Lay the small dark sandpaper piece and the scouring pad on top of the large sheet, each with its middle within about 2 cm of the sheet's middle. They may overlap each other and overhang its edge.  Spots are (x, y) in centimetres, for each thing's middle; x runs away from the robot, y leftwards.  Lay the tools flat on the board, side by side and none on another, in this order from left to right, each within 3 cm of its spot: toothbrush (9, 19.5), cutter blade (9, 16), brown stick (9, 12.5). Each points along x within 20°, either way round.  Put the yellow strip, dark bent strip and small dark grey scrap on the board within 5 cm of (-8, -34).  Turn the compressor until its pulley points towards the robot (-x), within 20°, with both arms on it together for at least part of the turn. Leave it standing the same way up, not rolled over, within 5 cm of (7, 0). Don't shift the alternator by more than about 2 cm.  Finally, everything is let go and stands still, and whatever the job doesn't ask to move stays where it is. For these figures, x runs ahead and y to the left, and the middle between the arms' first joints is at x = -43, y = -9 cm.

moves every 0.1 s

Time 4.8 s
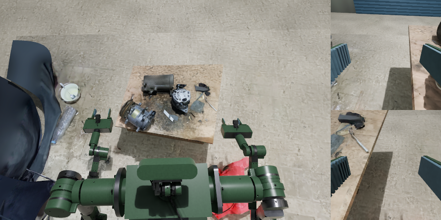C568 R600804360499562578600501501086e615794229 L404800376501534594600496501085e402797227

L503500506499501498500e497502508
R498502498 L507505519495502495500e489506527
R498502498 L516503536492505492500e481509553
R499502498 L524496548490507490500e474507574
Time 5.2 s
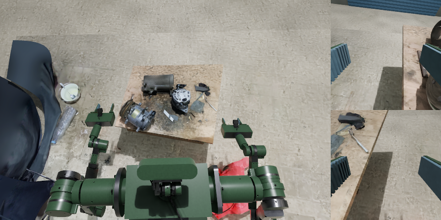C568 R600804360499562578600501501086e615794229 L410799387510540591599486496085e398799242

R499502498 L527488551488509490500e471500586
R499502499 L526482546487511493500e470491588
L521479536487510496500e472484579
L513480525489508498500e478482563
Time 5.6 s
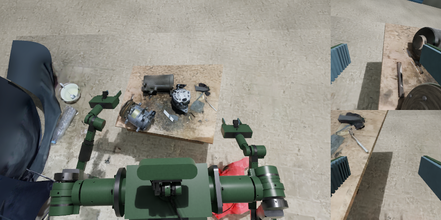C568 R600804360499562578600501501086e615794229 L421791404528554580595474484085e387796274

L505487514493505499500e486486538
L499497505497501500500e493494514
L496504500
L496506499
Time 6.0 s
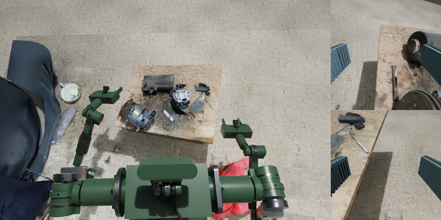C568 R600804360499562578600501501086e615794229 L423787407531556577595473481085e384793283

L496505499
L495505499
L497504499
L499502500
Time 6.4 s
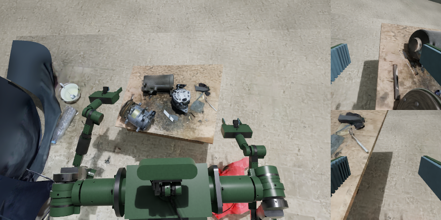C568 R600804360499562578600501501086e615794229 L422789407530557577595473482085e383793283

hold
hold
L507502500498502500500e500498505
L528505502494507500500e502494520
L554507502489512500500e506487539
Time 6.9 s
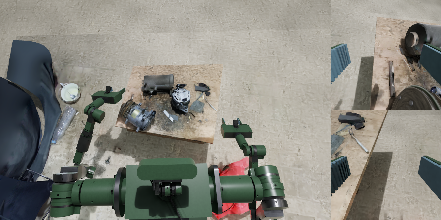C568 R600804360499562578600501501086e615794229 L430792407535562570593472478085e384790289

L572507498485517502500e509479554
L579505490482521506500e512469565
L572502482480523511500e514458571
L557499475480523517500e515448572
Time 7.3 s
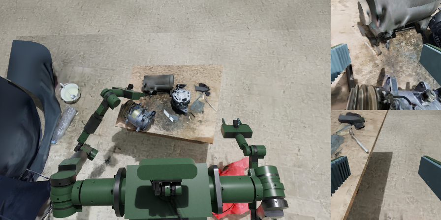C568 R600804360499562578600501501086e615794229 L461795400543583536587473458085e388776315

L534495473481520522500e515441568
L512490475483517525500e515437560
L494485481487513526500e515438549
L484482487490508524500e513445537
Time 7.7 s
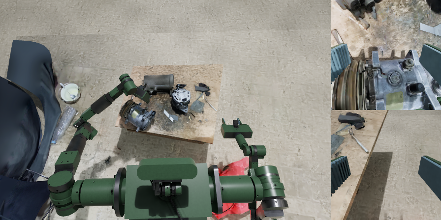C568 R600804360499562578600501501086e615794229 L464792390515599506582491443085e393753337

L482482493493505519500e510456526
L487487498496503511500e506473515
L495494500499501505500e502489506
hold
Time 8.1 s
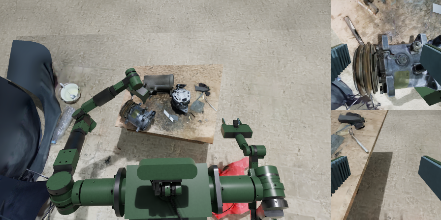C568 R600804360499562578600501501086e615794229 L460788389501600501581500441085e395742344

hold
hold
hold
R498500500e499500501
R491502501499500503500e497502504
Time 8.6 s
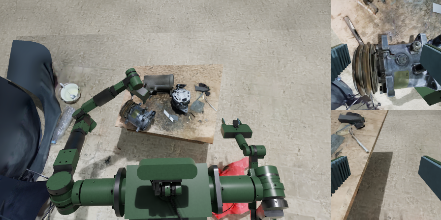C568 R600804360498562578600502501086e614794229 L460788389500600501580500441085e395742344

R481505504498501507500e494504508
R471507506497501510500e491506513
R461508507497501513500e487507516
R452508508496501515500e484507519
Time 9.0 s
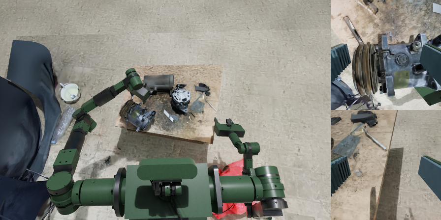C568 R589807362491565576599515499086e611796233 L460788389500600501580500441085e395742344

R443507508494501516500e482508524
R435505507493501518500e480508528
R428503506492500519500e478507531
R422500504490499518500e476506534
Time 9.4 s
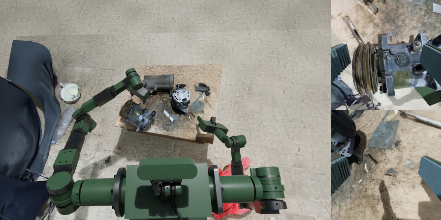C568 R558810364472569567590543493086e601800245 L460788389500600501580500441085e395742344

R417496501489499517500e474505537
R414492497489499517500e473503538
R414489492488499515500e472500538
R414487487487498512500e471498541
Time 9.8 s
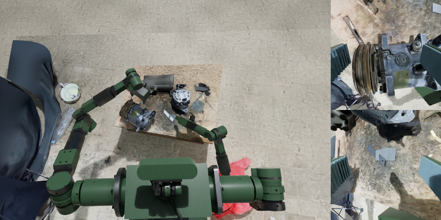C568 R522808360455572553577561483086e590800261 L460788389500600501580500441085e395742344

R416485483487497510500e471495542
R421484479487498508500e471492541
R427484475488498505500e471490541
R433486472489498502500e472487540
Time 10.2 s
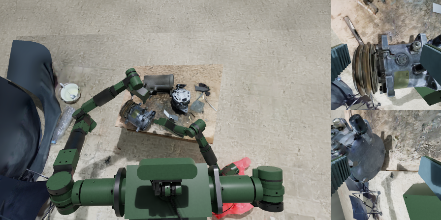C568 R490802350447576537572564472086e578797278 L460788389500600501580500441085e395742344

R441488471490500499500e472485539
R449489470492501496500e472482538
R458491471494501495500e473481536
R466495474495503493500e475480533
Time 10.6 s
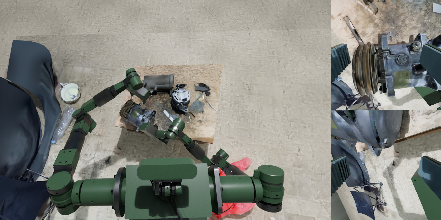C568 R470799337452583529574556462086e566790293 L460788389500600501580500441085e395742344

R473497477497504492500e476478531
R479498481499505492500e478478528
R486500485501506492500e479478524
R490500488503506492500e481479521
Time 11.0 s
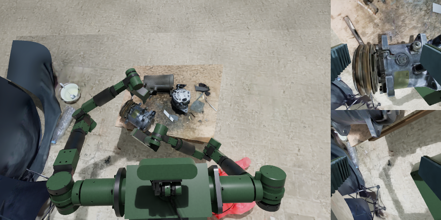C568 R462799329465588531576546454086e557781304 L460788389500600501580500441085e395742344

R494501492503507492500e482479519
R497500495504507493500e484480516
R499500498505506494500e486483514
R500500499504505495500e489485511
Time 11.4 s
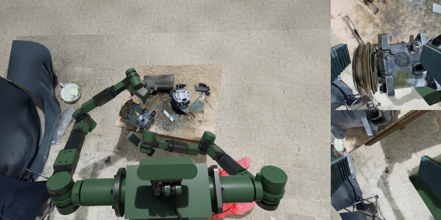C568 R461800327477589539575542449086e551774310 L460788389500600501580500441085e395742344

R501500500504505496500e491488508
R501499501503504497500e493492505
Re496495503
Re499498502
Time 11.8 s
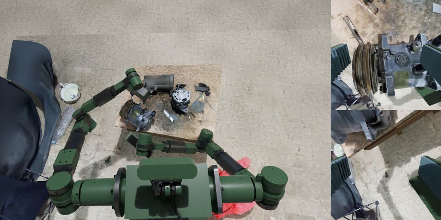C568 R461800327482589543574541447086e548770312 L460788389500600501580500441085e395742344

hold
hold
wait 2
R498502505500500500460 L500506500500500499460
R496504511500500500460 L500511500500500499460
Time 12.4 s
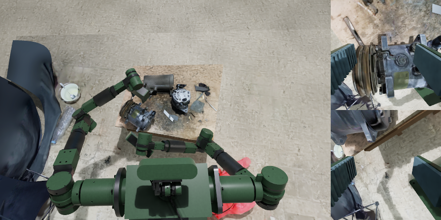C568 R461800328482589543574541447061e548770312 L461789389501600501580500441060e396743343

R495505513500500500463e498506491 L500513501500500500464e508518492
R496504510500500500482e497508487 L500511501500500501482e511519492
R495504508500500500493 L501512499499500500492
R494504511 L500513500
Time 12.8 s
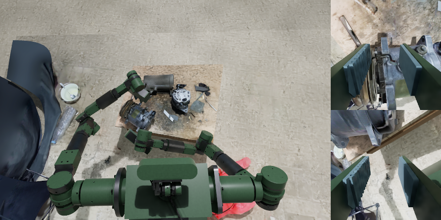C568 R459802332482589543574541447035e548772310 L461794389500600501580500440034e398748341

R495504512 L500513501
R496503510e497505490 L500510501e508514493
R496503510e496506488 L500511500e509516492
R495505510 L502513499
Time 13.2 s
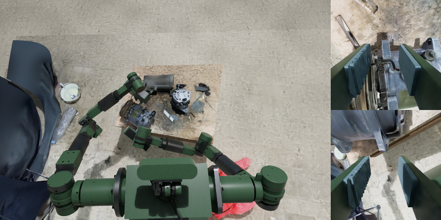C568 R457804338482589543575541447035e546772307 L460799390500600500581500441033e400753339

R495505511 L500514500
R496504509 L500510501
R498506509 L500511500
R499509509e501506492 L500513500e505512492
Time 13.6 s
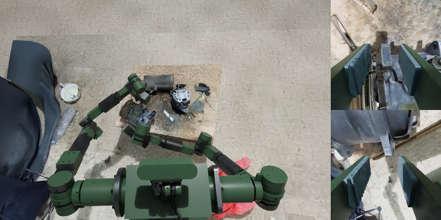C568 R455806342482588543575541447035e546772308 L460804390500600501581500441033e400755337

R500511509e501507491 L500514499e506514491
R500509506 L501511499
R501509505 L499510499
R503511505 L499512499
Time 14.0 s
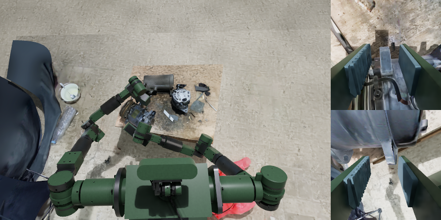C568 R455809345482588543574541447035e546773306 L461808390500600500581500441033e402758335

R504513505 L499514499
R504511504e504508492 L499511499
R502505502500500500478e501506492 L500505499500499500479e503507495
R500501500500500501478 L500501500500499500479e504505496
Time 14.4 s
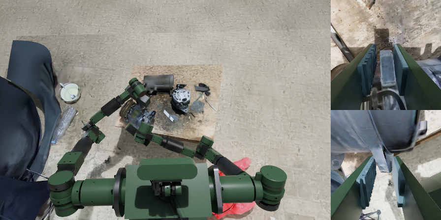C568 R457813346482588543575541448019e548776304 L460812389500600501581500441017e402761334

R500500500500500500491 L500501499500500500492
hold
hold
hold
R502500500499498500506 L499500500500498500500
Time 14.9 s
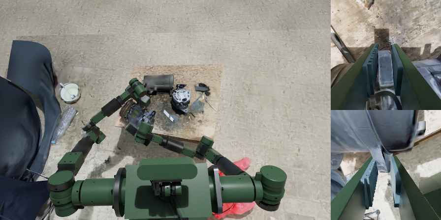C568 R457813346482589543575540448016e548776304 L460812389500600501581500442015e403761333

R504500500498496499500 L498500500500496500500
R510501500498492498500 L498500500499492500500
R514500500497490497500 L497500500499489500500
R513501501497493496500 L497500500500492500500
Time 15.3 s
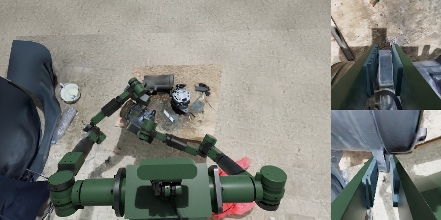C568 R459813346479590538581538456015e552776306 L460812390501600500587499450015e403762333

R512501501498493497500 L498500500499492500500
R514501501498491496500e510503503 L498500499499490500500
R513501501498493497500e507503502 L499500499500492500500
R513501501498493497500 L499500499499493500500
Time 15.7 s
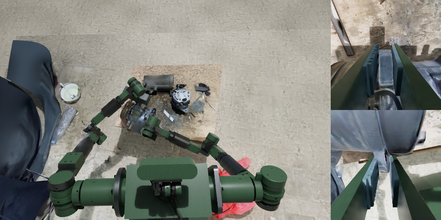C568 R463812346478592533588533467014e555777309 L458812390500600500592500462015e403763332

R515502501497491496500 L498500499499491499500
R513502501498494496500 L499500499500492499500
R514502502498494496500 L499500499499492500500
R516501502498491495500 L499500498499490500500
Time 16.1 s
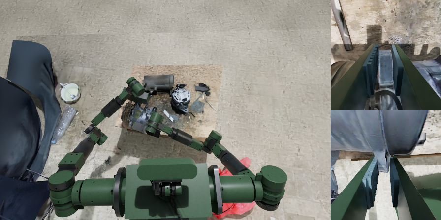C568 R467812347478593529592529476014e558776312 L457812389501600498596499472015e404764331

R514501502498493496500 L500500498500492499500
R514502503499493496500 L499501499499492499500
R515502504499491495500 L499500498499490500500
R514501504499493496500 L500500498500492500500
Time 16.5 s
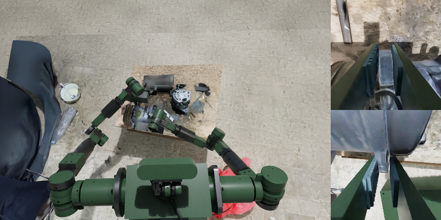C568 R473812348480595524597523489014e562775316 L457812388501600498599498486015e405765330

R513501504499493496500 L500500499500492499500
R515502505498491494500 L500500498499490499500
R513501504499493495500 L500501498499492499500
R513501505500493496500e505500503 L500500498500492499500
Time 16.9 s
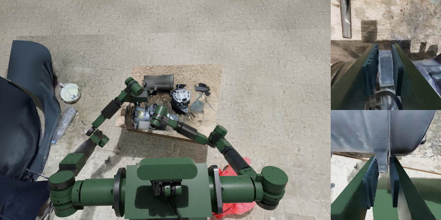C568 R477812349483596521598517500014e565773319 L456812388503600497600497498015e405767329

R515501506499490495500e506499504 L500500498500490499500
R512501505499493496500 L500500498499493500507
R512501505500493496500 L500500498499492500500
R514501507500490495500 L500500498500490499500
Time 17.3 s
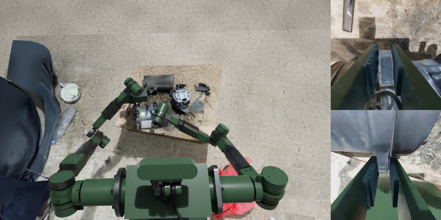C568 R481812351485597519599513511014e567773321 L456812387503600497600497509015e406768328

R513501506500492495500 L500500498500492499500
R512501507500493495500 L500500497499492499500
R513501508500490494500e502499502 L500500497499490499500
R512501507500492495500e500501498 L500500498500491499500
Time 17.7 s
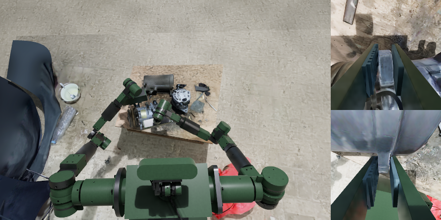C568 R486813354490598518596505526014e568771324 L456812386505600497597496523016e407770326

R511501508500493496500 L500500498500492499500
R512501509501490495500 L500500497500490499500
R511501508501492495500 L500501497500491499500
R511501509501492495500 L500501497499491499500
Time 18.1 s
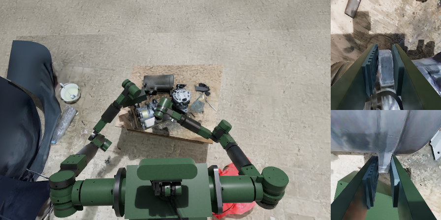C568 R489813357493598517593500538015e569770325 L456812385507600498593494535016e407772324

R512501511501490495500e501500500 L501500496499489499500e498502498
R510500509501492496500e499503496 L501500497500491500500e496501498
R509501509501493496500 L500500497500492499500
R510500511502490495500 L500500496500490499500
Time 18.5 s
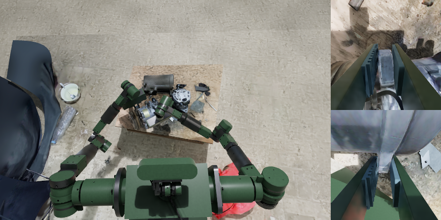C568 R492813360496598518586494550015e570769326 L455812384508600499587494548016e407774322

R509501510502491495500 L500500496500491499500
R509501511502491495500e500501499 L500500496500491499500
R510500513502489495500e499502498 L500500496500488499500
R508500511502492496500 L501500496500491499500
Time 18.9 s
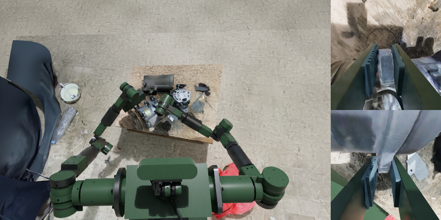C568 R495813365500598521578487562016e570769327 L455812382509600500579493560016e408776320

R507500510503491496500 L501500496499491499500e497503496
R508501513504489495500 L501501495499488499500e497504495
R507501512503491495500e499502498 L500500496500490499500
R506500512503491495500e498503496 L501500495500490499500
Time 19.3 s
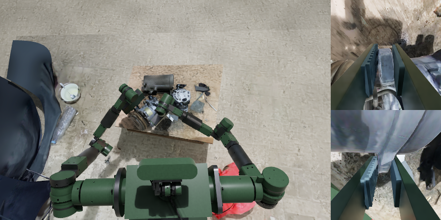C568 R497813369502597526567480571017e571768328 L455812380511599501569492572017e408778317

R506500514503489495500 L501500494500488499500
R505500512503490496500 L501500495500490499500
R504500512502490498500e504504498 L501501494500490499500
R504501514501487499500e506505497 L502500492500487499500e499506492
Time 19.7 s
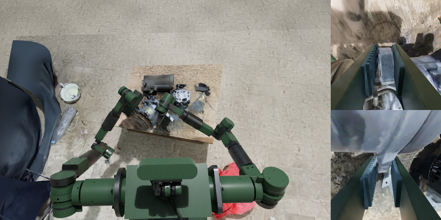C568 R498813373502596529556475579017e572768328 L455812378512599503558491581017e410780314

R504501511500490500500 L502500494500490500500e497504495
R503500512500489500500 L501500494500489500500
R500500500500500500500 L500500500500500500500
R500500500500500500500 L500500500500500500500
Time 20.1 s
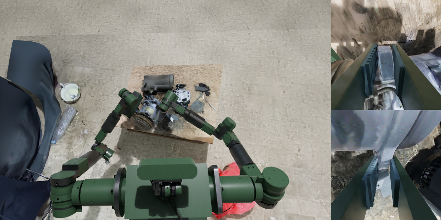C568 R499813376500596530549474583015e574768329 L456812376511599503550491586017e409782313

R502503503500495499500 L500499500500497500500
hold
hold
R500500500500500500519 L500500500500499500517
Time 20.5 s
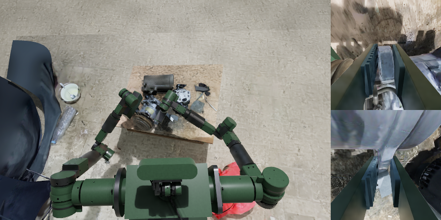C568 R499813377499596529547475585021e575768329 L456812376511599504548491587022e410782313

R499500500500500500519 L500500500500499500517
R500500500500500500507 L500500500500500500506
hold
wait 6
R500494500 L500494500
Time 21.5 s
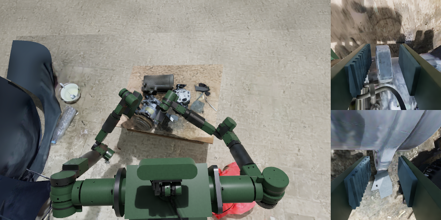C568 R499813377499596529546475585034e575768329 L456812376511599504548491587033e410782313

R500488500 L500488500
R500486500 L500486500
R500486501e493499498 L501486500
R500491501e492503495 L501491500e492495507
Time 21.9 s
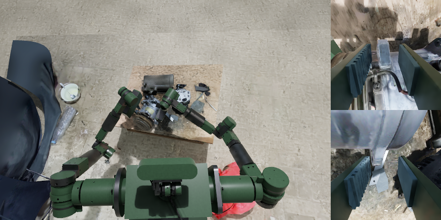C568 R500808377499596529547474585034e573767330 L457807376512599504548491587032e410780315

R499491499 L500491500e489493508
R499488499 L498487501
R499486500 L499485501
R500485500 L500486500
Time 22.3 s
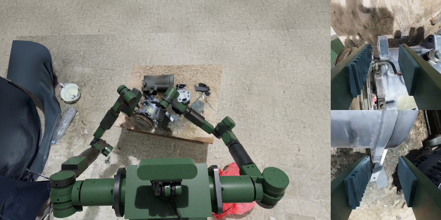C568 R500803377500596529547474585034e572766330 L456802376511599504548491587032e408778318

R500491500 L500491500e490493508
R500497501e495502496 L500497501e488495506
Re495503495 L498499501
hold
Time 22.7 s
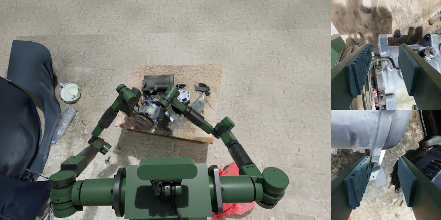C568 R499801377499596530547474585034e571766329 L456800376512599504548491587032e406776320

hold
hold
R499506500 L498506501
R499512500 L496511502501501500500
R499514500500501499500 L497512503
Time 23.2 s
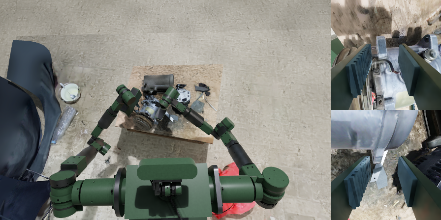C568 R499804377499596529547474585034e571767329 L456802377512599505548490587032e405776319

R499514500 L497513502500501500500e485499500
R499514500500501500500 L498513501e485499500
R500514501 L498513500500501500500
R500514501500501500500 L500513500500502499500
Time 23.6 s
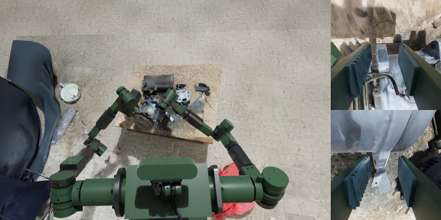C568 R498809377500596529548474584034e571769327 L455808377513599505550490586032e400777318

R499514500500502499500e495507491 L501514500
R499514500e495507491 L500513500
R498507499500500500478 L500508499500501500479
R500502500500500500478 L500502499500501500479
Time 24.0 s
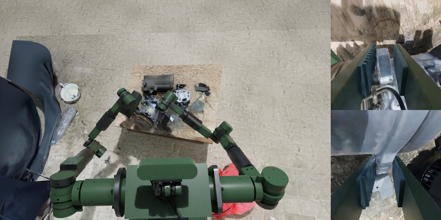C568 R498814377501596529549474583019e570771324 L455812377513599504551490585019e400778317

R500500500500500500491 L500500500500500500492
R500500500500500500495
R500500500500500500495 L501500501500500500495
R500500501500500500495 L501500501500500500495
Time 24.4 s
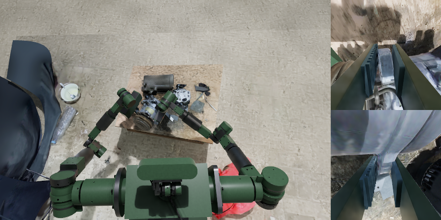C568 R498814377501596529549474583018e570771324 L455812376513599503551491586017e400778317

R500500502500498500505 L500500500501498500506
R499499504500495500500 L500500498501496500500
R498500507500490500500 L500500495500492500500
R498500511500487500500 L500500492500489500500e499505494
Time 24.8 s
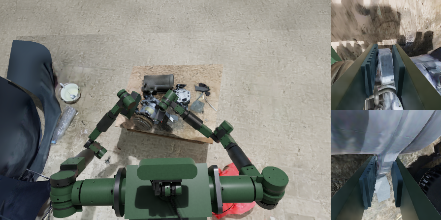C568 R498814379498596529541474587018e571770325 L454812376511599506542490590017e400779315

R497500512500487500500 L500501491500488500500e499506492
R497500512500487500500 L500501491500487499500
R497500511500487500500 L501500490500487499500
R500500500500500500500 L500500500500500500500
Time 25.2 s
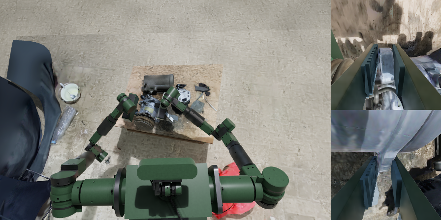C568 R497813382495596529531474592016e573768328 L454812373511599508527490596017e401782312

R500500500500500500500 L500500500500500500500
R498502502499493499500 L500499499500496500500
R499500502
R501500495
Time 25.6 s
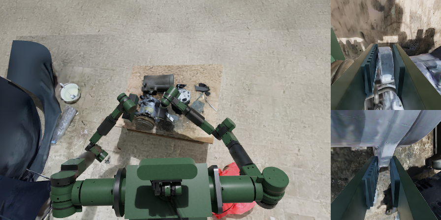C568 R497813383495596529528474592015e573768328 L454812372510599508526490596017e401782312

R501501495
R500501497
hold
hold
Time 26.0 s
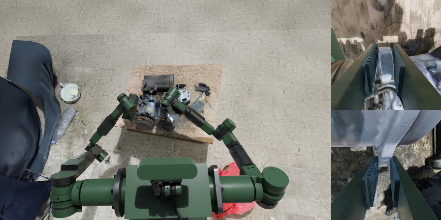C568 R497813383494595530528473592015e573768328 L454812372510599508526490596017e401782312

R499503499497501501514 L500501501500502500500
R497504500494501503508 L499501501500504500500
R496503501493502504500 L499500501500505500500
R496503501493502503500 L499500502500505500500
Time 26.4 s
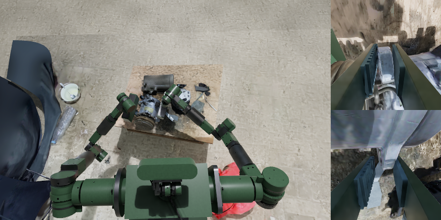C568 R496815382492597521530482594023e572768328 L454812372511599507529490595017e400782312

R497501501495501502489 L499501501500503500500
R499500500498500501489 Le494498502
R499500500500500500495 Le495498502
R499500499
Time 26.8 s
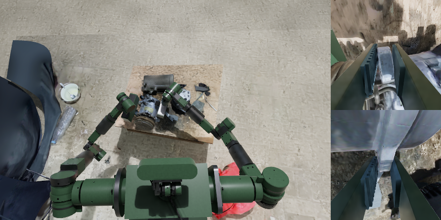C568 R496815383491598519531485594016e572767329 L454812372512599506531490595017e399781313

hold
hold
R499500501500499500506 L499500500500500500500
R498500502500497500500 L500500499500498500500
R497500504500494500500e495500499 L500500497500495500500
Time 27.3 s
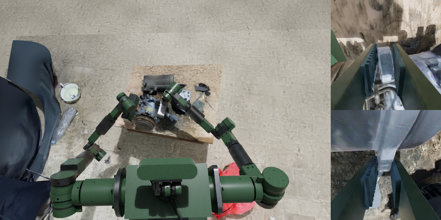C568 R496815383491598518529485595016e571766329 L454812372512599507530490595017e399781313

R495499507500492500500e494498499 L499500495500491500500
R494500507500491500500 L498500494500490500500
R493499508501491500500 L499500493500491500500e497503496
R493499508501491501500 L499500493500491500500e496502497
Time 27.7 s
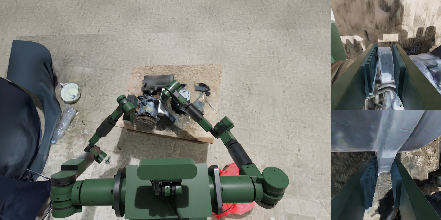C568 R494815386489598517516485598017e569765330 L453812371510599509516489598017e400783310

R494499507500491501500 L500501493500491500500
R495499506500492500500 L500501494499492500500
R495499506501493500500 L500500495499493500500
R497499503501496500515e494500498 L500500496500496500515
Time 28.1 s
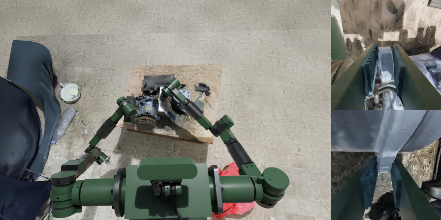C568 R492815388487598515506485599017e569763331 L453812369509599510506489599017e400784309

R499500501500499500515e495501497 L500500498500499500515e496499501
R499501500500501500506 L500500499499499500506e495498502
hold
hold
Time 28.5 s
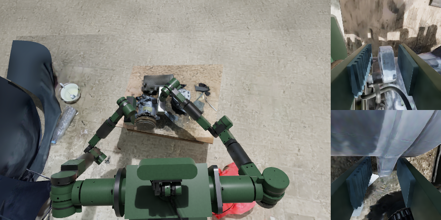C568 R491815388486598515505485599032e567763330 L453812369509599510506490599031e399784309

hold
R502494501 L499494500
R502488500 L498488500
R502486500 L498486499
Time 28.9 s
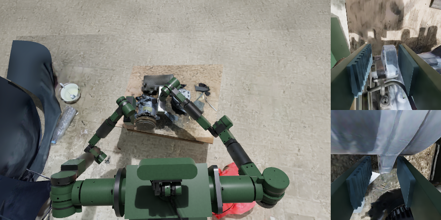C568 R491812388486598515505485599032e567763331 L453810368509599509506491599031e400783310

R502485501 L499486500
R502485501 L499486501e491491511
R502486500 L498486501e487489513
R502486500e495499499 L497485501
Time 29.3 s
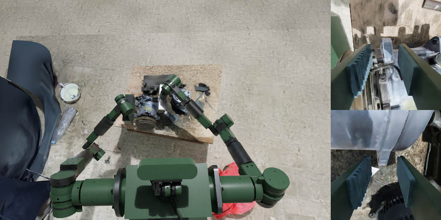C568 R492806388486598516505485599032e568761332 L453803368510599509506491599031e398780314

R502486500e494499498 L498485501
R500490500 L499490500
R500497500 L499497500e490494505
Le490495504
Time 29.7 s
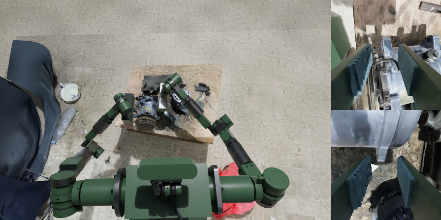C568 R493803388486598515505485599032e567761332 L452800367510599508506491599031e396778316

hold
hold
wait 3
L496500502500502500500e495498501
L486502508500507502500e485493505
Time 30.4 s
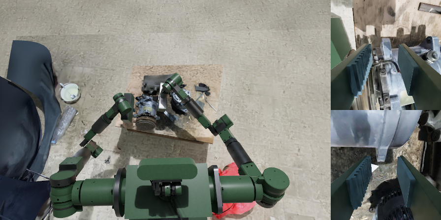C568 R493803388486598515505485599032e567761332 L451800368509599508509491599031e393776317

L473505515499512504500e473485510
L461505520497515504500e463478512
L453502522497516503500e458473512
L451498522497515502500e458471510
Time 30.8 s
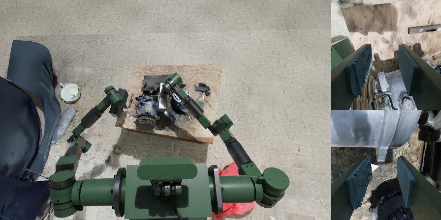C568 R493803388486598515505485599032e567761332 L437802375506600504530495595031e381769321

L453496520497512502500e462471508
L462494516498509501500e470476505
L476495510499506500500e481485502
L490498504e492494501
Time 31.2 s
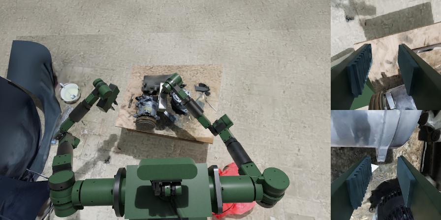C568 R493803388486598515505485599032e567761332 L421801381505600499544499590031e368759323

L498499501
hold
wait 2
L501501501e500500500
L504503504501504500500e502500501
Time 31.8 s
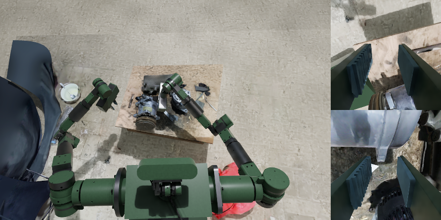C568 R493803388486598515505485599032e567761332 L421801381505600499545498589031e368759323

L508505508501508499500e504499503
L512508512501511498500e506498505
L514510515502515498500e508497507
L517512518503518498500e509496508
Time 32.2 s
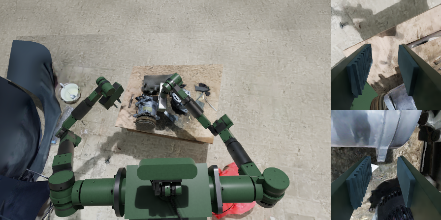C568 R493803388486598515505485599032e567761332 L426805387508600501561495579031e371758326

L518513520503519498500e511496509
L519513522504521498500e512495510
L520514523505522498500e512495510
L519515524505522499500e513494510
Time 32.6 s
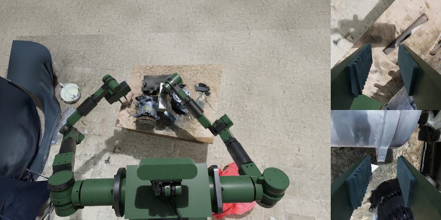C568 R493803388486598515505485599032e567761332 L434811397511599504583489555031e376756330

L518514524506522500500e514494510
L516513524506522500500e513494509
L514512523506522500500e513493509
L513511521506520501500e512493508
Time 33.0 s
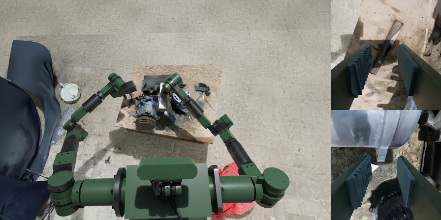C568 R493803388486598515505485599032e567761332 L440816406512599509596486523031e381753334

L511510519506518501500e511494508
L509508517505515501500e510495506
L506506514504512502500e509495506
L505503510503509501500e506496504
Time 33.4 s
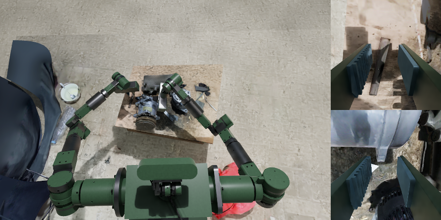C568 R493803388486598515505485599032e567761332 L444820413513598513599487501031e385751336

L503502506502505501500e503498502
L501501503e501499501
hold
hold
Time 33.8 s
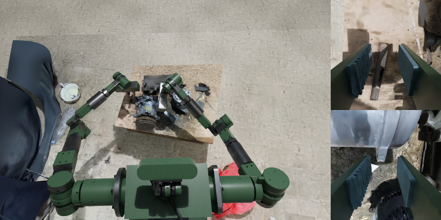C568 R493803388486598515505485599032e567761332 L444820414512598514599488498031e386751337

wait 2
L501505500
L501511501500501500500
L501513501
L501513500500501500500e510514493
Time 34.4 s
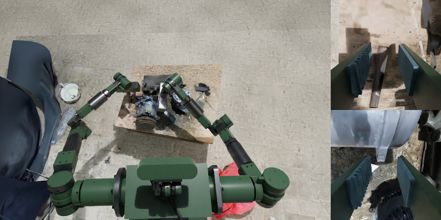C568 R493803388486598515505485599032e567761332 L444823415512598515599488497031e387752337

L500508500e510515493
L501508499
L501509499
L500509500
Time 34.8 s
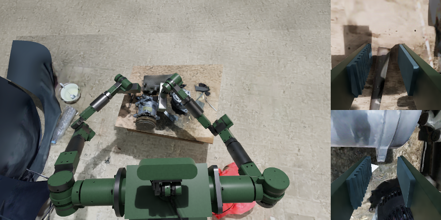C568 R493803388486598515505485599032e567761332 L445827415512598514599488496031e390756335

L500505500500500500468
L501501500500501499468
L500504496499500500483e503507496
L499499498500500500486e503506497
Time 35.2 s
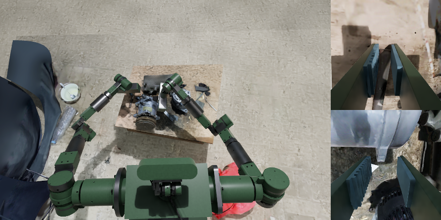C568 R493803388486598515505485599032e567761332 L445827416513598515599487496014e390756335

L500495498500500500486
L500489499500500500486
L500489500
L500489501
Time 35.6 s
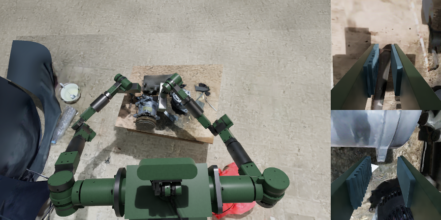C568 R493803388486598515505485599032e567761332 L445824414513598514599488495014e390757334

L500487500
L500488500
L499494500
hold
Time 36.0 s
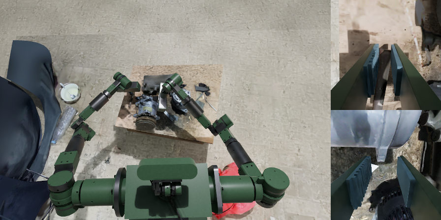C568 R493803388486598515505485599032e567761332 L445821414513598514599488495014e389755335

hold
hold
L498502497500500497490e491501497
L495503487501500491490e467503488
L492503472501500484490e441502477
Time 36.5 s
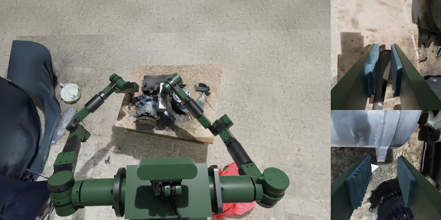C568 R493803388486598515505485599032e567761332 L445820411523596516597477495014e380755332

L490503456499500481490e430499468
L490499451497500483490e436495468
L493497462497500489490e458494477
L496499483498500496490e483497490
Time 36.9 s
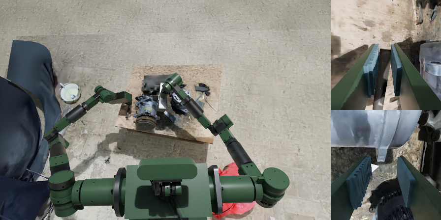C568 R493803388486598515505485599032e567761332 L441819395542590513591458496014e359754321

L498501497
hold
hold
hold
L501505501
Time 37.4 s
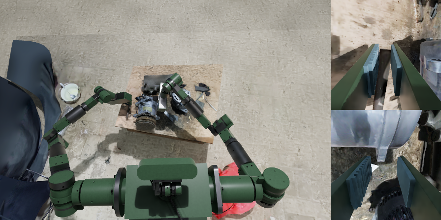C568 R493803388486598515505485599032e567761332 L442820395542590513591458496014e358755320

L502510501
L502511501e508514494
L502509501e509515494
L503509500
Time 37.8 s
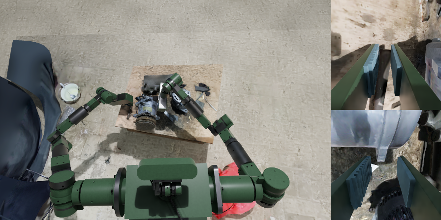C568 R493803388486598515505485599032e567761332 L443823395542590513591458496014e361758319

L503508500
L502507500
L501503500500500500514
L500501500500500500509e503507496
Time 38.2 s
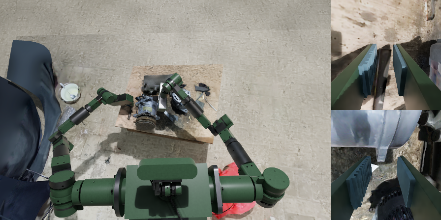C568 R493803388486598515505485599032e567761332 L443826395542590512591458496022e362760319

L499495499e501505496
L497490498
L497491500
L497491500500500500515
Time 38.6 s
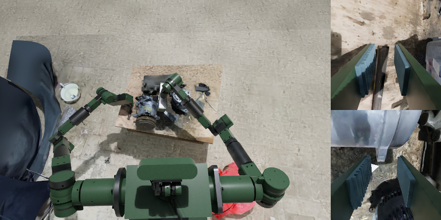C568 R493803388486598515505485599032e567761332 L443824394542590512591458496023e363761318

L497487499500500500515
L497490500
L499497500
hold
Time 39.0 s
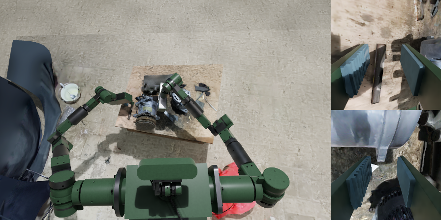C568 R493803388486598515505485599032e567761332 L442820394542590512591458496038e361759319

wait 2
R500499499500501501500e501502499
R501497497502506504500e507510494
R504494494504512508500e515520488
R509492490505517511500e521528482
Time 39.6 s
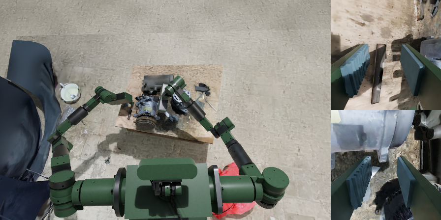C568 R493800386480596522519482597032e571766329 L442820394542590512591458496038e361759319

R514489487506520514500e525533476
R518487485506521515500e528534472
R521486483506521515500e527531471
R520486483505519514500e524527472
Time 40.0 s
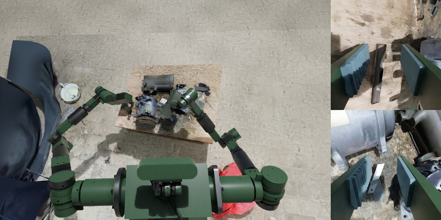C568 R499795381470588536548482586032e580778320 L442820394542590512591458496038e361759319

R518488485503514512500e519520477
R512493490502509507500e512512485
R506498496501504503500e505505494
hold
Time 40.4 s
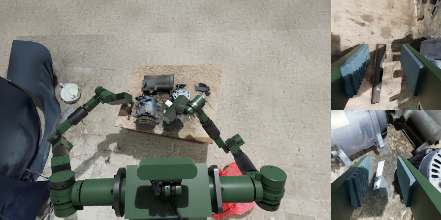C568 R504791377465583543562486577032e586784313 L442820394542590512591458496038e361759319

hold
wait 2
R500506499500501501500e502504494
R503523497500504505500e508515477
R507543493499507509500e516527456
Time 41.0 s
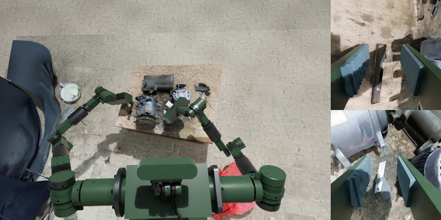C568 R505797376462581545565489575032e588788306 L442820394542590512591458496038e361759319

R512556487498509510500e520530441
R515556483499510510500e521527437
R516548482499509508500e518520443
R512531486499506504500e512511462
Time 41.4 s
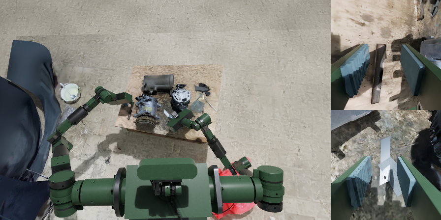C568 R511818370458577548575499566032e596797284 L442820394542590512591458496038e361759319

R505512493e505504485
R501502498
hold
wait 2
R499505502
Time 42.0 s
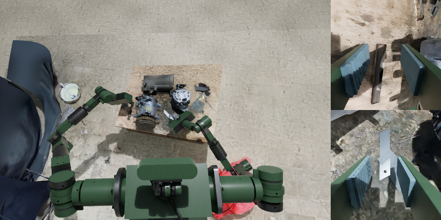C568 R511820369458576549576500565032e597798281 L442820394542590512591458496038e361759319

R497510503
R497512503
R497511504
R498506502
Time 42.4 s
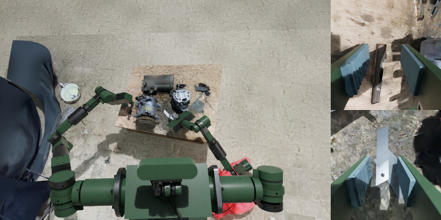C568 R511824371459576549576500565032e597798281 L442820394542590512591458496038e361759319

R499506501
R500508500
R500509499
R500504500500501500468
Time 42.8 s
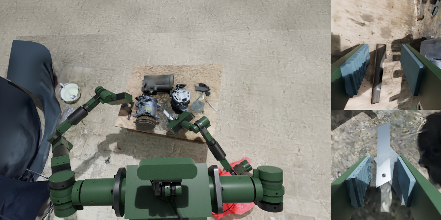C568 R510826372458576550576499565025e597798280 L442820394542590512591458496038e361759319

R500501500500501500468
R500500499500500500483
R500500499500500500483
R501495498500500500483
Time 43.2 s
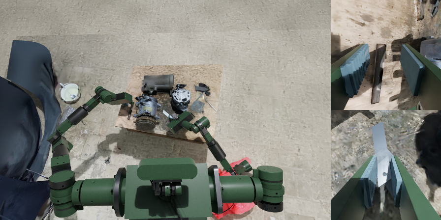C568 R510826372459576551577499564017e597799280 L442820394542590512591458496038e361759319

R501489497
R502490498
R502489498
R503488496
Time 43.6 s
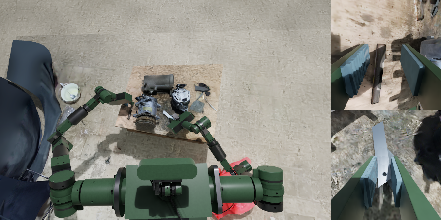C568 R511822369459576550577499564017e597798280 L442820394542590512591458496038e361759319

R503489496
R502495499
hold
hold
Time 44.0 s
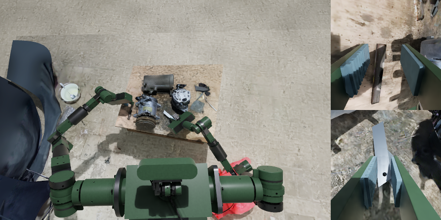C568 R512820369459576550577499564017e596798280 L442820394542590512591458496038e361759319

hold
R497495500500501500490e494500501
R492485501500506499490e480499502
R487472501500512499490e464498503
R486463501500515501490e457496503
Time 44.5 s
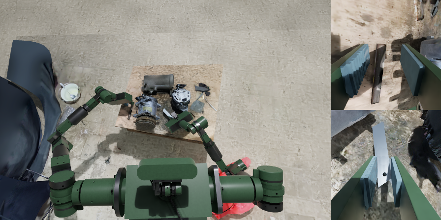C568 R509813369466577554584499554017e588798281 L442820394542590512591458496038e361759319

R489463500500514501490e460495502
R494474500501509501490e473496501
R497489500501504501490e489498500
hold
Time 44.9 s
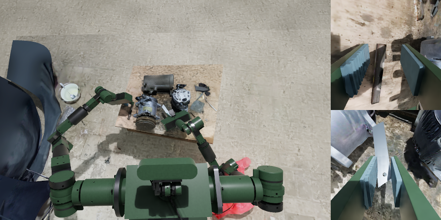C568 R507803369471576559590500544017e578796281 L442820394542590512591458496038e361759319

hold
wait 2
L501497506500498500500e503499503
L506488522500495500500e514496513
L513475542500490501500e529490526
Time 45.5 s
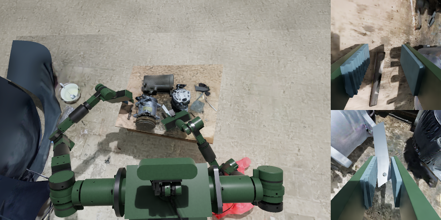C568 R507803369471576559590500544017e578796281 L443817400541590514591459502038e366757323

L522461556499486502500e543482538
L530449561498484502500e554472544
L537439558497483501500e561463544
L542433549497483501500e565456540
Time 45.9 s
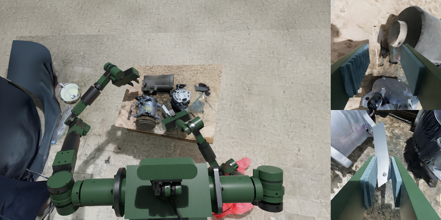C568 R507803369471576559590500544017e578796281 L452800422535592519589461523038e384748338

L545431538496484502500e565450534
L544435525496486502500e562448526
L540443514496488502500e553453517
L531456506497491502500e541462510
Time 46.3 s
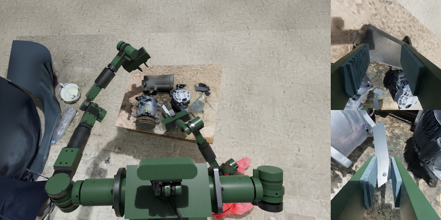C568 R507803369471576559590500544017e578796281 L471772434527594520582467546038e410727350

L519473501498496502500e525476505
L507490500e510491502
L501497501
hold
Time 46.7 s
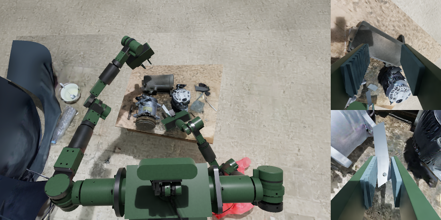C568 R507803369471576559590500544017e578796281 L474767434525595520581468549038e416722351

hold
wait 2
L507513488499500503500e504512497
L523543456495501510500e519536489
L541570418491503516500e537561477
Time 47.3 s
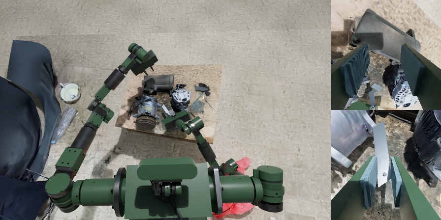C568 R507803369471576559590500544017e578796281 L480778422516598515584479550038e421731347

L552573394491502518500e548574463
L550556390495499515500e550570454
L541533405498498510500e542557454
L525516438499498505500e528534467
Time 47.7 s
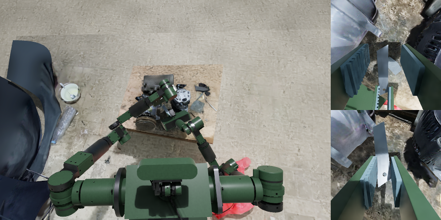C568 R507803369471576559590500544017e578796281 L499798382497600508585499552038e438756332

L511505475e512513486
L502502495
hold
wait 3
L499506501
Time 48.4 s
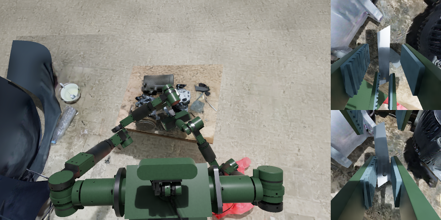C568 R507803369471576559590500544017e578796281 L501798378496600508585499552038e441759329

L498511501
L498509501
L499508501
L499510501e492500503
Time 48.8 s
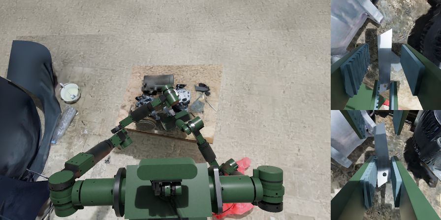C568 R507803369471576559590500544017e578796281 L500801379496600508585499553038e440760329

L498510501e492500504
L498509500
L500508500
L500507500
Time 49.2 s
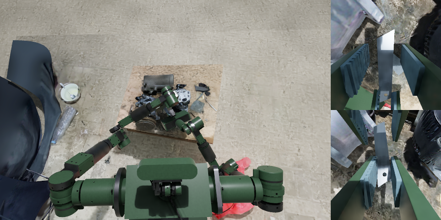C568 R507803369471576559590500544017e578796281 L500806379496600508585499553038e438761329

L500504500500500500462
L500501500500500500462
L500500500500500500478
L500500500500500500483
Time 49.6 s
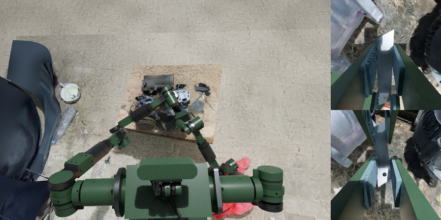C568 R507803369471576559590500544017e578796281 L500806380496600508585499553017e438761329

L500500500500500500483
L500500500500500500483
R500500500500500500514
R500500500500500500514
R500500500500500500508
hold
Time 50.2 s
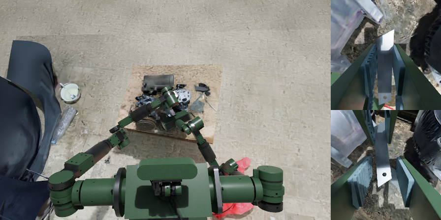C568 R507803369471576559590500544030e578796281 L500806380496600508585499553017e438761329

hold
hold
R502495497500500500523 L499496502
R503490494500500500523 L498492504
R502491495500500500510 L498493503
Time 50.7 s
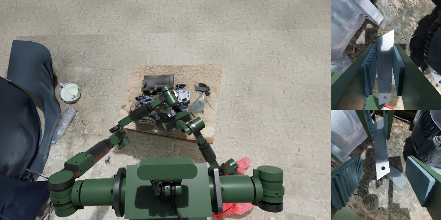C568 R508802368472576558590500544053e578796282 L499805380496600508585499553017e438760330

R503492495 L497493504
R504490493 L497491505
R503491494 L497493504
R502496498 L499497502
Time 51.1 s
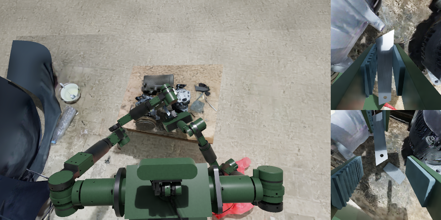C568 R509798366472576558590500544053e578796281 L498803382496600508585499553017e437759331

hold
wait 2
L496496506501503499490e493498504
L485484521504508497490e476493513
L470468537508515494490e455485523
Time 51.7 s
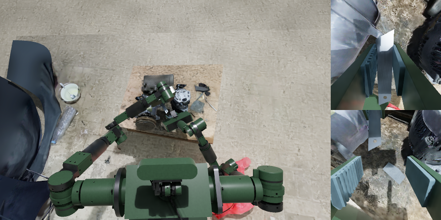C568 R509798366472576558590500544053e578796282 L494798387500599512590495544017e430756334

L458452547512520493490e437476528
L451440547514523494490e427466528
L451433539515524496490e426460523
L454434528515523498490e431459515
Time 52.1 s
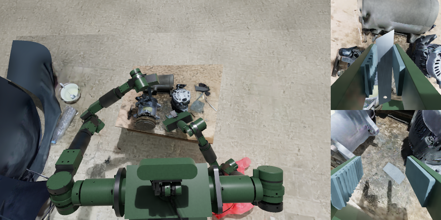C568 R509798366472576558590500544053e578796282 L477776402513595527598483513017e405745344

L463445516513518499490e444465508
L477465508508511499490e465478503
L491486503503504500490e486491501
L498497501
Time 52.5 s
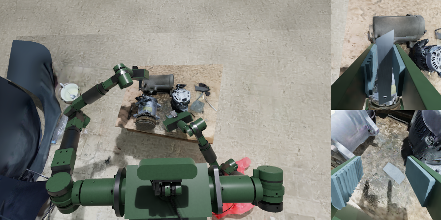C568 R509798366472576558590500544053e578796282 L466760407520591536598482493017e388735345

hold
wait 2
L492519498497501500490e491507495
L471566491491505501490e469523482
L444615478485507502490e447537466
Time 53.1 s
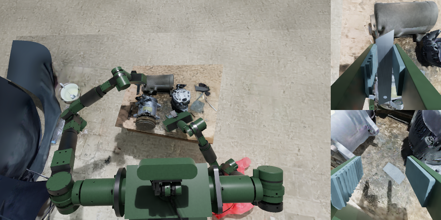C568 R509798366472576558590500544053e578796282 L462771406522593531598481489017e383739342

L428637461481507501490e437540454
L428623452483506500490e442531454
L449580462489503500490e462517467
L478533482495500501490e485507486
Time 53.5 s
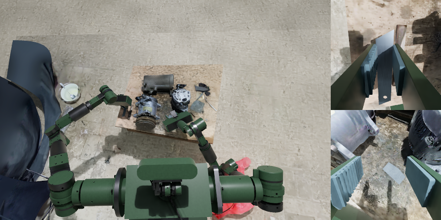C568 R509798366472576558590500544053e578796282 L435821388521597506597480485017e361752325

L496506497
hold
hold
hold
L500504501
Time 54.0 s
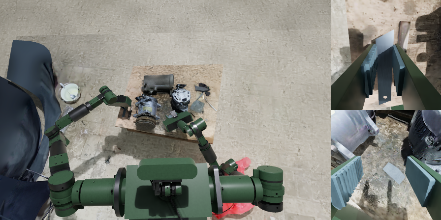C568 R509798366472576558590500544053e578796282 L435822388522597506597479486017e361752324

L500509501
L501511501e510520492
L501508501e512522491
L502508499
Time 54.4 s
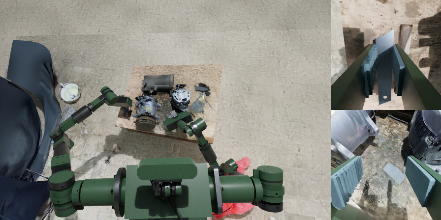C568 R509798366472576558590500544053e578796282 L435825389522597506597479486017e364758322

L501508500
L501507500
L501504500500500500514e507512494
L500501500500500500509e507513494
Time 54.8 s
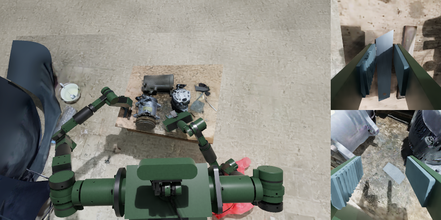C568 R509798366472576558590500544053e578796282 L435827389522597507597480486025e366760321

L500495498
L499489499
L498491500
L498490500500500500508
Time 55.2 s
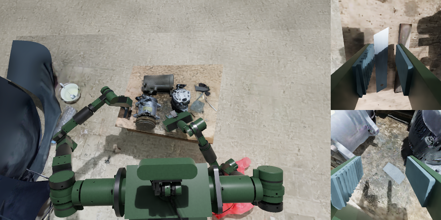C568 R509798366472576558590500544053e578796282 L435824388522597506597479485028e366761321

L498488499500500500508
L498491500
L499497500
Le503504498
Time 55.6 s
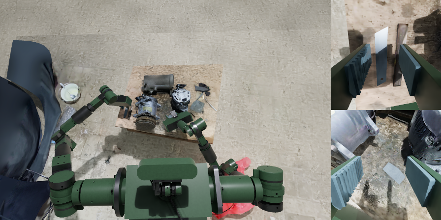C568 R509798366472576558590500544053e578796282 L435821389522597506597479486034e365760321

Le503504498
hold
hold
hold
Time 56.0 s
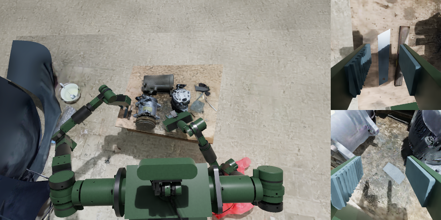C568 R509798366472576558590500544053e579797281 L434820389522597507597479486034e365760321

hold
R499506501500496500500e505501499
R497521502501488500500e519505494
R499536503502481501500e535507488
R504544503503479502500e544508484
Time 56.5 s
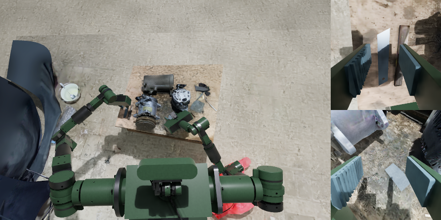C568 R508808367459574553578499562053e587798279 L434820389522597506597479486034e366760321

R511542503504482504500e547506482
R515533503504487505500e541503484
R514521502503493503500e527501489
R507509500e511500495
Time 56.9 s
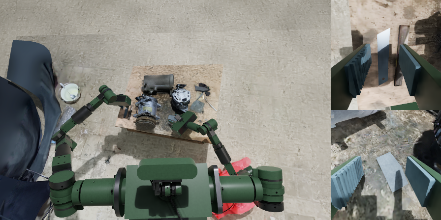C568 R513819368447569549567498574053e601800274 L434820389522597506597479486034e366760321

R502502500
hold
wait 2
R500504504
R500508508
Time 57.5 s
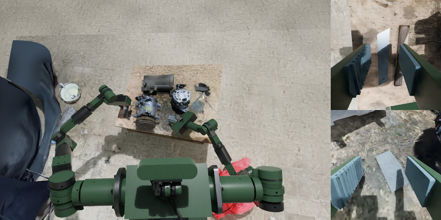C568 R513821369447569549567499574053e602800273 L434820389522597506597479486034e366760321

R500507506
R500507507
R499509509
R499506507
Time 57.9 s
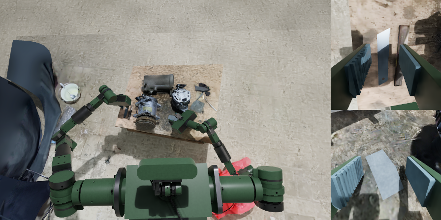C568 R513824372447569549567499574053e602799275 L434820389522597506597479486034e366760321

R500507503
R500511500
R500508500499500500466
R500502500499500500466
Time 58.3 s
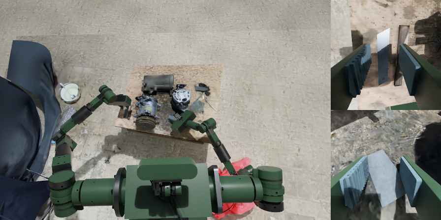C568 R512826373446569549567500574036e602799275 L434820389522597506597479486034e366760321

R500500500500500500481
R501501500500500500487
R501501500500500500487
R500501500500500500488
R500495497
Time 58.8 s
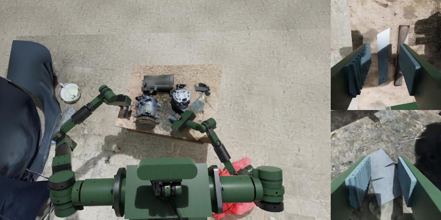C568 R512826372446569549567500574033e602799275 L434820389522597506597479486034e366760321

R501489495
R500489495
R500491493
R500491490
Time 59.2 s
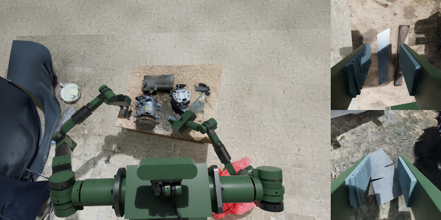C568 R512822370446569549567500574033e602799274 L434820389522597506597479486034e366760321

R500491489
R500489493
R500487497
R500487498
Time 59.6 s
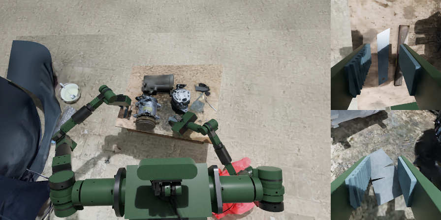C568 R513819367447570548567500574033e602800273 L434820389522597506597479486034e366760321

R499493499
R499498500
hold
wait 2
R521503498499503500490e513500491
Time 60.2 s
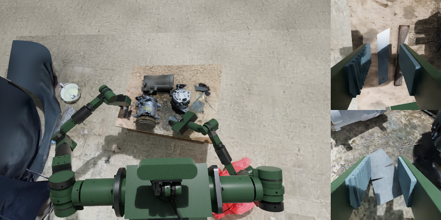C568 R513817367447569549567500574033e602800274 L434820389522597506597479486034e366760321

R568508492497510499490e540499472
R602509484496514496490e559495457
R585506483498511496490e549492463
R537503490499505498490e523495482
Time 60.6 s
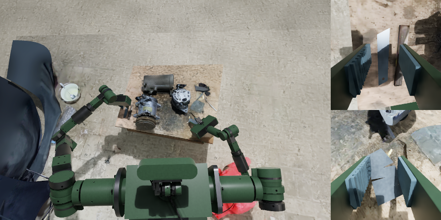C568 R546819363458573554578499562033e620798261 L434820389522597506597479486034e366760321

R507501497
hold
hold
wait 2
R504501517501502500490e503499512
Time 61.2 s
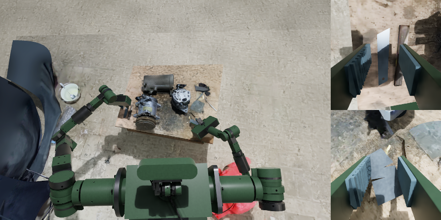C568 R546819363458573554579500562033e622797262 L434820389522597506597479486034e366760321

R516501556503507501490e508495538
R527498585504510502490e511491557
R526493573504509502490e509490548
R512494534502504501490e504495522
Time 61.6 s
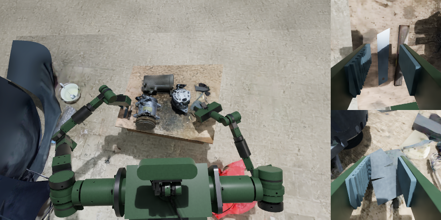C568 R555817391463569562586499552033e624795278 L434820389522597506597479486034e366760321

R502498507
hold
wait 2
R499506501
R497511502
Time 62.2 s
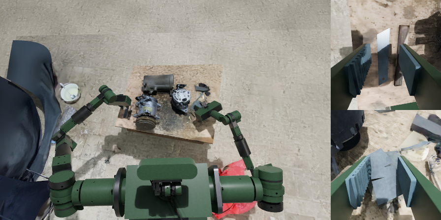C568 R555818391463569562586499552033e624794279 L434820389522597506597479486034e366760321

R497512503
R497509502
R498508502
R498508503
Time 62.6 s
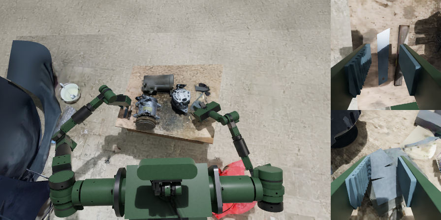C568 R554823393463569562586499552033e623795279 L434820389522597506597479486034e366760321

R498507503
R499503502500500500514
R500500501500500500513
R501495498500500500506
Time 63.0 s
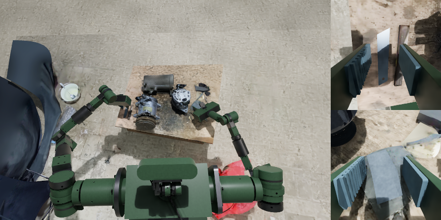C568 R553824393463569562586499552046e623795279 L434820389522597506597479486034e366760321

R502492496
R503490495
R503490495
R503490496500500500484
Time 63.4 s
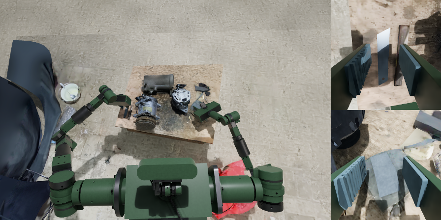C568 R554820391463569562585499552040e624795279 L434820389522597506597479486034e366760321

R503490496500500500484
R502494497500500500494
hold
hold
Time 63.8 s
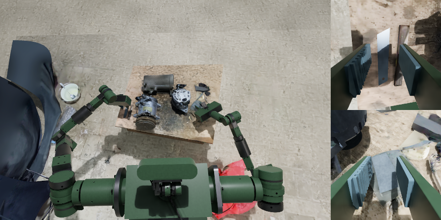C568 R555818390463569562585499552030e624794279 L434820389522597506597479486034e366760321

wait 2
R504499501e498501498
R514497503499501499500e492503496
R527496503498502497500e485505493
R538496500497502497500e480507490
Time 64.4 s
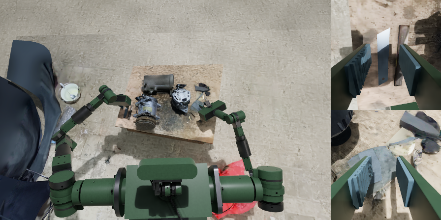C568 R561817391465571562586498551030e622795277 L434820389522597506597479486034e366760321

R545500495495503497500e478507487
R546505489494503498500e477506487
R542507484494501499500e479505488
R534508484494501500500e483504490
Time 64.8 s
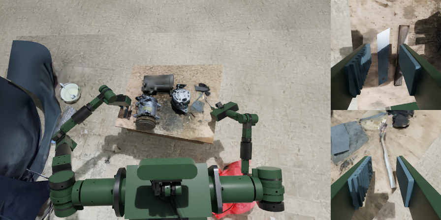C568 R582818387470577556587498549030e613798272 L434820389522597506597479486034e366760321

R520506489496501500500e490502494
R507503495e496501497
hold
hold
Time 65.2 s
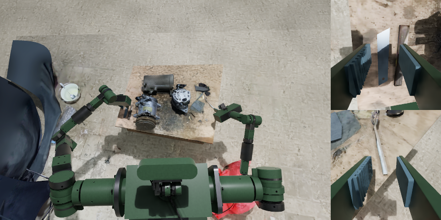C568 R586819385470579554588499548030e610799271 L434820389522597506597479486034e366760321

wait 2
R498504502500499500500
R497509504500497500500
R497511504500497500500
R497510504500497500500
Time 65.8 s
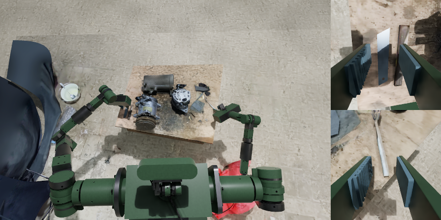C568 R585823386469579553586499551030e610799271 L434820389522597506597479486034e366760321

R498507503
R499506501
R500508500
R500509500
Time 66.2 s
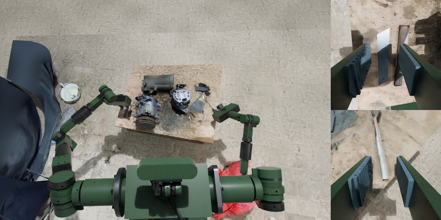C568 R585826387468579553585499552030e610799271 L434820389522597506597479486034e366760321

R499505500
R500502500500500500470
R500501500500500500470
R500500500500500500486
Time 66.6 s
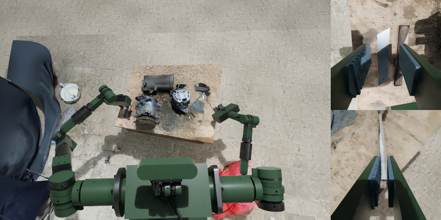C568 R584826387468578553585499553009e610799270 L434820389522597506597479486034e366760321

R500500499500500500492
R500500500500500500492
R500500500500500500492
R501494499
R502489497
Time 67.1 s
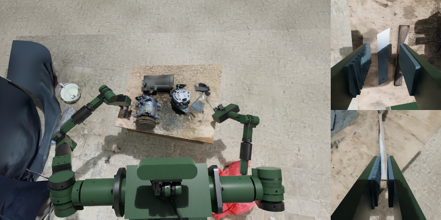C568 R584826386468579553585499553009e610799270 L434820389522597506597479486034e366760321

R501490498
R502490497
R503488495
R503491496
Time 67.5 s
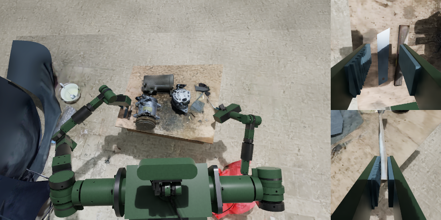C568 R585821385468579553585499553009e611798270 L434820389522597506597479486034e366760321

R501496498
hold
hold
hold
R494498496501499500492e499501497
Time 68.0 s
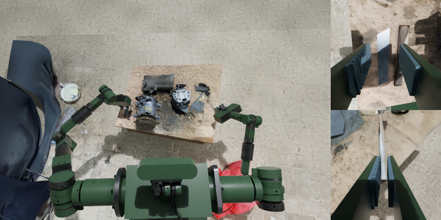C568 R585820384468578553585499553009e611799270 L434820389522597506597479486034e366760321

R477491485502495498492e496502490
R456483469504490496492e491503482
R441475456506487495492e488504475
R434469445506486496492e486503471
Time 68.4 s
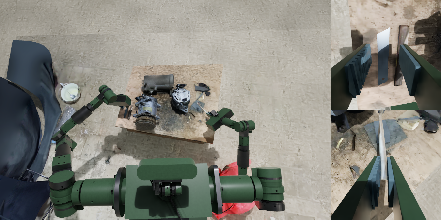C568 R566811370464577554576490564009e608800262 L434820389522597506597479486034e366760321

R435465440507486497492e486502470
R443466442507487499492e487501471
R457471451506490500492e489500476
R474481469504494500492e493500485
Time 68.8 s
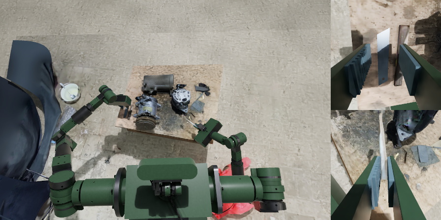C568 R545798348457572554564482575008e604800252 L434820389522597506597479486034e366760321

R490493488e497500495
R499499498
hold
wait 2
R496502503498502501492e494501504
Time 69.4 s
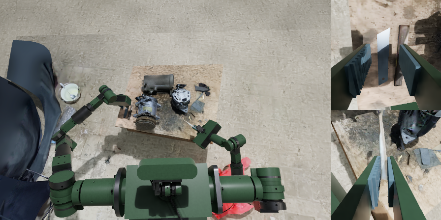C568 R543798346456572554564482575008e602800252 L434820389522597506597479486034e366760321

R485505513495507503492e480502514
R471508524493512504492e463502525
R457506531492515504492e449499533
R447501532492516504492e442494537
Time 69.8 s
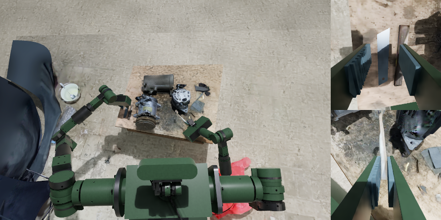C568 R530801356463576553578494562008e587800261 L434820389522597506597479486034e366760321

R443494529493516503492e441489537
R446487525496514502492e446486533
R455484518499511501492e457486525
R472488510500507500492e474490515
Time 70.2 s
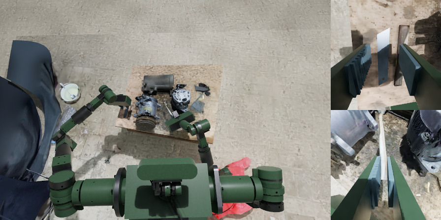C568 R510797364471578555588500547008e567796272 L434820389522597506597479486034e366760321

R489494503e489495507
R498498501
hold
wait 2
L503494510501497500500e506499505
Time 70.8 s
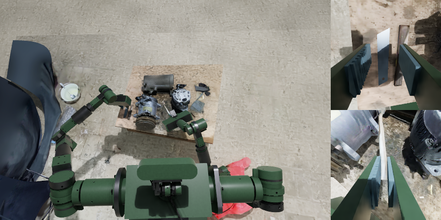C568 R508796365472578556589500546008e565795273 L435820389522597506597479486034e368760322

L511477536504490501500e523494518
L521453563507481502500e545486534
L532431576508474502500e563475543
L540417574508472501500e574465545
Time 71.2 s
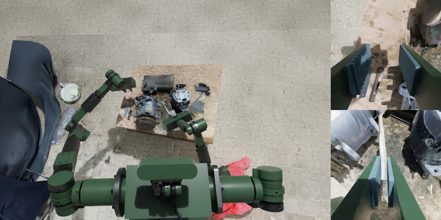C568 R508796365472578556589500546008e565795273 L443799415514597521597482516034e386753335

L545411561507472500500e577456540
L545417542505475499500e571454530
L539432525504481499500e558460519
L525458512502488499500e536474510
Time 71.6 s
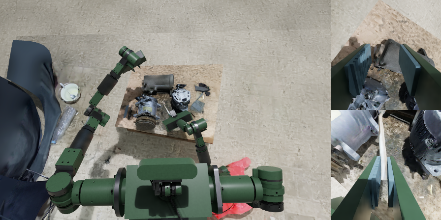C568 R508796365472578556589500546008e565795273 L459768431506595531587479545034e411737347

L510483504501496500500e514489503
L502497501
hold
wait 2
L515512484497500501500e509508496
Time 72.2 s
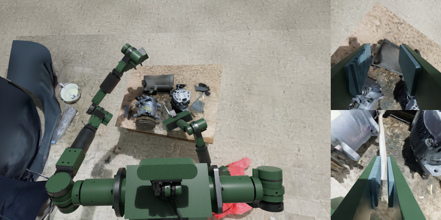C568 R508796365472578556589500546008e565795273 L461767431505595531586480548034e417736346

L550540444491502504500e531528486
L585561399486505506500e555548470
L596558373485505507500e567552458
L582539378487504505500e562542456
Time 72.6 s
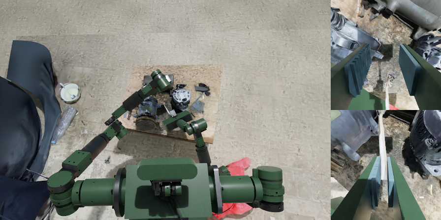C568 R508796365472578556589500546008e565795273 L494788390498599513589496546034e435751336

L551518417492503502500e541526467
L520505466497502501500e517510486
L504501494
hold
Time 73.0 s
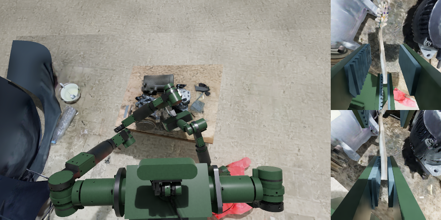C568 R508796365472578556589500546008e565795273 L503790375497600508590499544034e445757329

hold
hold
L499506500
L498511501
L498508501
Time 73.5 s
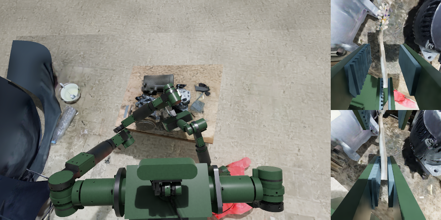C568 R508796365472578556589500546008e565795273 L503792376497600508590499544034e443758329

Re510501510 L498508501e487498508
Re512502512 L498510501500501500500e485497509
L496508502
L499508501
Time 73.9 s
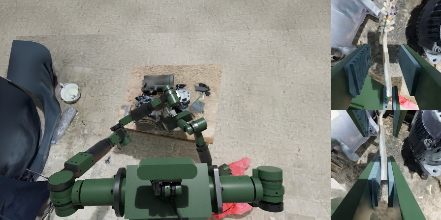C568 R509796365472578556589499545008e567795276 L502796376497600508590499543034e440758331

L500508500
L500507500
Re508501509 L500503500500500500466
Re508501508 L500501500500500500466
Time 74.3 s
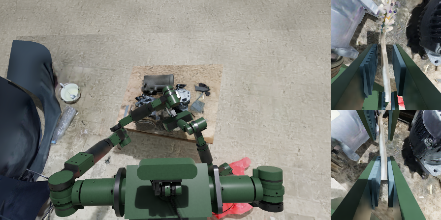C568 R509796365472578556589500545008e569795277 L502798376497600508590499543015e439758330

L500500500500500500482
L500500500500500500489
L499500500500500500489
L500500500500500500489
R500500500499500500514
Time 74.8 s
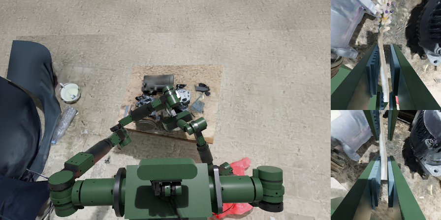C568 R508796365472578556589500546008e569795277 L502798376497600509590499543011e439758330

R500500500499500500514
R499500500500500500507
R500500500
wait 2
R501496496 L499496502
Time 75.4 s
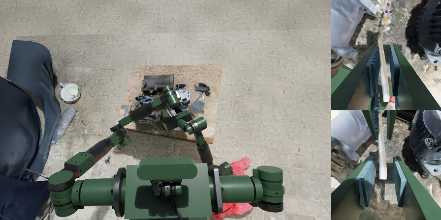C568 R509796365472579555589500545022e569795278 L502798376497600508590499543011e439758331

R502491493 L498492504
R502491494 L498494504
R503491495 L499493504e495492508
R503489494e505500508 L499491505e495490509
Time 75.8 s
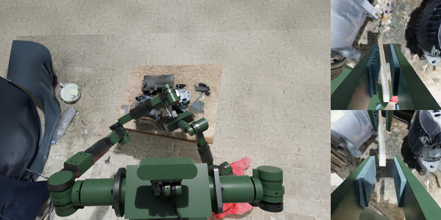C568 R510793362472579555589500545022e569795278 L501795378497600508590499543011e439756332

R502491495e506500509 L498492505
R502496498 L499497502
hold
hold
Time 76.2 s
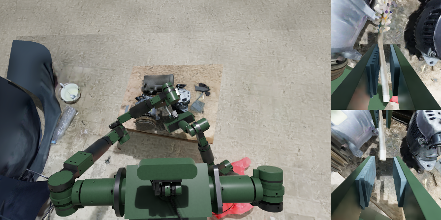C568 R511791361472579555589500545022e570795280 L501794378497600508590499543011e437754334

hold
L489494505501502500490e493499503
L462479518501505502490e475496511
L432462530502508503490e457490518
L417451533504509503490e447486520
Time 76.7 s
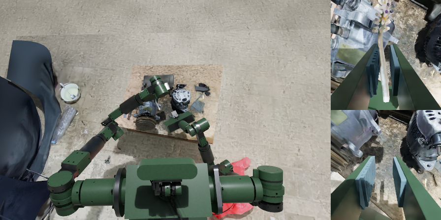C568 R511791361472579555589500545022e570795280 L481783386495599511594501534011e427752338

L421451526504509504490e450485516
L446465515503506503490e466488510
L478485506e485495504
L496497501
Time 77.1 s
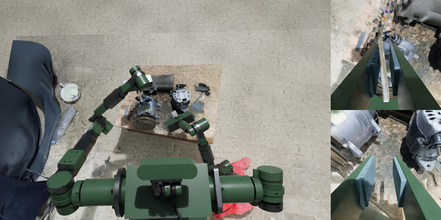C568 R511791361472579555589500545022e570795280 L462771392493599515596503528011e413748342

hold
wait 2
L496508502500502500490e493504498
L484528505499507499490e475512494
L468552505498513499490e453521487
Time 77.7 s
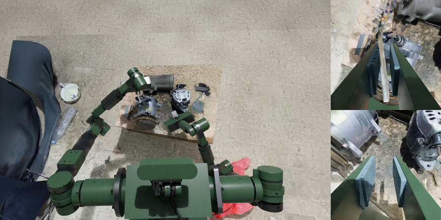C568 R511791361472579555589500545022e570795280 L459779393495599515598502520011e406751339

L453570501497518499490e435525479
L445579494497521499490e427524471
L441579486496521499490e426519466
L444570480496519499490e434512465
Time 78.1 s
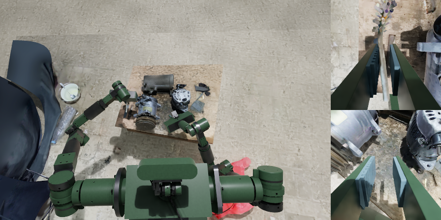C568 R511791361472579555589500545022e570795280 L437810390501599511599500488011e379760328

L453553479497515500490e447506470
L470532484499509500490e467502480
L488513493e487501491
L497503498
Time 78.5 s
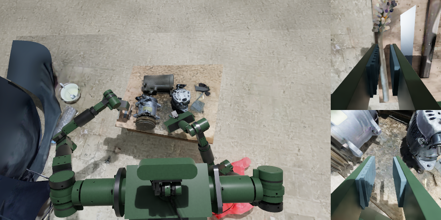C568 R511791361472579555589500545022e570795280 L426822384502600509597500477011e366762320

L500500500
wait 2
L501505501
L501509501
L501510500
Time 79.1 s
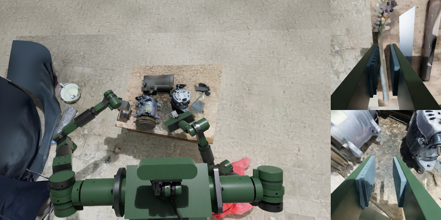C568 R511791361472579555589500545022e570795280 L427824385502600510597500477011e367762320

L501508500e508512494
L500508500e509513493
L501508500
L500507500
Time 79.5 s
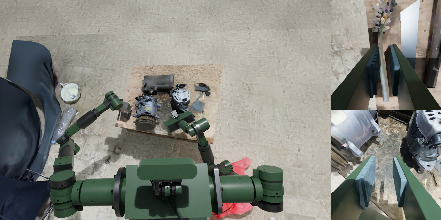C568 R511791361472579555589500545022e570795280 L427827385502600509597500477011e369766318

L500504500500500500514
L501501500500500500507
L500494500
L500488499e503502500
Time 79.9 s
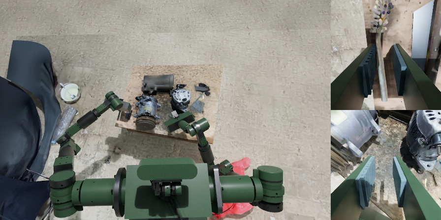C568 R511791361472579555589500545022e570795280 L428827385503600510597500477019e370766318

L500491499e504503499
L499492499500500500526
L500488499499500500526
L500491500500500500512
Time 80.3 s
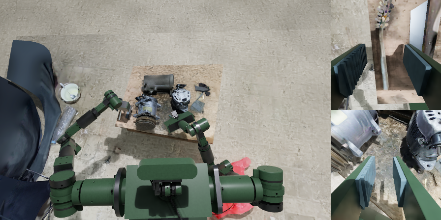C568 R511791361472579555589500545022e570795280 L427823384502600509597500476044e370766318

L500496501
hold
hold
hold
L499486496e498497502
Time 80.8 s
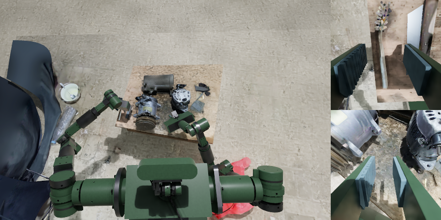C568 R511791361472579555589500545022e570795280 L428821384503600509597500476044e369765319

L497454486499499499500e494491504
L493433479e491487507
L491445482501501501500e492488506
L495476492e496495503
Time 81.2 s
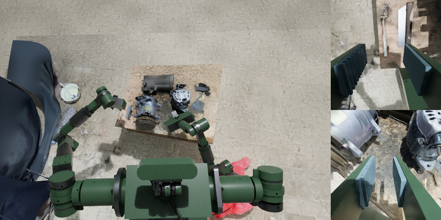C568 R511791361472579555589500545022e570795280 L425800377503599510597500477044e367762320

L499495499
hold
hold
hold
L503505501499499498460
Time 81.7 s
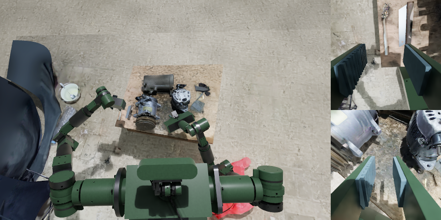C568 R511791361472579555589500545022e570795280 L425799377503600509597500477036e367762320

L505510503498499495460
L507513503497500495471
L507513503497500495491
L505509502498500496500
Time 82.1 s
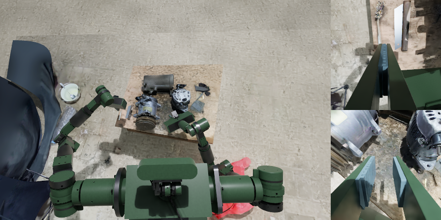C568 R511791361472579555589500545022e570795280 L427804378509599506597492477000e367763319

L504509501498499496500
L506510502498499496500
L507512503498500495500
L507512503498500495500
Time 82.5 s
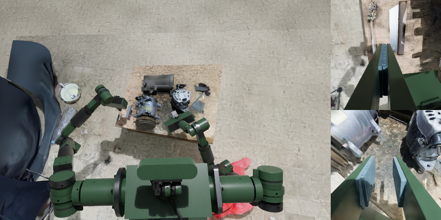C568 R511791361472579555589500545022e570795280 L430809379516599503597485479000e368765318

L505509502498499497500
L505508502498500497500
L506509502498500496500
L505509502498499496500
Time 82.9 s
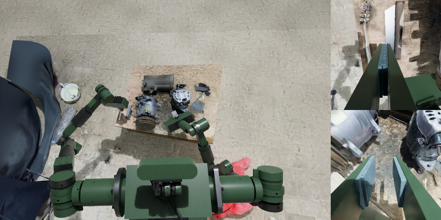C568 R511791361472579555589500545022e570795280 L432812380521598500596480480000e369766317

L505509502498500496500
L504508502498500497500
L504507501499500497500
L503505501
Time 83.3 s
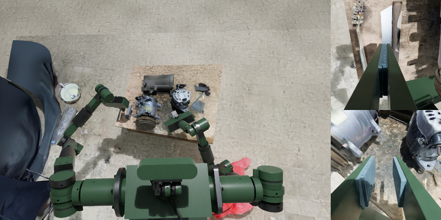C568 R511791361472579555589500545022e570795280 L433815381525597499595475480000e370768317

L502505501499500498500
L503505501
L503505501499499498500
L503504501
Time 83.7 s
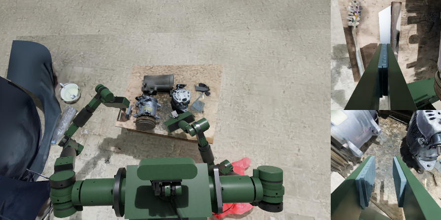C568 R511791361472579555589500545022e570795280 L435817382528596498594472481000e371768316

L502504501499500498500
L502504501
L502504501499500498500
L503504501
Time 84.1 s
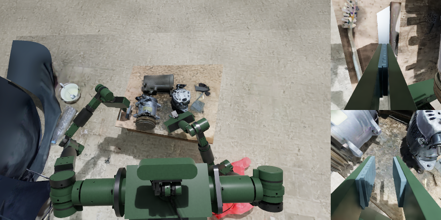C568 R511791361472579555589500545022e570795280 L436819382530595496593469482000e371769316

L503504501499500498500
L502504501
L502504501499500499500
L502504501499500498500
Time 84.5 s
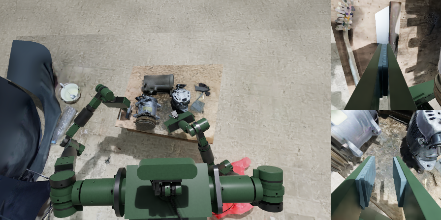C568 R511791361472579555589500545022e570795280 L436821383532594495593467482000e372769316

L502503501
hold
hold
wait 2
L502504500
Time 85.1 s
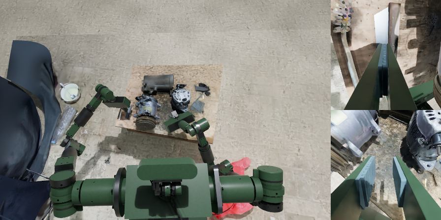C568 R511791361472579555589500545022e570795280 L437821383534594495592466483000e373770316

L503508501
L504510500
L503510500
L502510500
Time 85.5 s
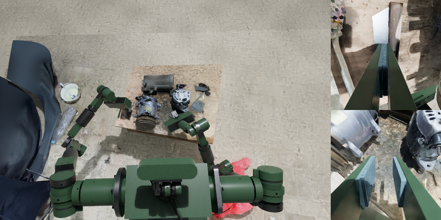C568 R511791361472579555589500545022e570795280 L438825383534594495592466483000e374771315

L501510500
L500506500
L497502500
L495501501
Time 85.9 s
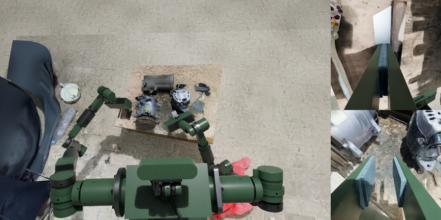C568 R511791361472579555589500545022e570795280 L438827384534594495592465483000e374771315

L494501501
L493500501
L495496501
L498492501
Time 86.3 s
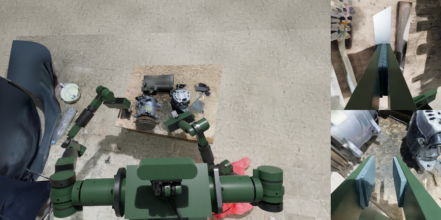C568 R511791361472579555589500545022e570795280 L436827384534594495592465483000e373771315

L498488501
L496486501
L496486501
L498492500
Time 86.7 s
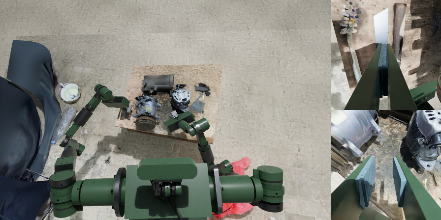C568 R511791361472579555589500545022e570795280 L435822384534594494592466482000e372769316

hold
hold
hold
L498495499500500501540
L495490497501500502540
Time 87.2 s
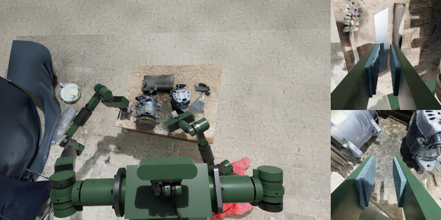C568 R511791361472579555589500545022e570795280 L435820383533594495592466482022e371769316

L494488497502500503532
L493488497502499503512
L493487497501499503500
L494488496501500503500
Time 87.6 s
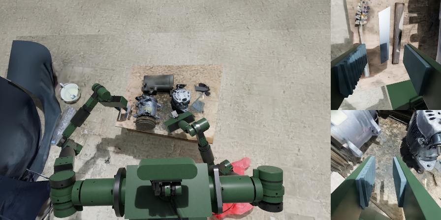C568 R511791361472579555589500545022e570795280 L432815382529596497594470483044e369768316

L494488497
L493488497501500502500
L496492498
L496492498501500502500
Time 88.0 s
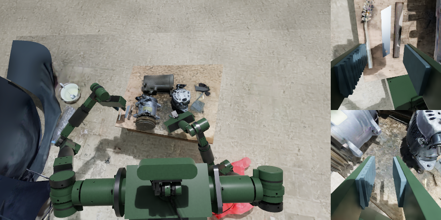C568 R511791361472579555589500545022e570795280 L430811380527596498595473482044e367766316

L495489497502500503500
L494488497502500503500
L494488497501500503500
L494488497501500503500
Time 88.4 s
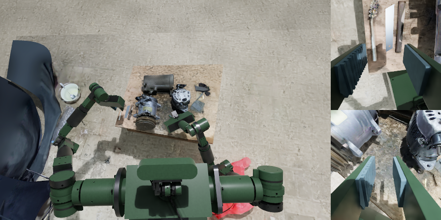C568 R511791361472579555589500545022e570795280 L427806379523597500596478482044e365764316

L493487497502500502500
L493487497502499502500
L494488496501499503500
L496493498
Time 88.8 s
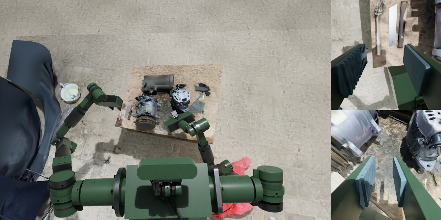C568 R511791361472579555589500545022e570795280 L425801378519598502597481482044e364763317

L499497500
hold
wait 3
R516518508498502500500e509504492
R556559524494507498500e528511476
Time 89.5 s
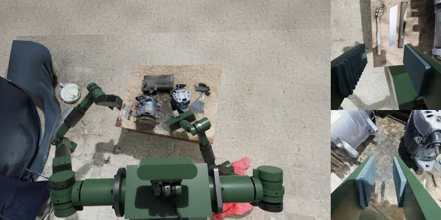C568 R516796365473579555590500543022e573796278 L425800378519598502597482482044e363763317

R593590528491512496500e542515463
R585575516493511497500e536511467
R541534504497505498500e517504484
R508507500
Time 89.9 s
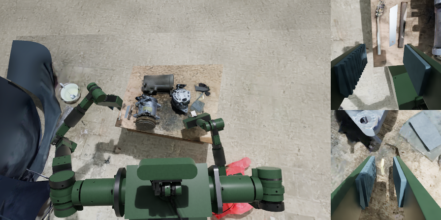C568 R542820371483585550595499533022e585800268 L425800378519598502597482482044e363763317

hold
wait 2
R499505502500499500500
R498510504500498500500
R498511504500497500500
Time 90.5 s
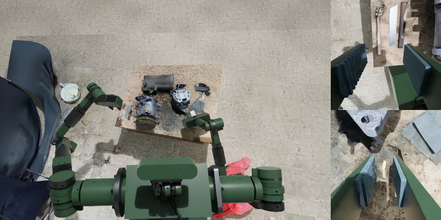C568 R541822372482584550594499535022e585800268 L425800378519598502597482482044e363763317

R497511504500497500500
R499507502
R500506501
R500508500
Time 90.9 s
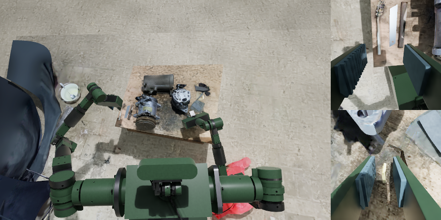C568 R541825373481584550593499537022e586800268 L425800378519598502597482482044e363763317

R500508500
R500505500500500500478
R500501500500500500478
R501501499499500500493
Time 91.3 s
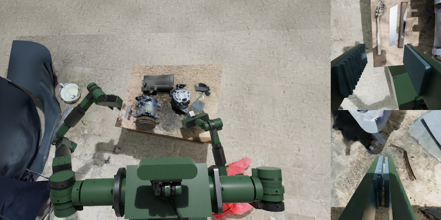C568 R540827373480584551593500537003e586800268 L425800378519598502597482482044e363763317

R500500499
R500494499
R501489498
R501489498
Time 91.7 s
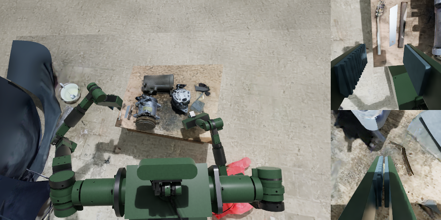C568 R541825372481585549593500537003e586800268 L425800378519598502597482482044e363763317

R502489497
R502488495
R502489495
R501495497
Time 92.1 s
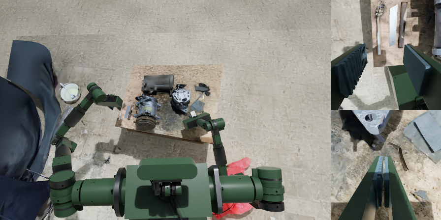C568 R542821370481585549593500537003e586800268 L425800378519598502597482482044e363763317

hold
hold
hold
R515502487e509502484
R547506456500501501497e530504448
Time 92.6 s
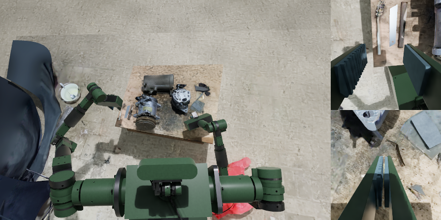C568 R546820366480584550593500537003e589800264 L425800378519598502597482482044e363763317

R569505432e545500421
R556501441499500499497e538495434
R525500472e517496470
R505501493
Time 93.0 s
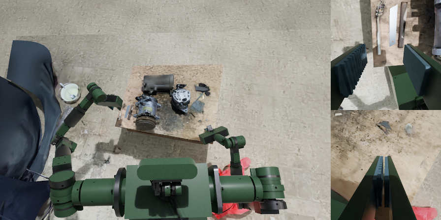C568 R565821348481585550593499537003e601799243 L425800378519598502597482482044e363763317

hold
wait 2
R499505501
R498509502
R498511502
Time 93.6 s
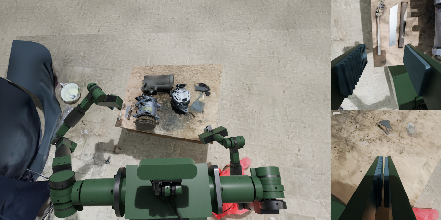C568 R564823349481585550593500537003e601799243 L425800378519598502597482482044e363763317

R499507501
R499506501
R499507503
R499507502
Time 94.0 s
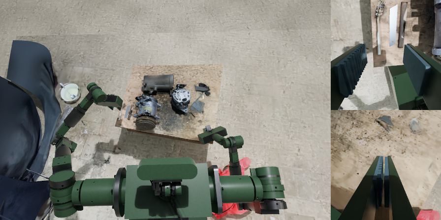C568 R564826350481585550593500537003e601799242 L425800378519598502597482482044e363763317

R499503501500500500514
R499501500500500500512
R500494498500500500505
R502489496
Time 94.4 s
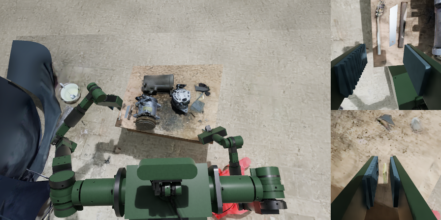C568 R564825349481585550593500537015e601799242 L425800378519598502597482482044e363763317

R501491497
R501491497500500500507
R502488496500500500507
R501490498
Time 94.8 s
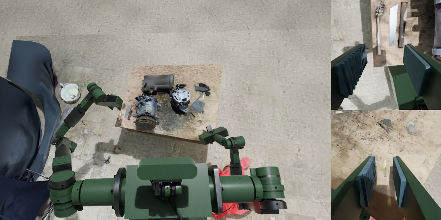C568 R564822348481585549593499537022e601799242 L425800378519598502597482482044e363763317

R500496499
hold
hold
hold
R494501509500497500500e501501510
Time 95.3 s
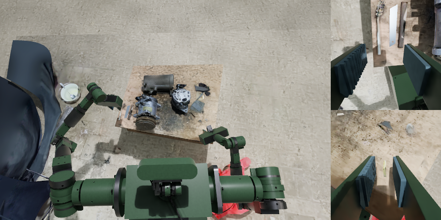C568 R565820348481585550593499537022e601799243 L425800378519598502597482482044e363763317

R480503530500492501500e503504537
R467502552501487501500e504504564
R464498563501484500500e505499579
R470494558501485499500e505494575
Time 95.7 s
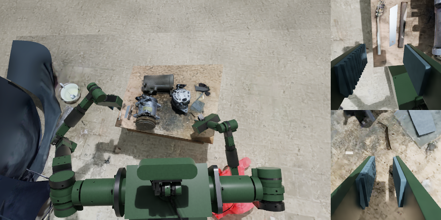C568 R551821369471584545584500555022e602800267 L425800378519598502597482482044e363763317

R483492540501491499500e503493550
R493495517500497500500e501496521
R499499504
hold
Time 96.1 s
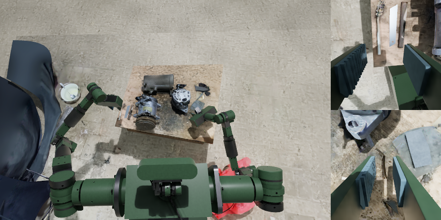C568 R548819376469584544581500559022e602798279 L425800378519598502597482482044e363763317

hold
hold
R498505501500499500500
R497510503
R497511503500498500500
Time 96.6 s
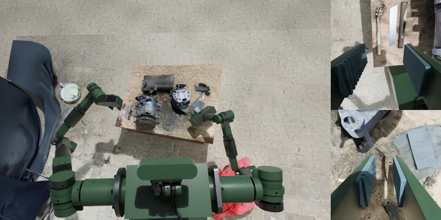C568 R547822377468584543580500560022e602798279 L425800378519598502597482482044e363763317

R497510503
R497507502
R499507501
R500508500
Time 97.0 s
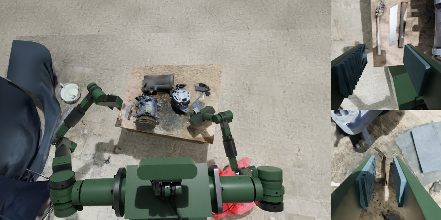C568 R546825377468584543579500561022e603798278 L425800378519598502597482482044e363763317

R500508499
R500505499
R500502500500500500478
R500500500500500500478
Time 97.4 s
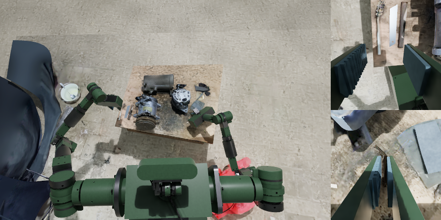C568 R546827377467584543579500561008e603799277 L425800378519598502597482482044e363763317

R500500500500500500493
R500500500500500500493
R501494498500500500493
R502488497
R502491498
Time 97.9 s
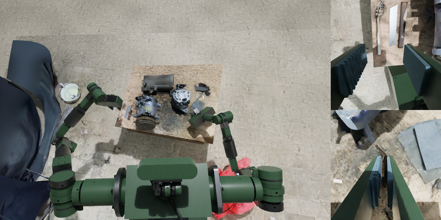C568 R546825376468585542579500561008e603799277 L425800378519598502597482482044e363763317

R502491497
R503489496
R503491497
R502497499
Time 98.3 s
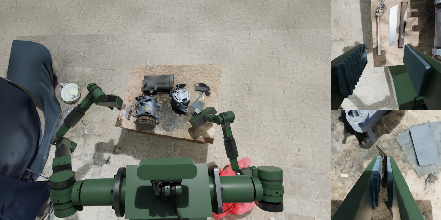C568 R547822375468585542579500561008e604798277 L425800378519598502597482482044e363763317

hold
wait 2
R505501491500498500493e508501492
R519504467500495500493e528502470
R531504439501491500493e549499447
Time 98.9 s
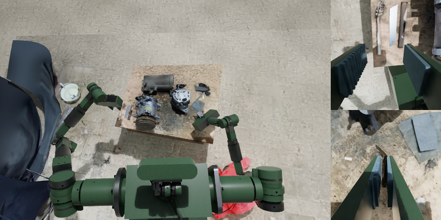C568 R552821366465584541576499565007e611798270 L425800378519598502597482482044e363763317

R533502421500488499493e560492434
R526498422499487499493e555486440
R516497445499490499493e537487459
R507499477499496500493e516493483
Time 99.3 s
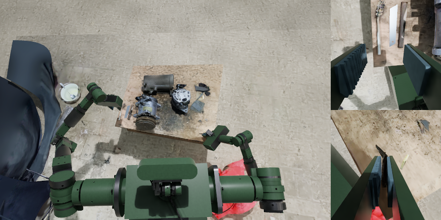C568 R562821340460585535565500576007e630794250 L425800378519598502597482482044e363763317

R502500495
R500500500
hold
hold
R499505501
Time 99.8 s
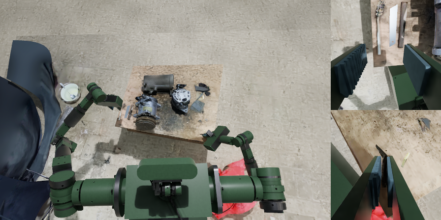C568 R562821339459585535565500576008e631794250 L425800378519598502597482482044e363763317

R497510501
R497511501
R498507501
R498506501
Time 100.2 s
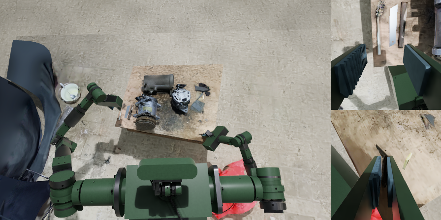C568 R561824340459585535565500576007e630794249 L425800378519598502597482482044e363763317

R497507501
R498507501
R499504501500500500514
R499501500500500500512
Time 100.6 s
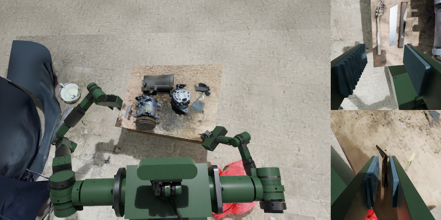C568 R560826341459585535565500576017e630794248 L425800378519598502597482482044e363763317

R501494499500500500505
R503489497
R502491498
R503491498500500500506
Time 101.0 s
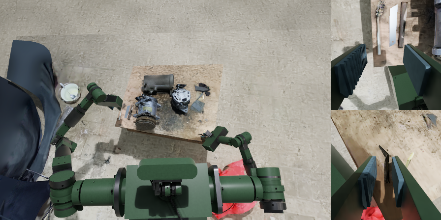C568 R561823339459585535565500576021e630794249 L425800378519598502597482482044e363763317

R503488498500500500506
R503490498
R501496499
hold
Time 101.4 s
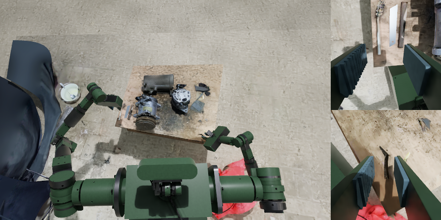C568 R562820339460585535565500576025e631794251 L425800378519598502597482482044e363763317

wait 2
R498502506500497499500e501501510
R493506521499489499500e503501534
R491507539499481499500e505498561
R493502552499477498500e507492577
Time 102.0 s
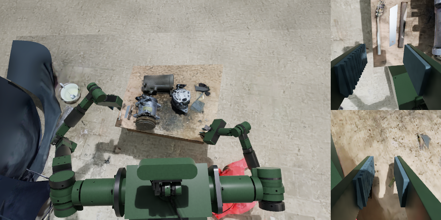C568 R559823350455586525548500588025e632793266 L425800378519598502597482482044e363763317

R497495557500477498500e507485581
R501489551501481499500e507481568
R503489534500489500500e505485543
R502494514500496500500e501493518
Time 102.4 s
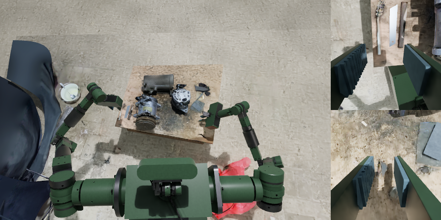C568 R559820367452586514527499596025e634788290 L425800378519598502597482482044e363763317

R500499503
hold
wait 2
R497505499499495496500
R495511499498491493500
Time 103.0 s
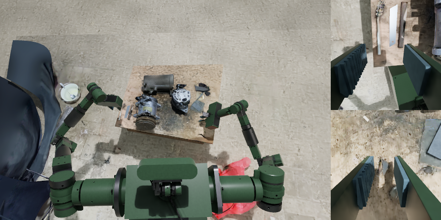C568 R558822366455589510521499598025e633787293 L425800378519598502597482482044e363763317

R496506501499494495500
R496506501500495495500
R495509500499493493500
R495507500499494495500
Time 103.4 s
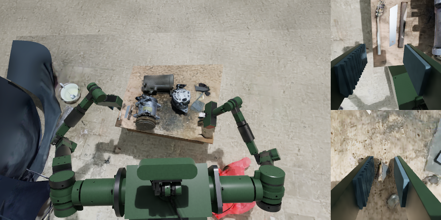C568 R556825366461592506512499599025e630786298 L425800378519598502597482482044e363763317

R497506501500498498500
R500508500
R500508500
R500505500
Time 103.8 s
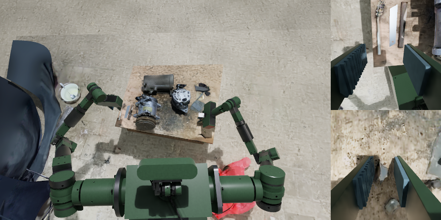C568 R556827367463593505511499599025e629786299 L425800378519598502597482482044e363763317

R500502500500500500475
R500501500500499500475
R500500500500500500489
R500500501500500500491
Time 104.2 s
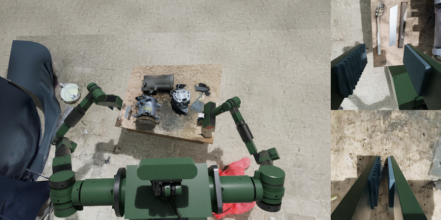C568 R556827366462592504511500599009e629786299 L425800378519598502597482482044e363763317

R502495501500500500491
R503489501500500500491
R503491500
R504490500
R506489499
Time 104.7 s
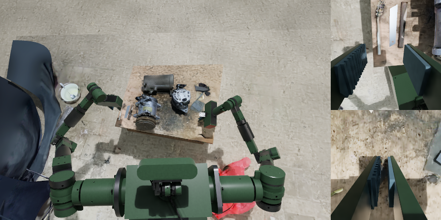C568 R557823366463593504511500599009e630785300 L425800378519598502597482482044e363763317

R505491500
R502496500
hold
hold
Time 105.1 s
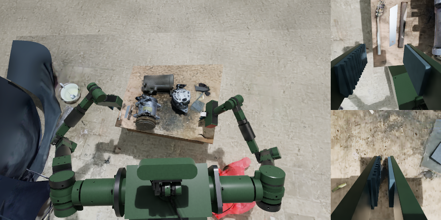C568 R558822366463593504511500599009e631785299 L425800378519598502597482482044e363763317

hold
R502501494500501500491e503502493
R510502478500505500491e511506476
R519502460500509500491e520509456
R523502449500510500491e524508446
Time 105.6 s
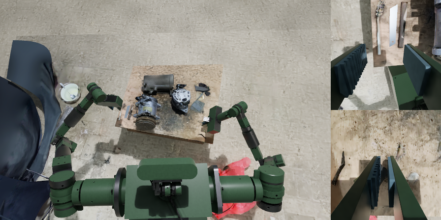C568 R563821355462592508520499598009e636787289 L425800378519598502597482482044e363763317

R521500452500509499491e522504449
R514500467500506499491e514501466
R506500486e506500486
R501500497
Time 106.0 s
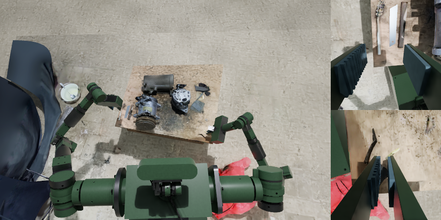C568 R568821343464593511527499596009e642788276 L425800378519598502597482482044e363763317

hold
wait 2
R499505500
R499510500
R498511500
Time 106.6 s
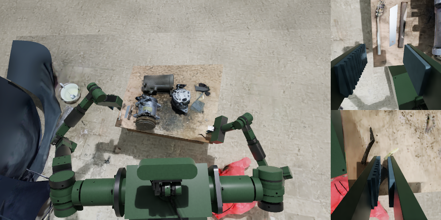C568 R568823344464593511527499596009e642788276 L425800378519598502597482482044e363763317

R498507499
R498506500
R498507501
R498507500
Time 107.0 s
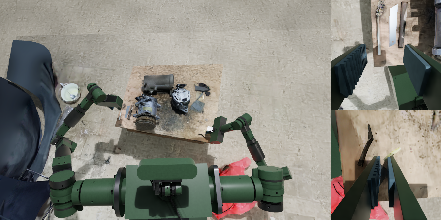C568 R567826344464593511527499596009e641788275 L425800378519598502597482482044e363763317

R499503500500500500514
R500501500500500500512
R501494499500500500505
R502488499
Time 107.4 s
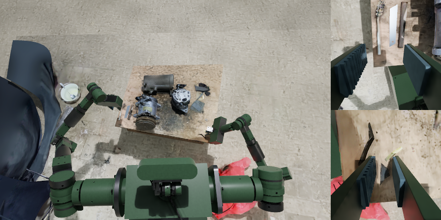C568 R567826344464593511527499596021e641788275 L425800378519598502597482482044e363763317

R502491500
R503491500
R503488499
R502491500
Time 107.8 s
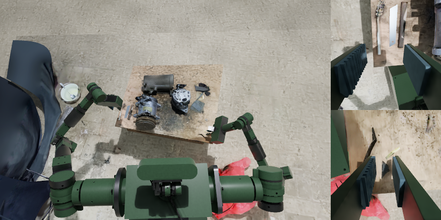C568 R568822343464593511527499596021e642788276 L425800378519598502597482482044e363763317

R501496500
hold
hold
hold
R501500507500502500500e497501503
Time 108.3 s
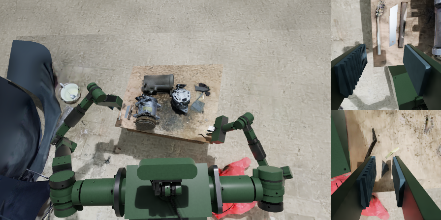C568 R569821344464593511527499596021e641788277 L425800378519598502597482482044e363763317

R505501524500506499500e492502511
R511501545501512498500e484503521
R515500563502517497500e477503530
R518500574501521497500e470501539
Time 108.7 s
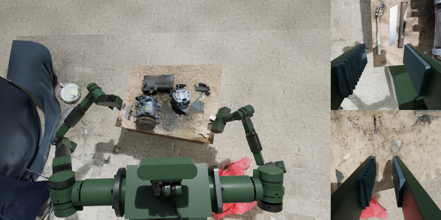C568 R574821365471594519546497589021e634788287 L425800378519598502597482482044e363763317

R519498579500523497500e465498546
R518497578498524497500e460493550
R514497572496524497500e457488552
R509499562494522497500e457484550
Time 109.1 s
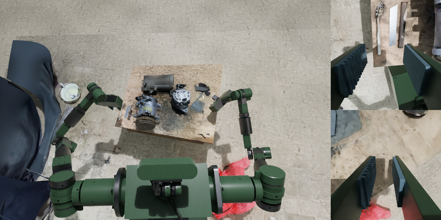C568 R582821396483596523575497567021e617785306 L425800378519598502597482482044e363763317

R501497553493519498500e456479548
R494496542493516497500e457476544
R488496531492513497500e460474538
R484496523492510497500e465474533
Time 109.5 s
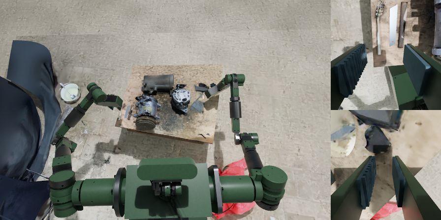C568 R579821412492599515588500548021e600775323 L425800378519598502597482482044e363763317

R484495516493507497500e471477526
R486495509495504497500e478482518
R491496505497502498500e487490509
R497498502e495497503
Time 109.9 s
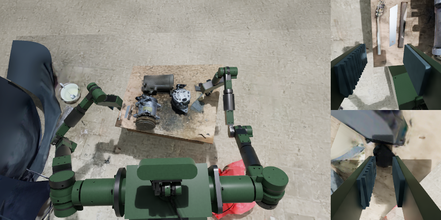C568 R575820416496600509590500543021e592769330 L425800378519598502597482482044e363763317

hold
hold
hold
hold
R498506501500499500479
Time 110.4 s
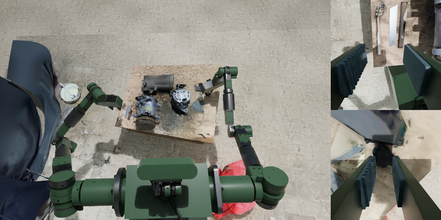C568 R575820416496600508591500543013e592768330 L425800378519598502597482482044e363763317

R496511503500498500479
R497507502500498500494
R497507502
R496511503501498500500
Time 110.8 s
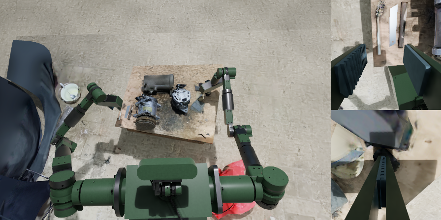C568 R574824417496600508590500545000e591768331 L425800378519598502597482482044e363763317

R497508502
R499507501
R500509500
R504506500
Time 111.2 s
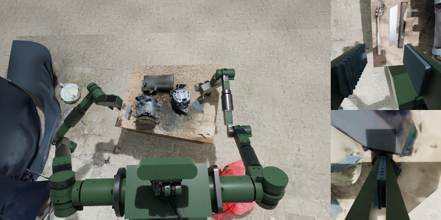C568 R573826417496600509589499546000e591769330 L425800378519598502597482482044e363763317

R508502500
R508500500
R507500500
R504494500
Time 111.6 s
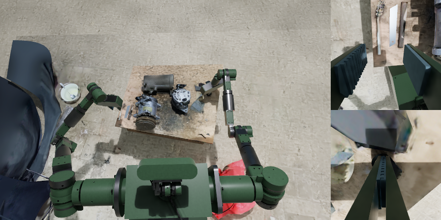C568 R575827417496600509589499546000e592769330 L425800378519598502597482482044e363763317

R502488499
R502490499
R503490499500500500540
R504488499500500500540
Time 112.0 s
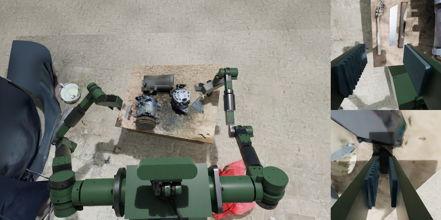C568 R577823416496600508589499546022e593769330 L425800378519598502597482482044e363763317

R504490499500500500535
R502495499500500500515
hold
hold
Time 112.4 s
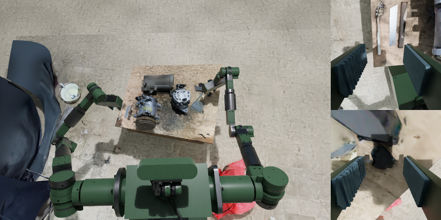C568 R577821416497600509589499546047e593769330 L425800378519598502597482482044e363763317

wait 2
R499506500500503500500
R498511499500506500500
R498512500500507500500
R498512499500506500500
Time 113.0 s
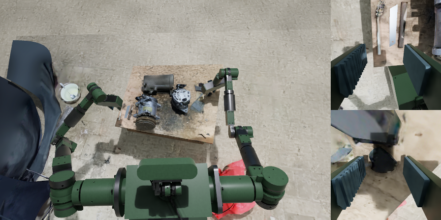C568 R577824416497600509592499538047e593769330 L425800378519598502597482482044e363763317

R499508499500504500500
R499508499
R499508500
R500508500
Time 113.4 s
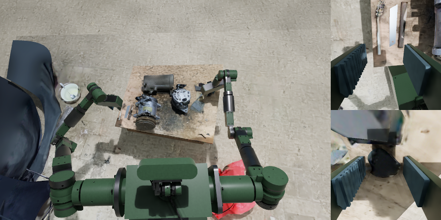C568 R577827416497600509593499536047e592770329 L425800378519598502597482482044e363763317

R500505500500500500464
R500502500500500500464
R501500500500500500479
R500500500500500500484
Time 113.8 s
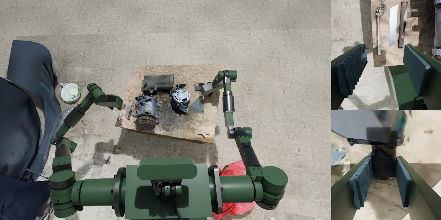C568 R577828416497600509593500536028e592770329 L425800378519598502597482482044e363763317

R500500500500500500484
R500500500500500500484
R501494499
R501488498
R501489498
R501490497
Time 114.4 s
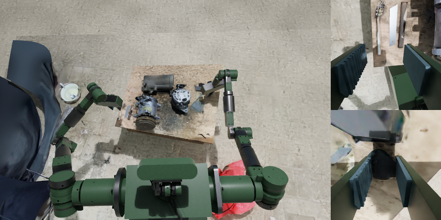C568 R577825415497600509593500536028e592770329 L425800378519598502597482482044e363763317

R501488495
R502490495
R501496497
hold
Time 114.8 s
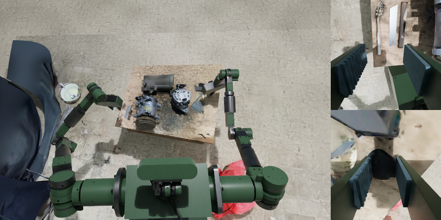C568 R578822414497600509593499536028e593771328 L425800378519598502597482482044e363763317

hold
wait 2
R488497492500494500490e500504496
R461493470500481500490e499515484
R441493447500471500490e498524475
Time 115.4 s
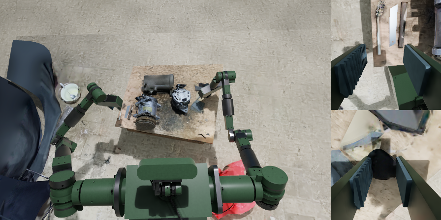C568 R568819405496600509585499553028e593774325 L425800378519598502597482482044e363763317

R448498449499475500490e499520477
R477501475499489500490e500509489
R496500495
hold
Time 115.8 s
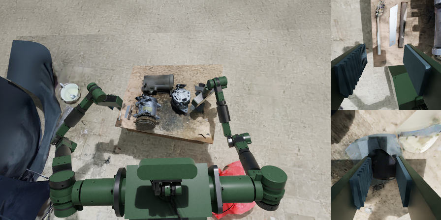C568 R557820395494600506575500566028e592779320 L425800378519598502597482482044e363763317

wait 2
R500505500
R500510500
R500510500
R500508499
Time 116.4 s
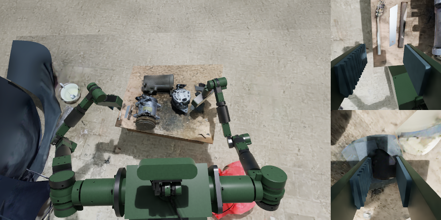C568 R557822395494600507576500565028e592780319 L425800378519598502597482482044e363763317

R500507499
R500507500
R500507500
R500504500500500500517
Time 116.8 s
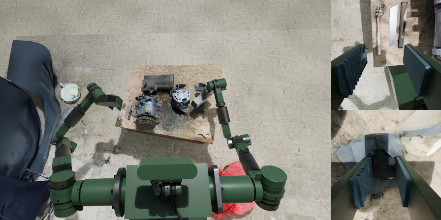C568 R557825395494600507576500565028e593780318 L425800378519598502597482482044e363763317

R500501500500499500517
R500494500500499500509
R500488500
R500491499
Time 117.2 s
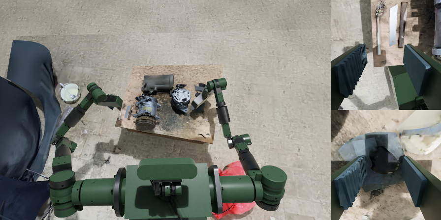C568 R558823395494600507575500566045e593780319 L425800378519598502597482482044e363763317

R500491500500501500505
R501488500500501500505
R500490500
R500496500
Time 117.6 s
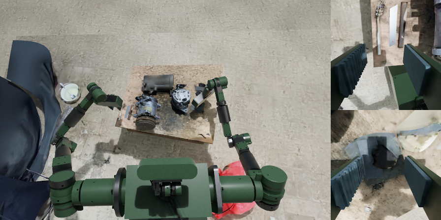C568 R558819395494600507575500566049e593779320 L425800378519598502597482482044e363763317

hold
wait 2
R504485497e508497503
R514453489501500501500e525490512
R523432480e537484517
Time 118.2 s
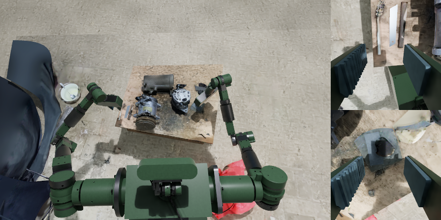C568 R561806391493600507576500565049e598777322 L425800378519598502597482482044e363763317

R522446480500499499500e531485514
R511477490e514492507
R503496499
hold
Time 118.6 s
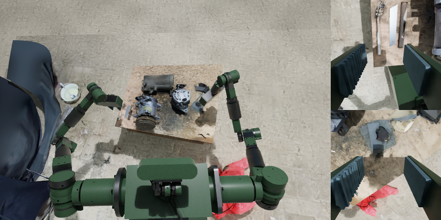C568 R566796387494600507575500566049e605773326 L425800378519598502597482482044e363763317

hold
hold
hold
hold
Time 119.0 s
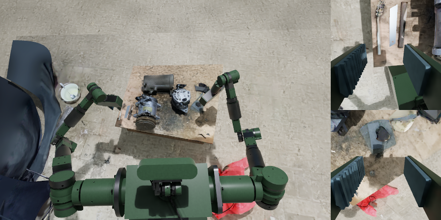C568 R566796387494600507575500566049e605773326 L425800378519598502597482482044e363763317

hold
hold
hold
hold
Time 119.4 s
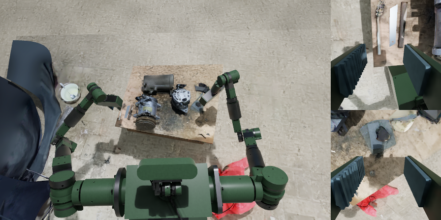C568 R566796387494600507575500566049e605773326 L425800378519598502597482482044e363763317

hold
hold
hold
hold
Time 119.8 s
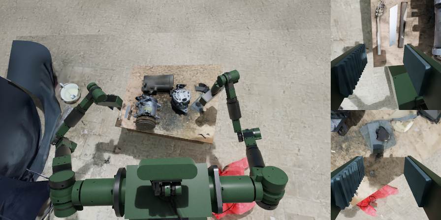C568 R566796387494600507575500566049e605773326 L425800378519598502597482482044e363763317

done
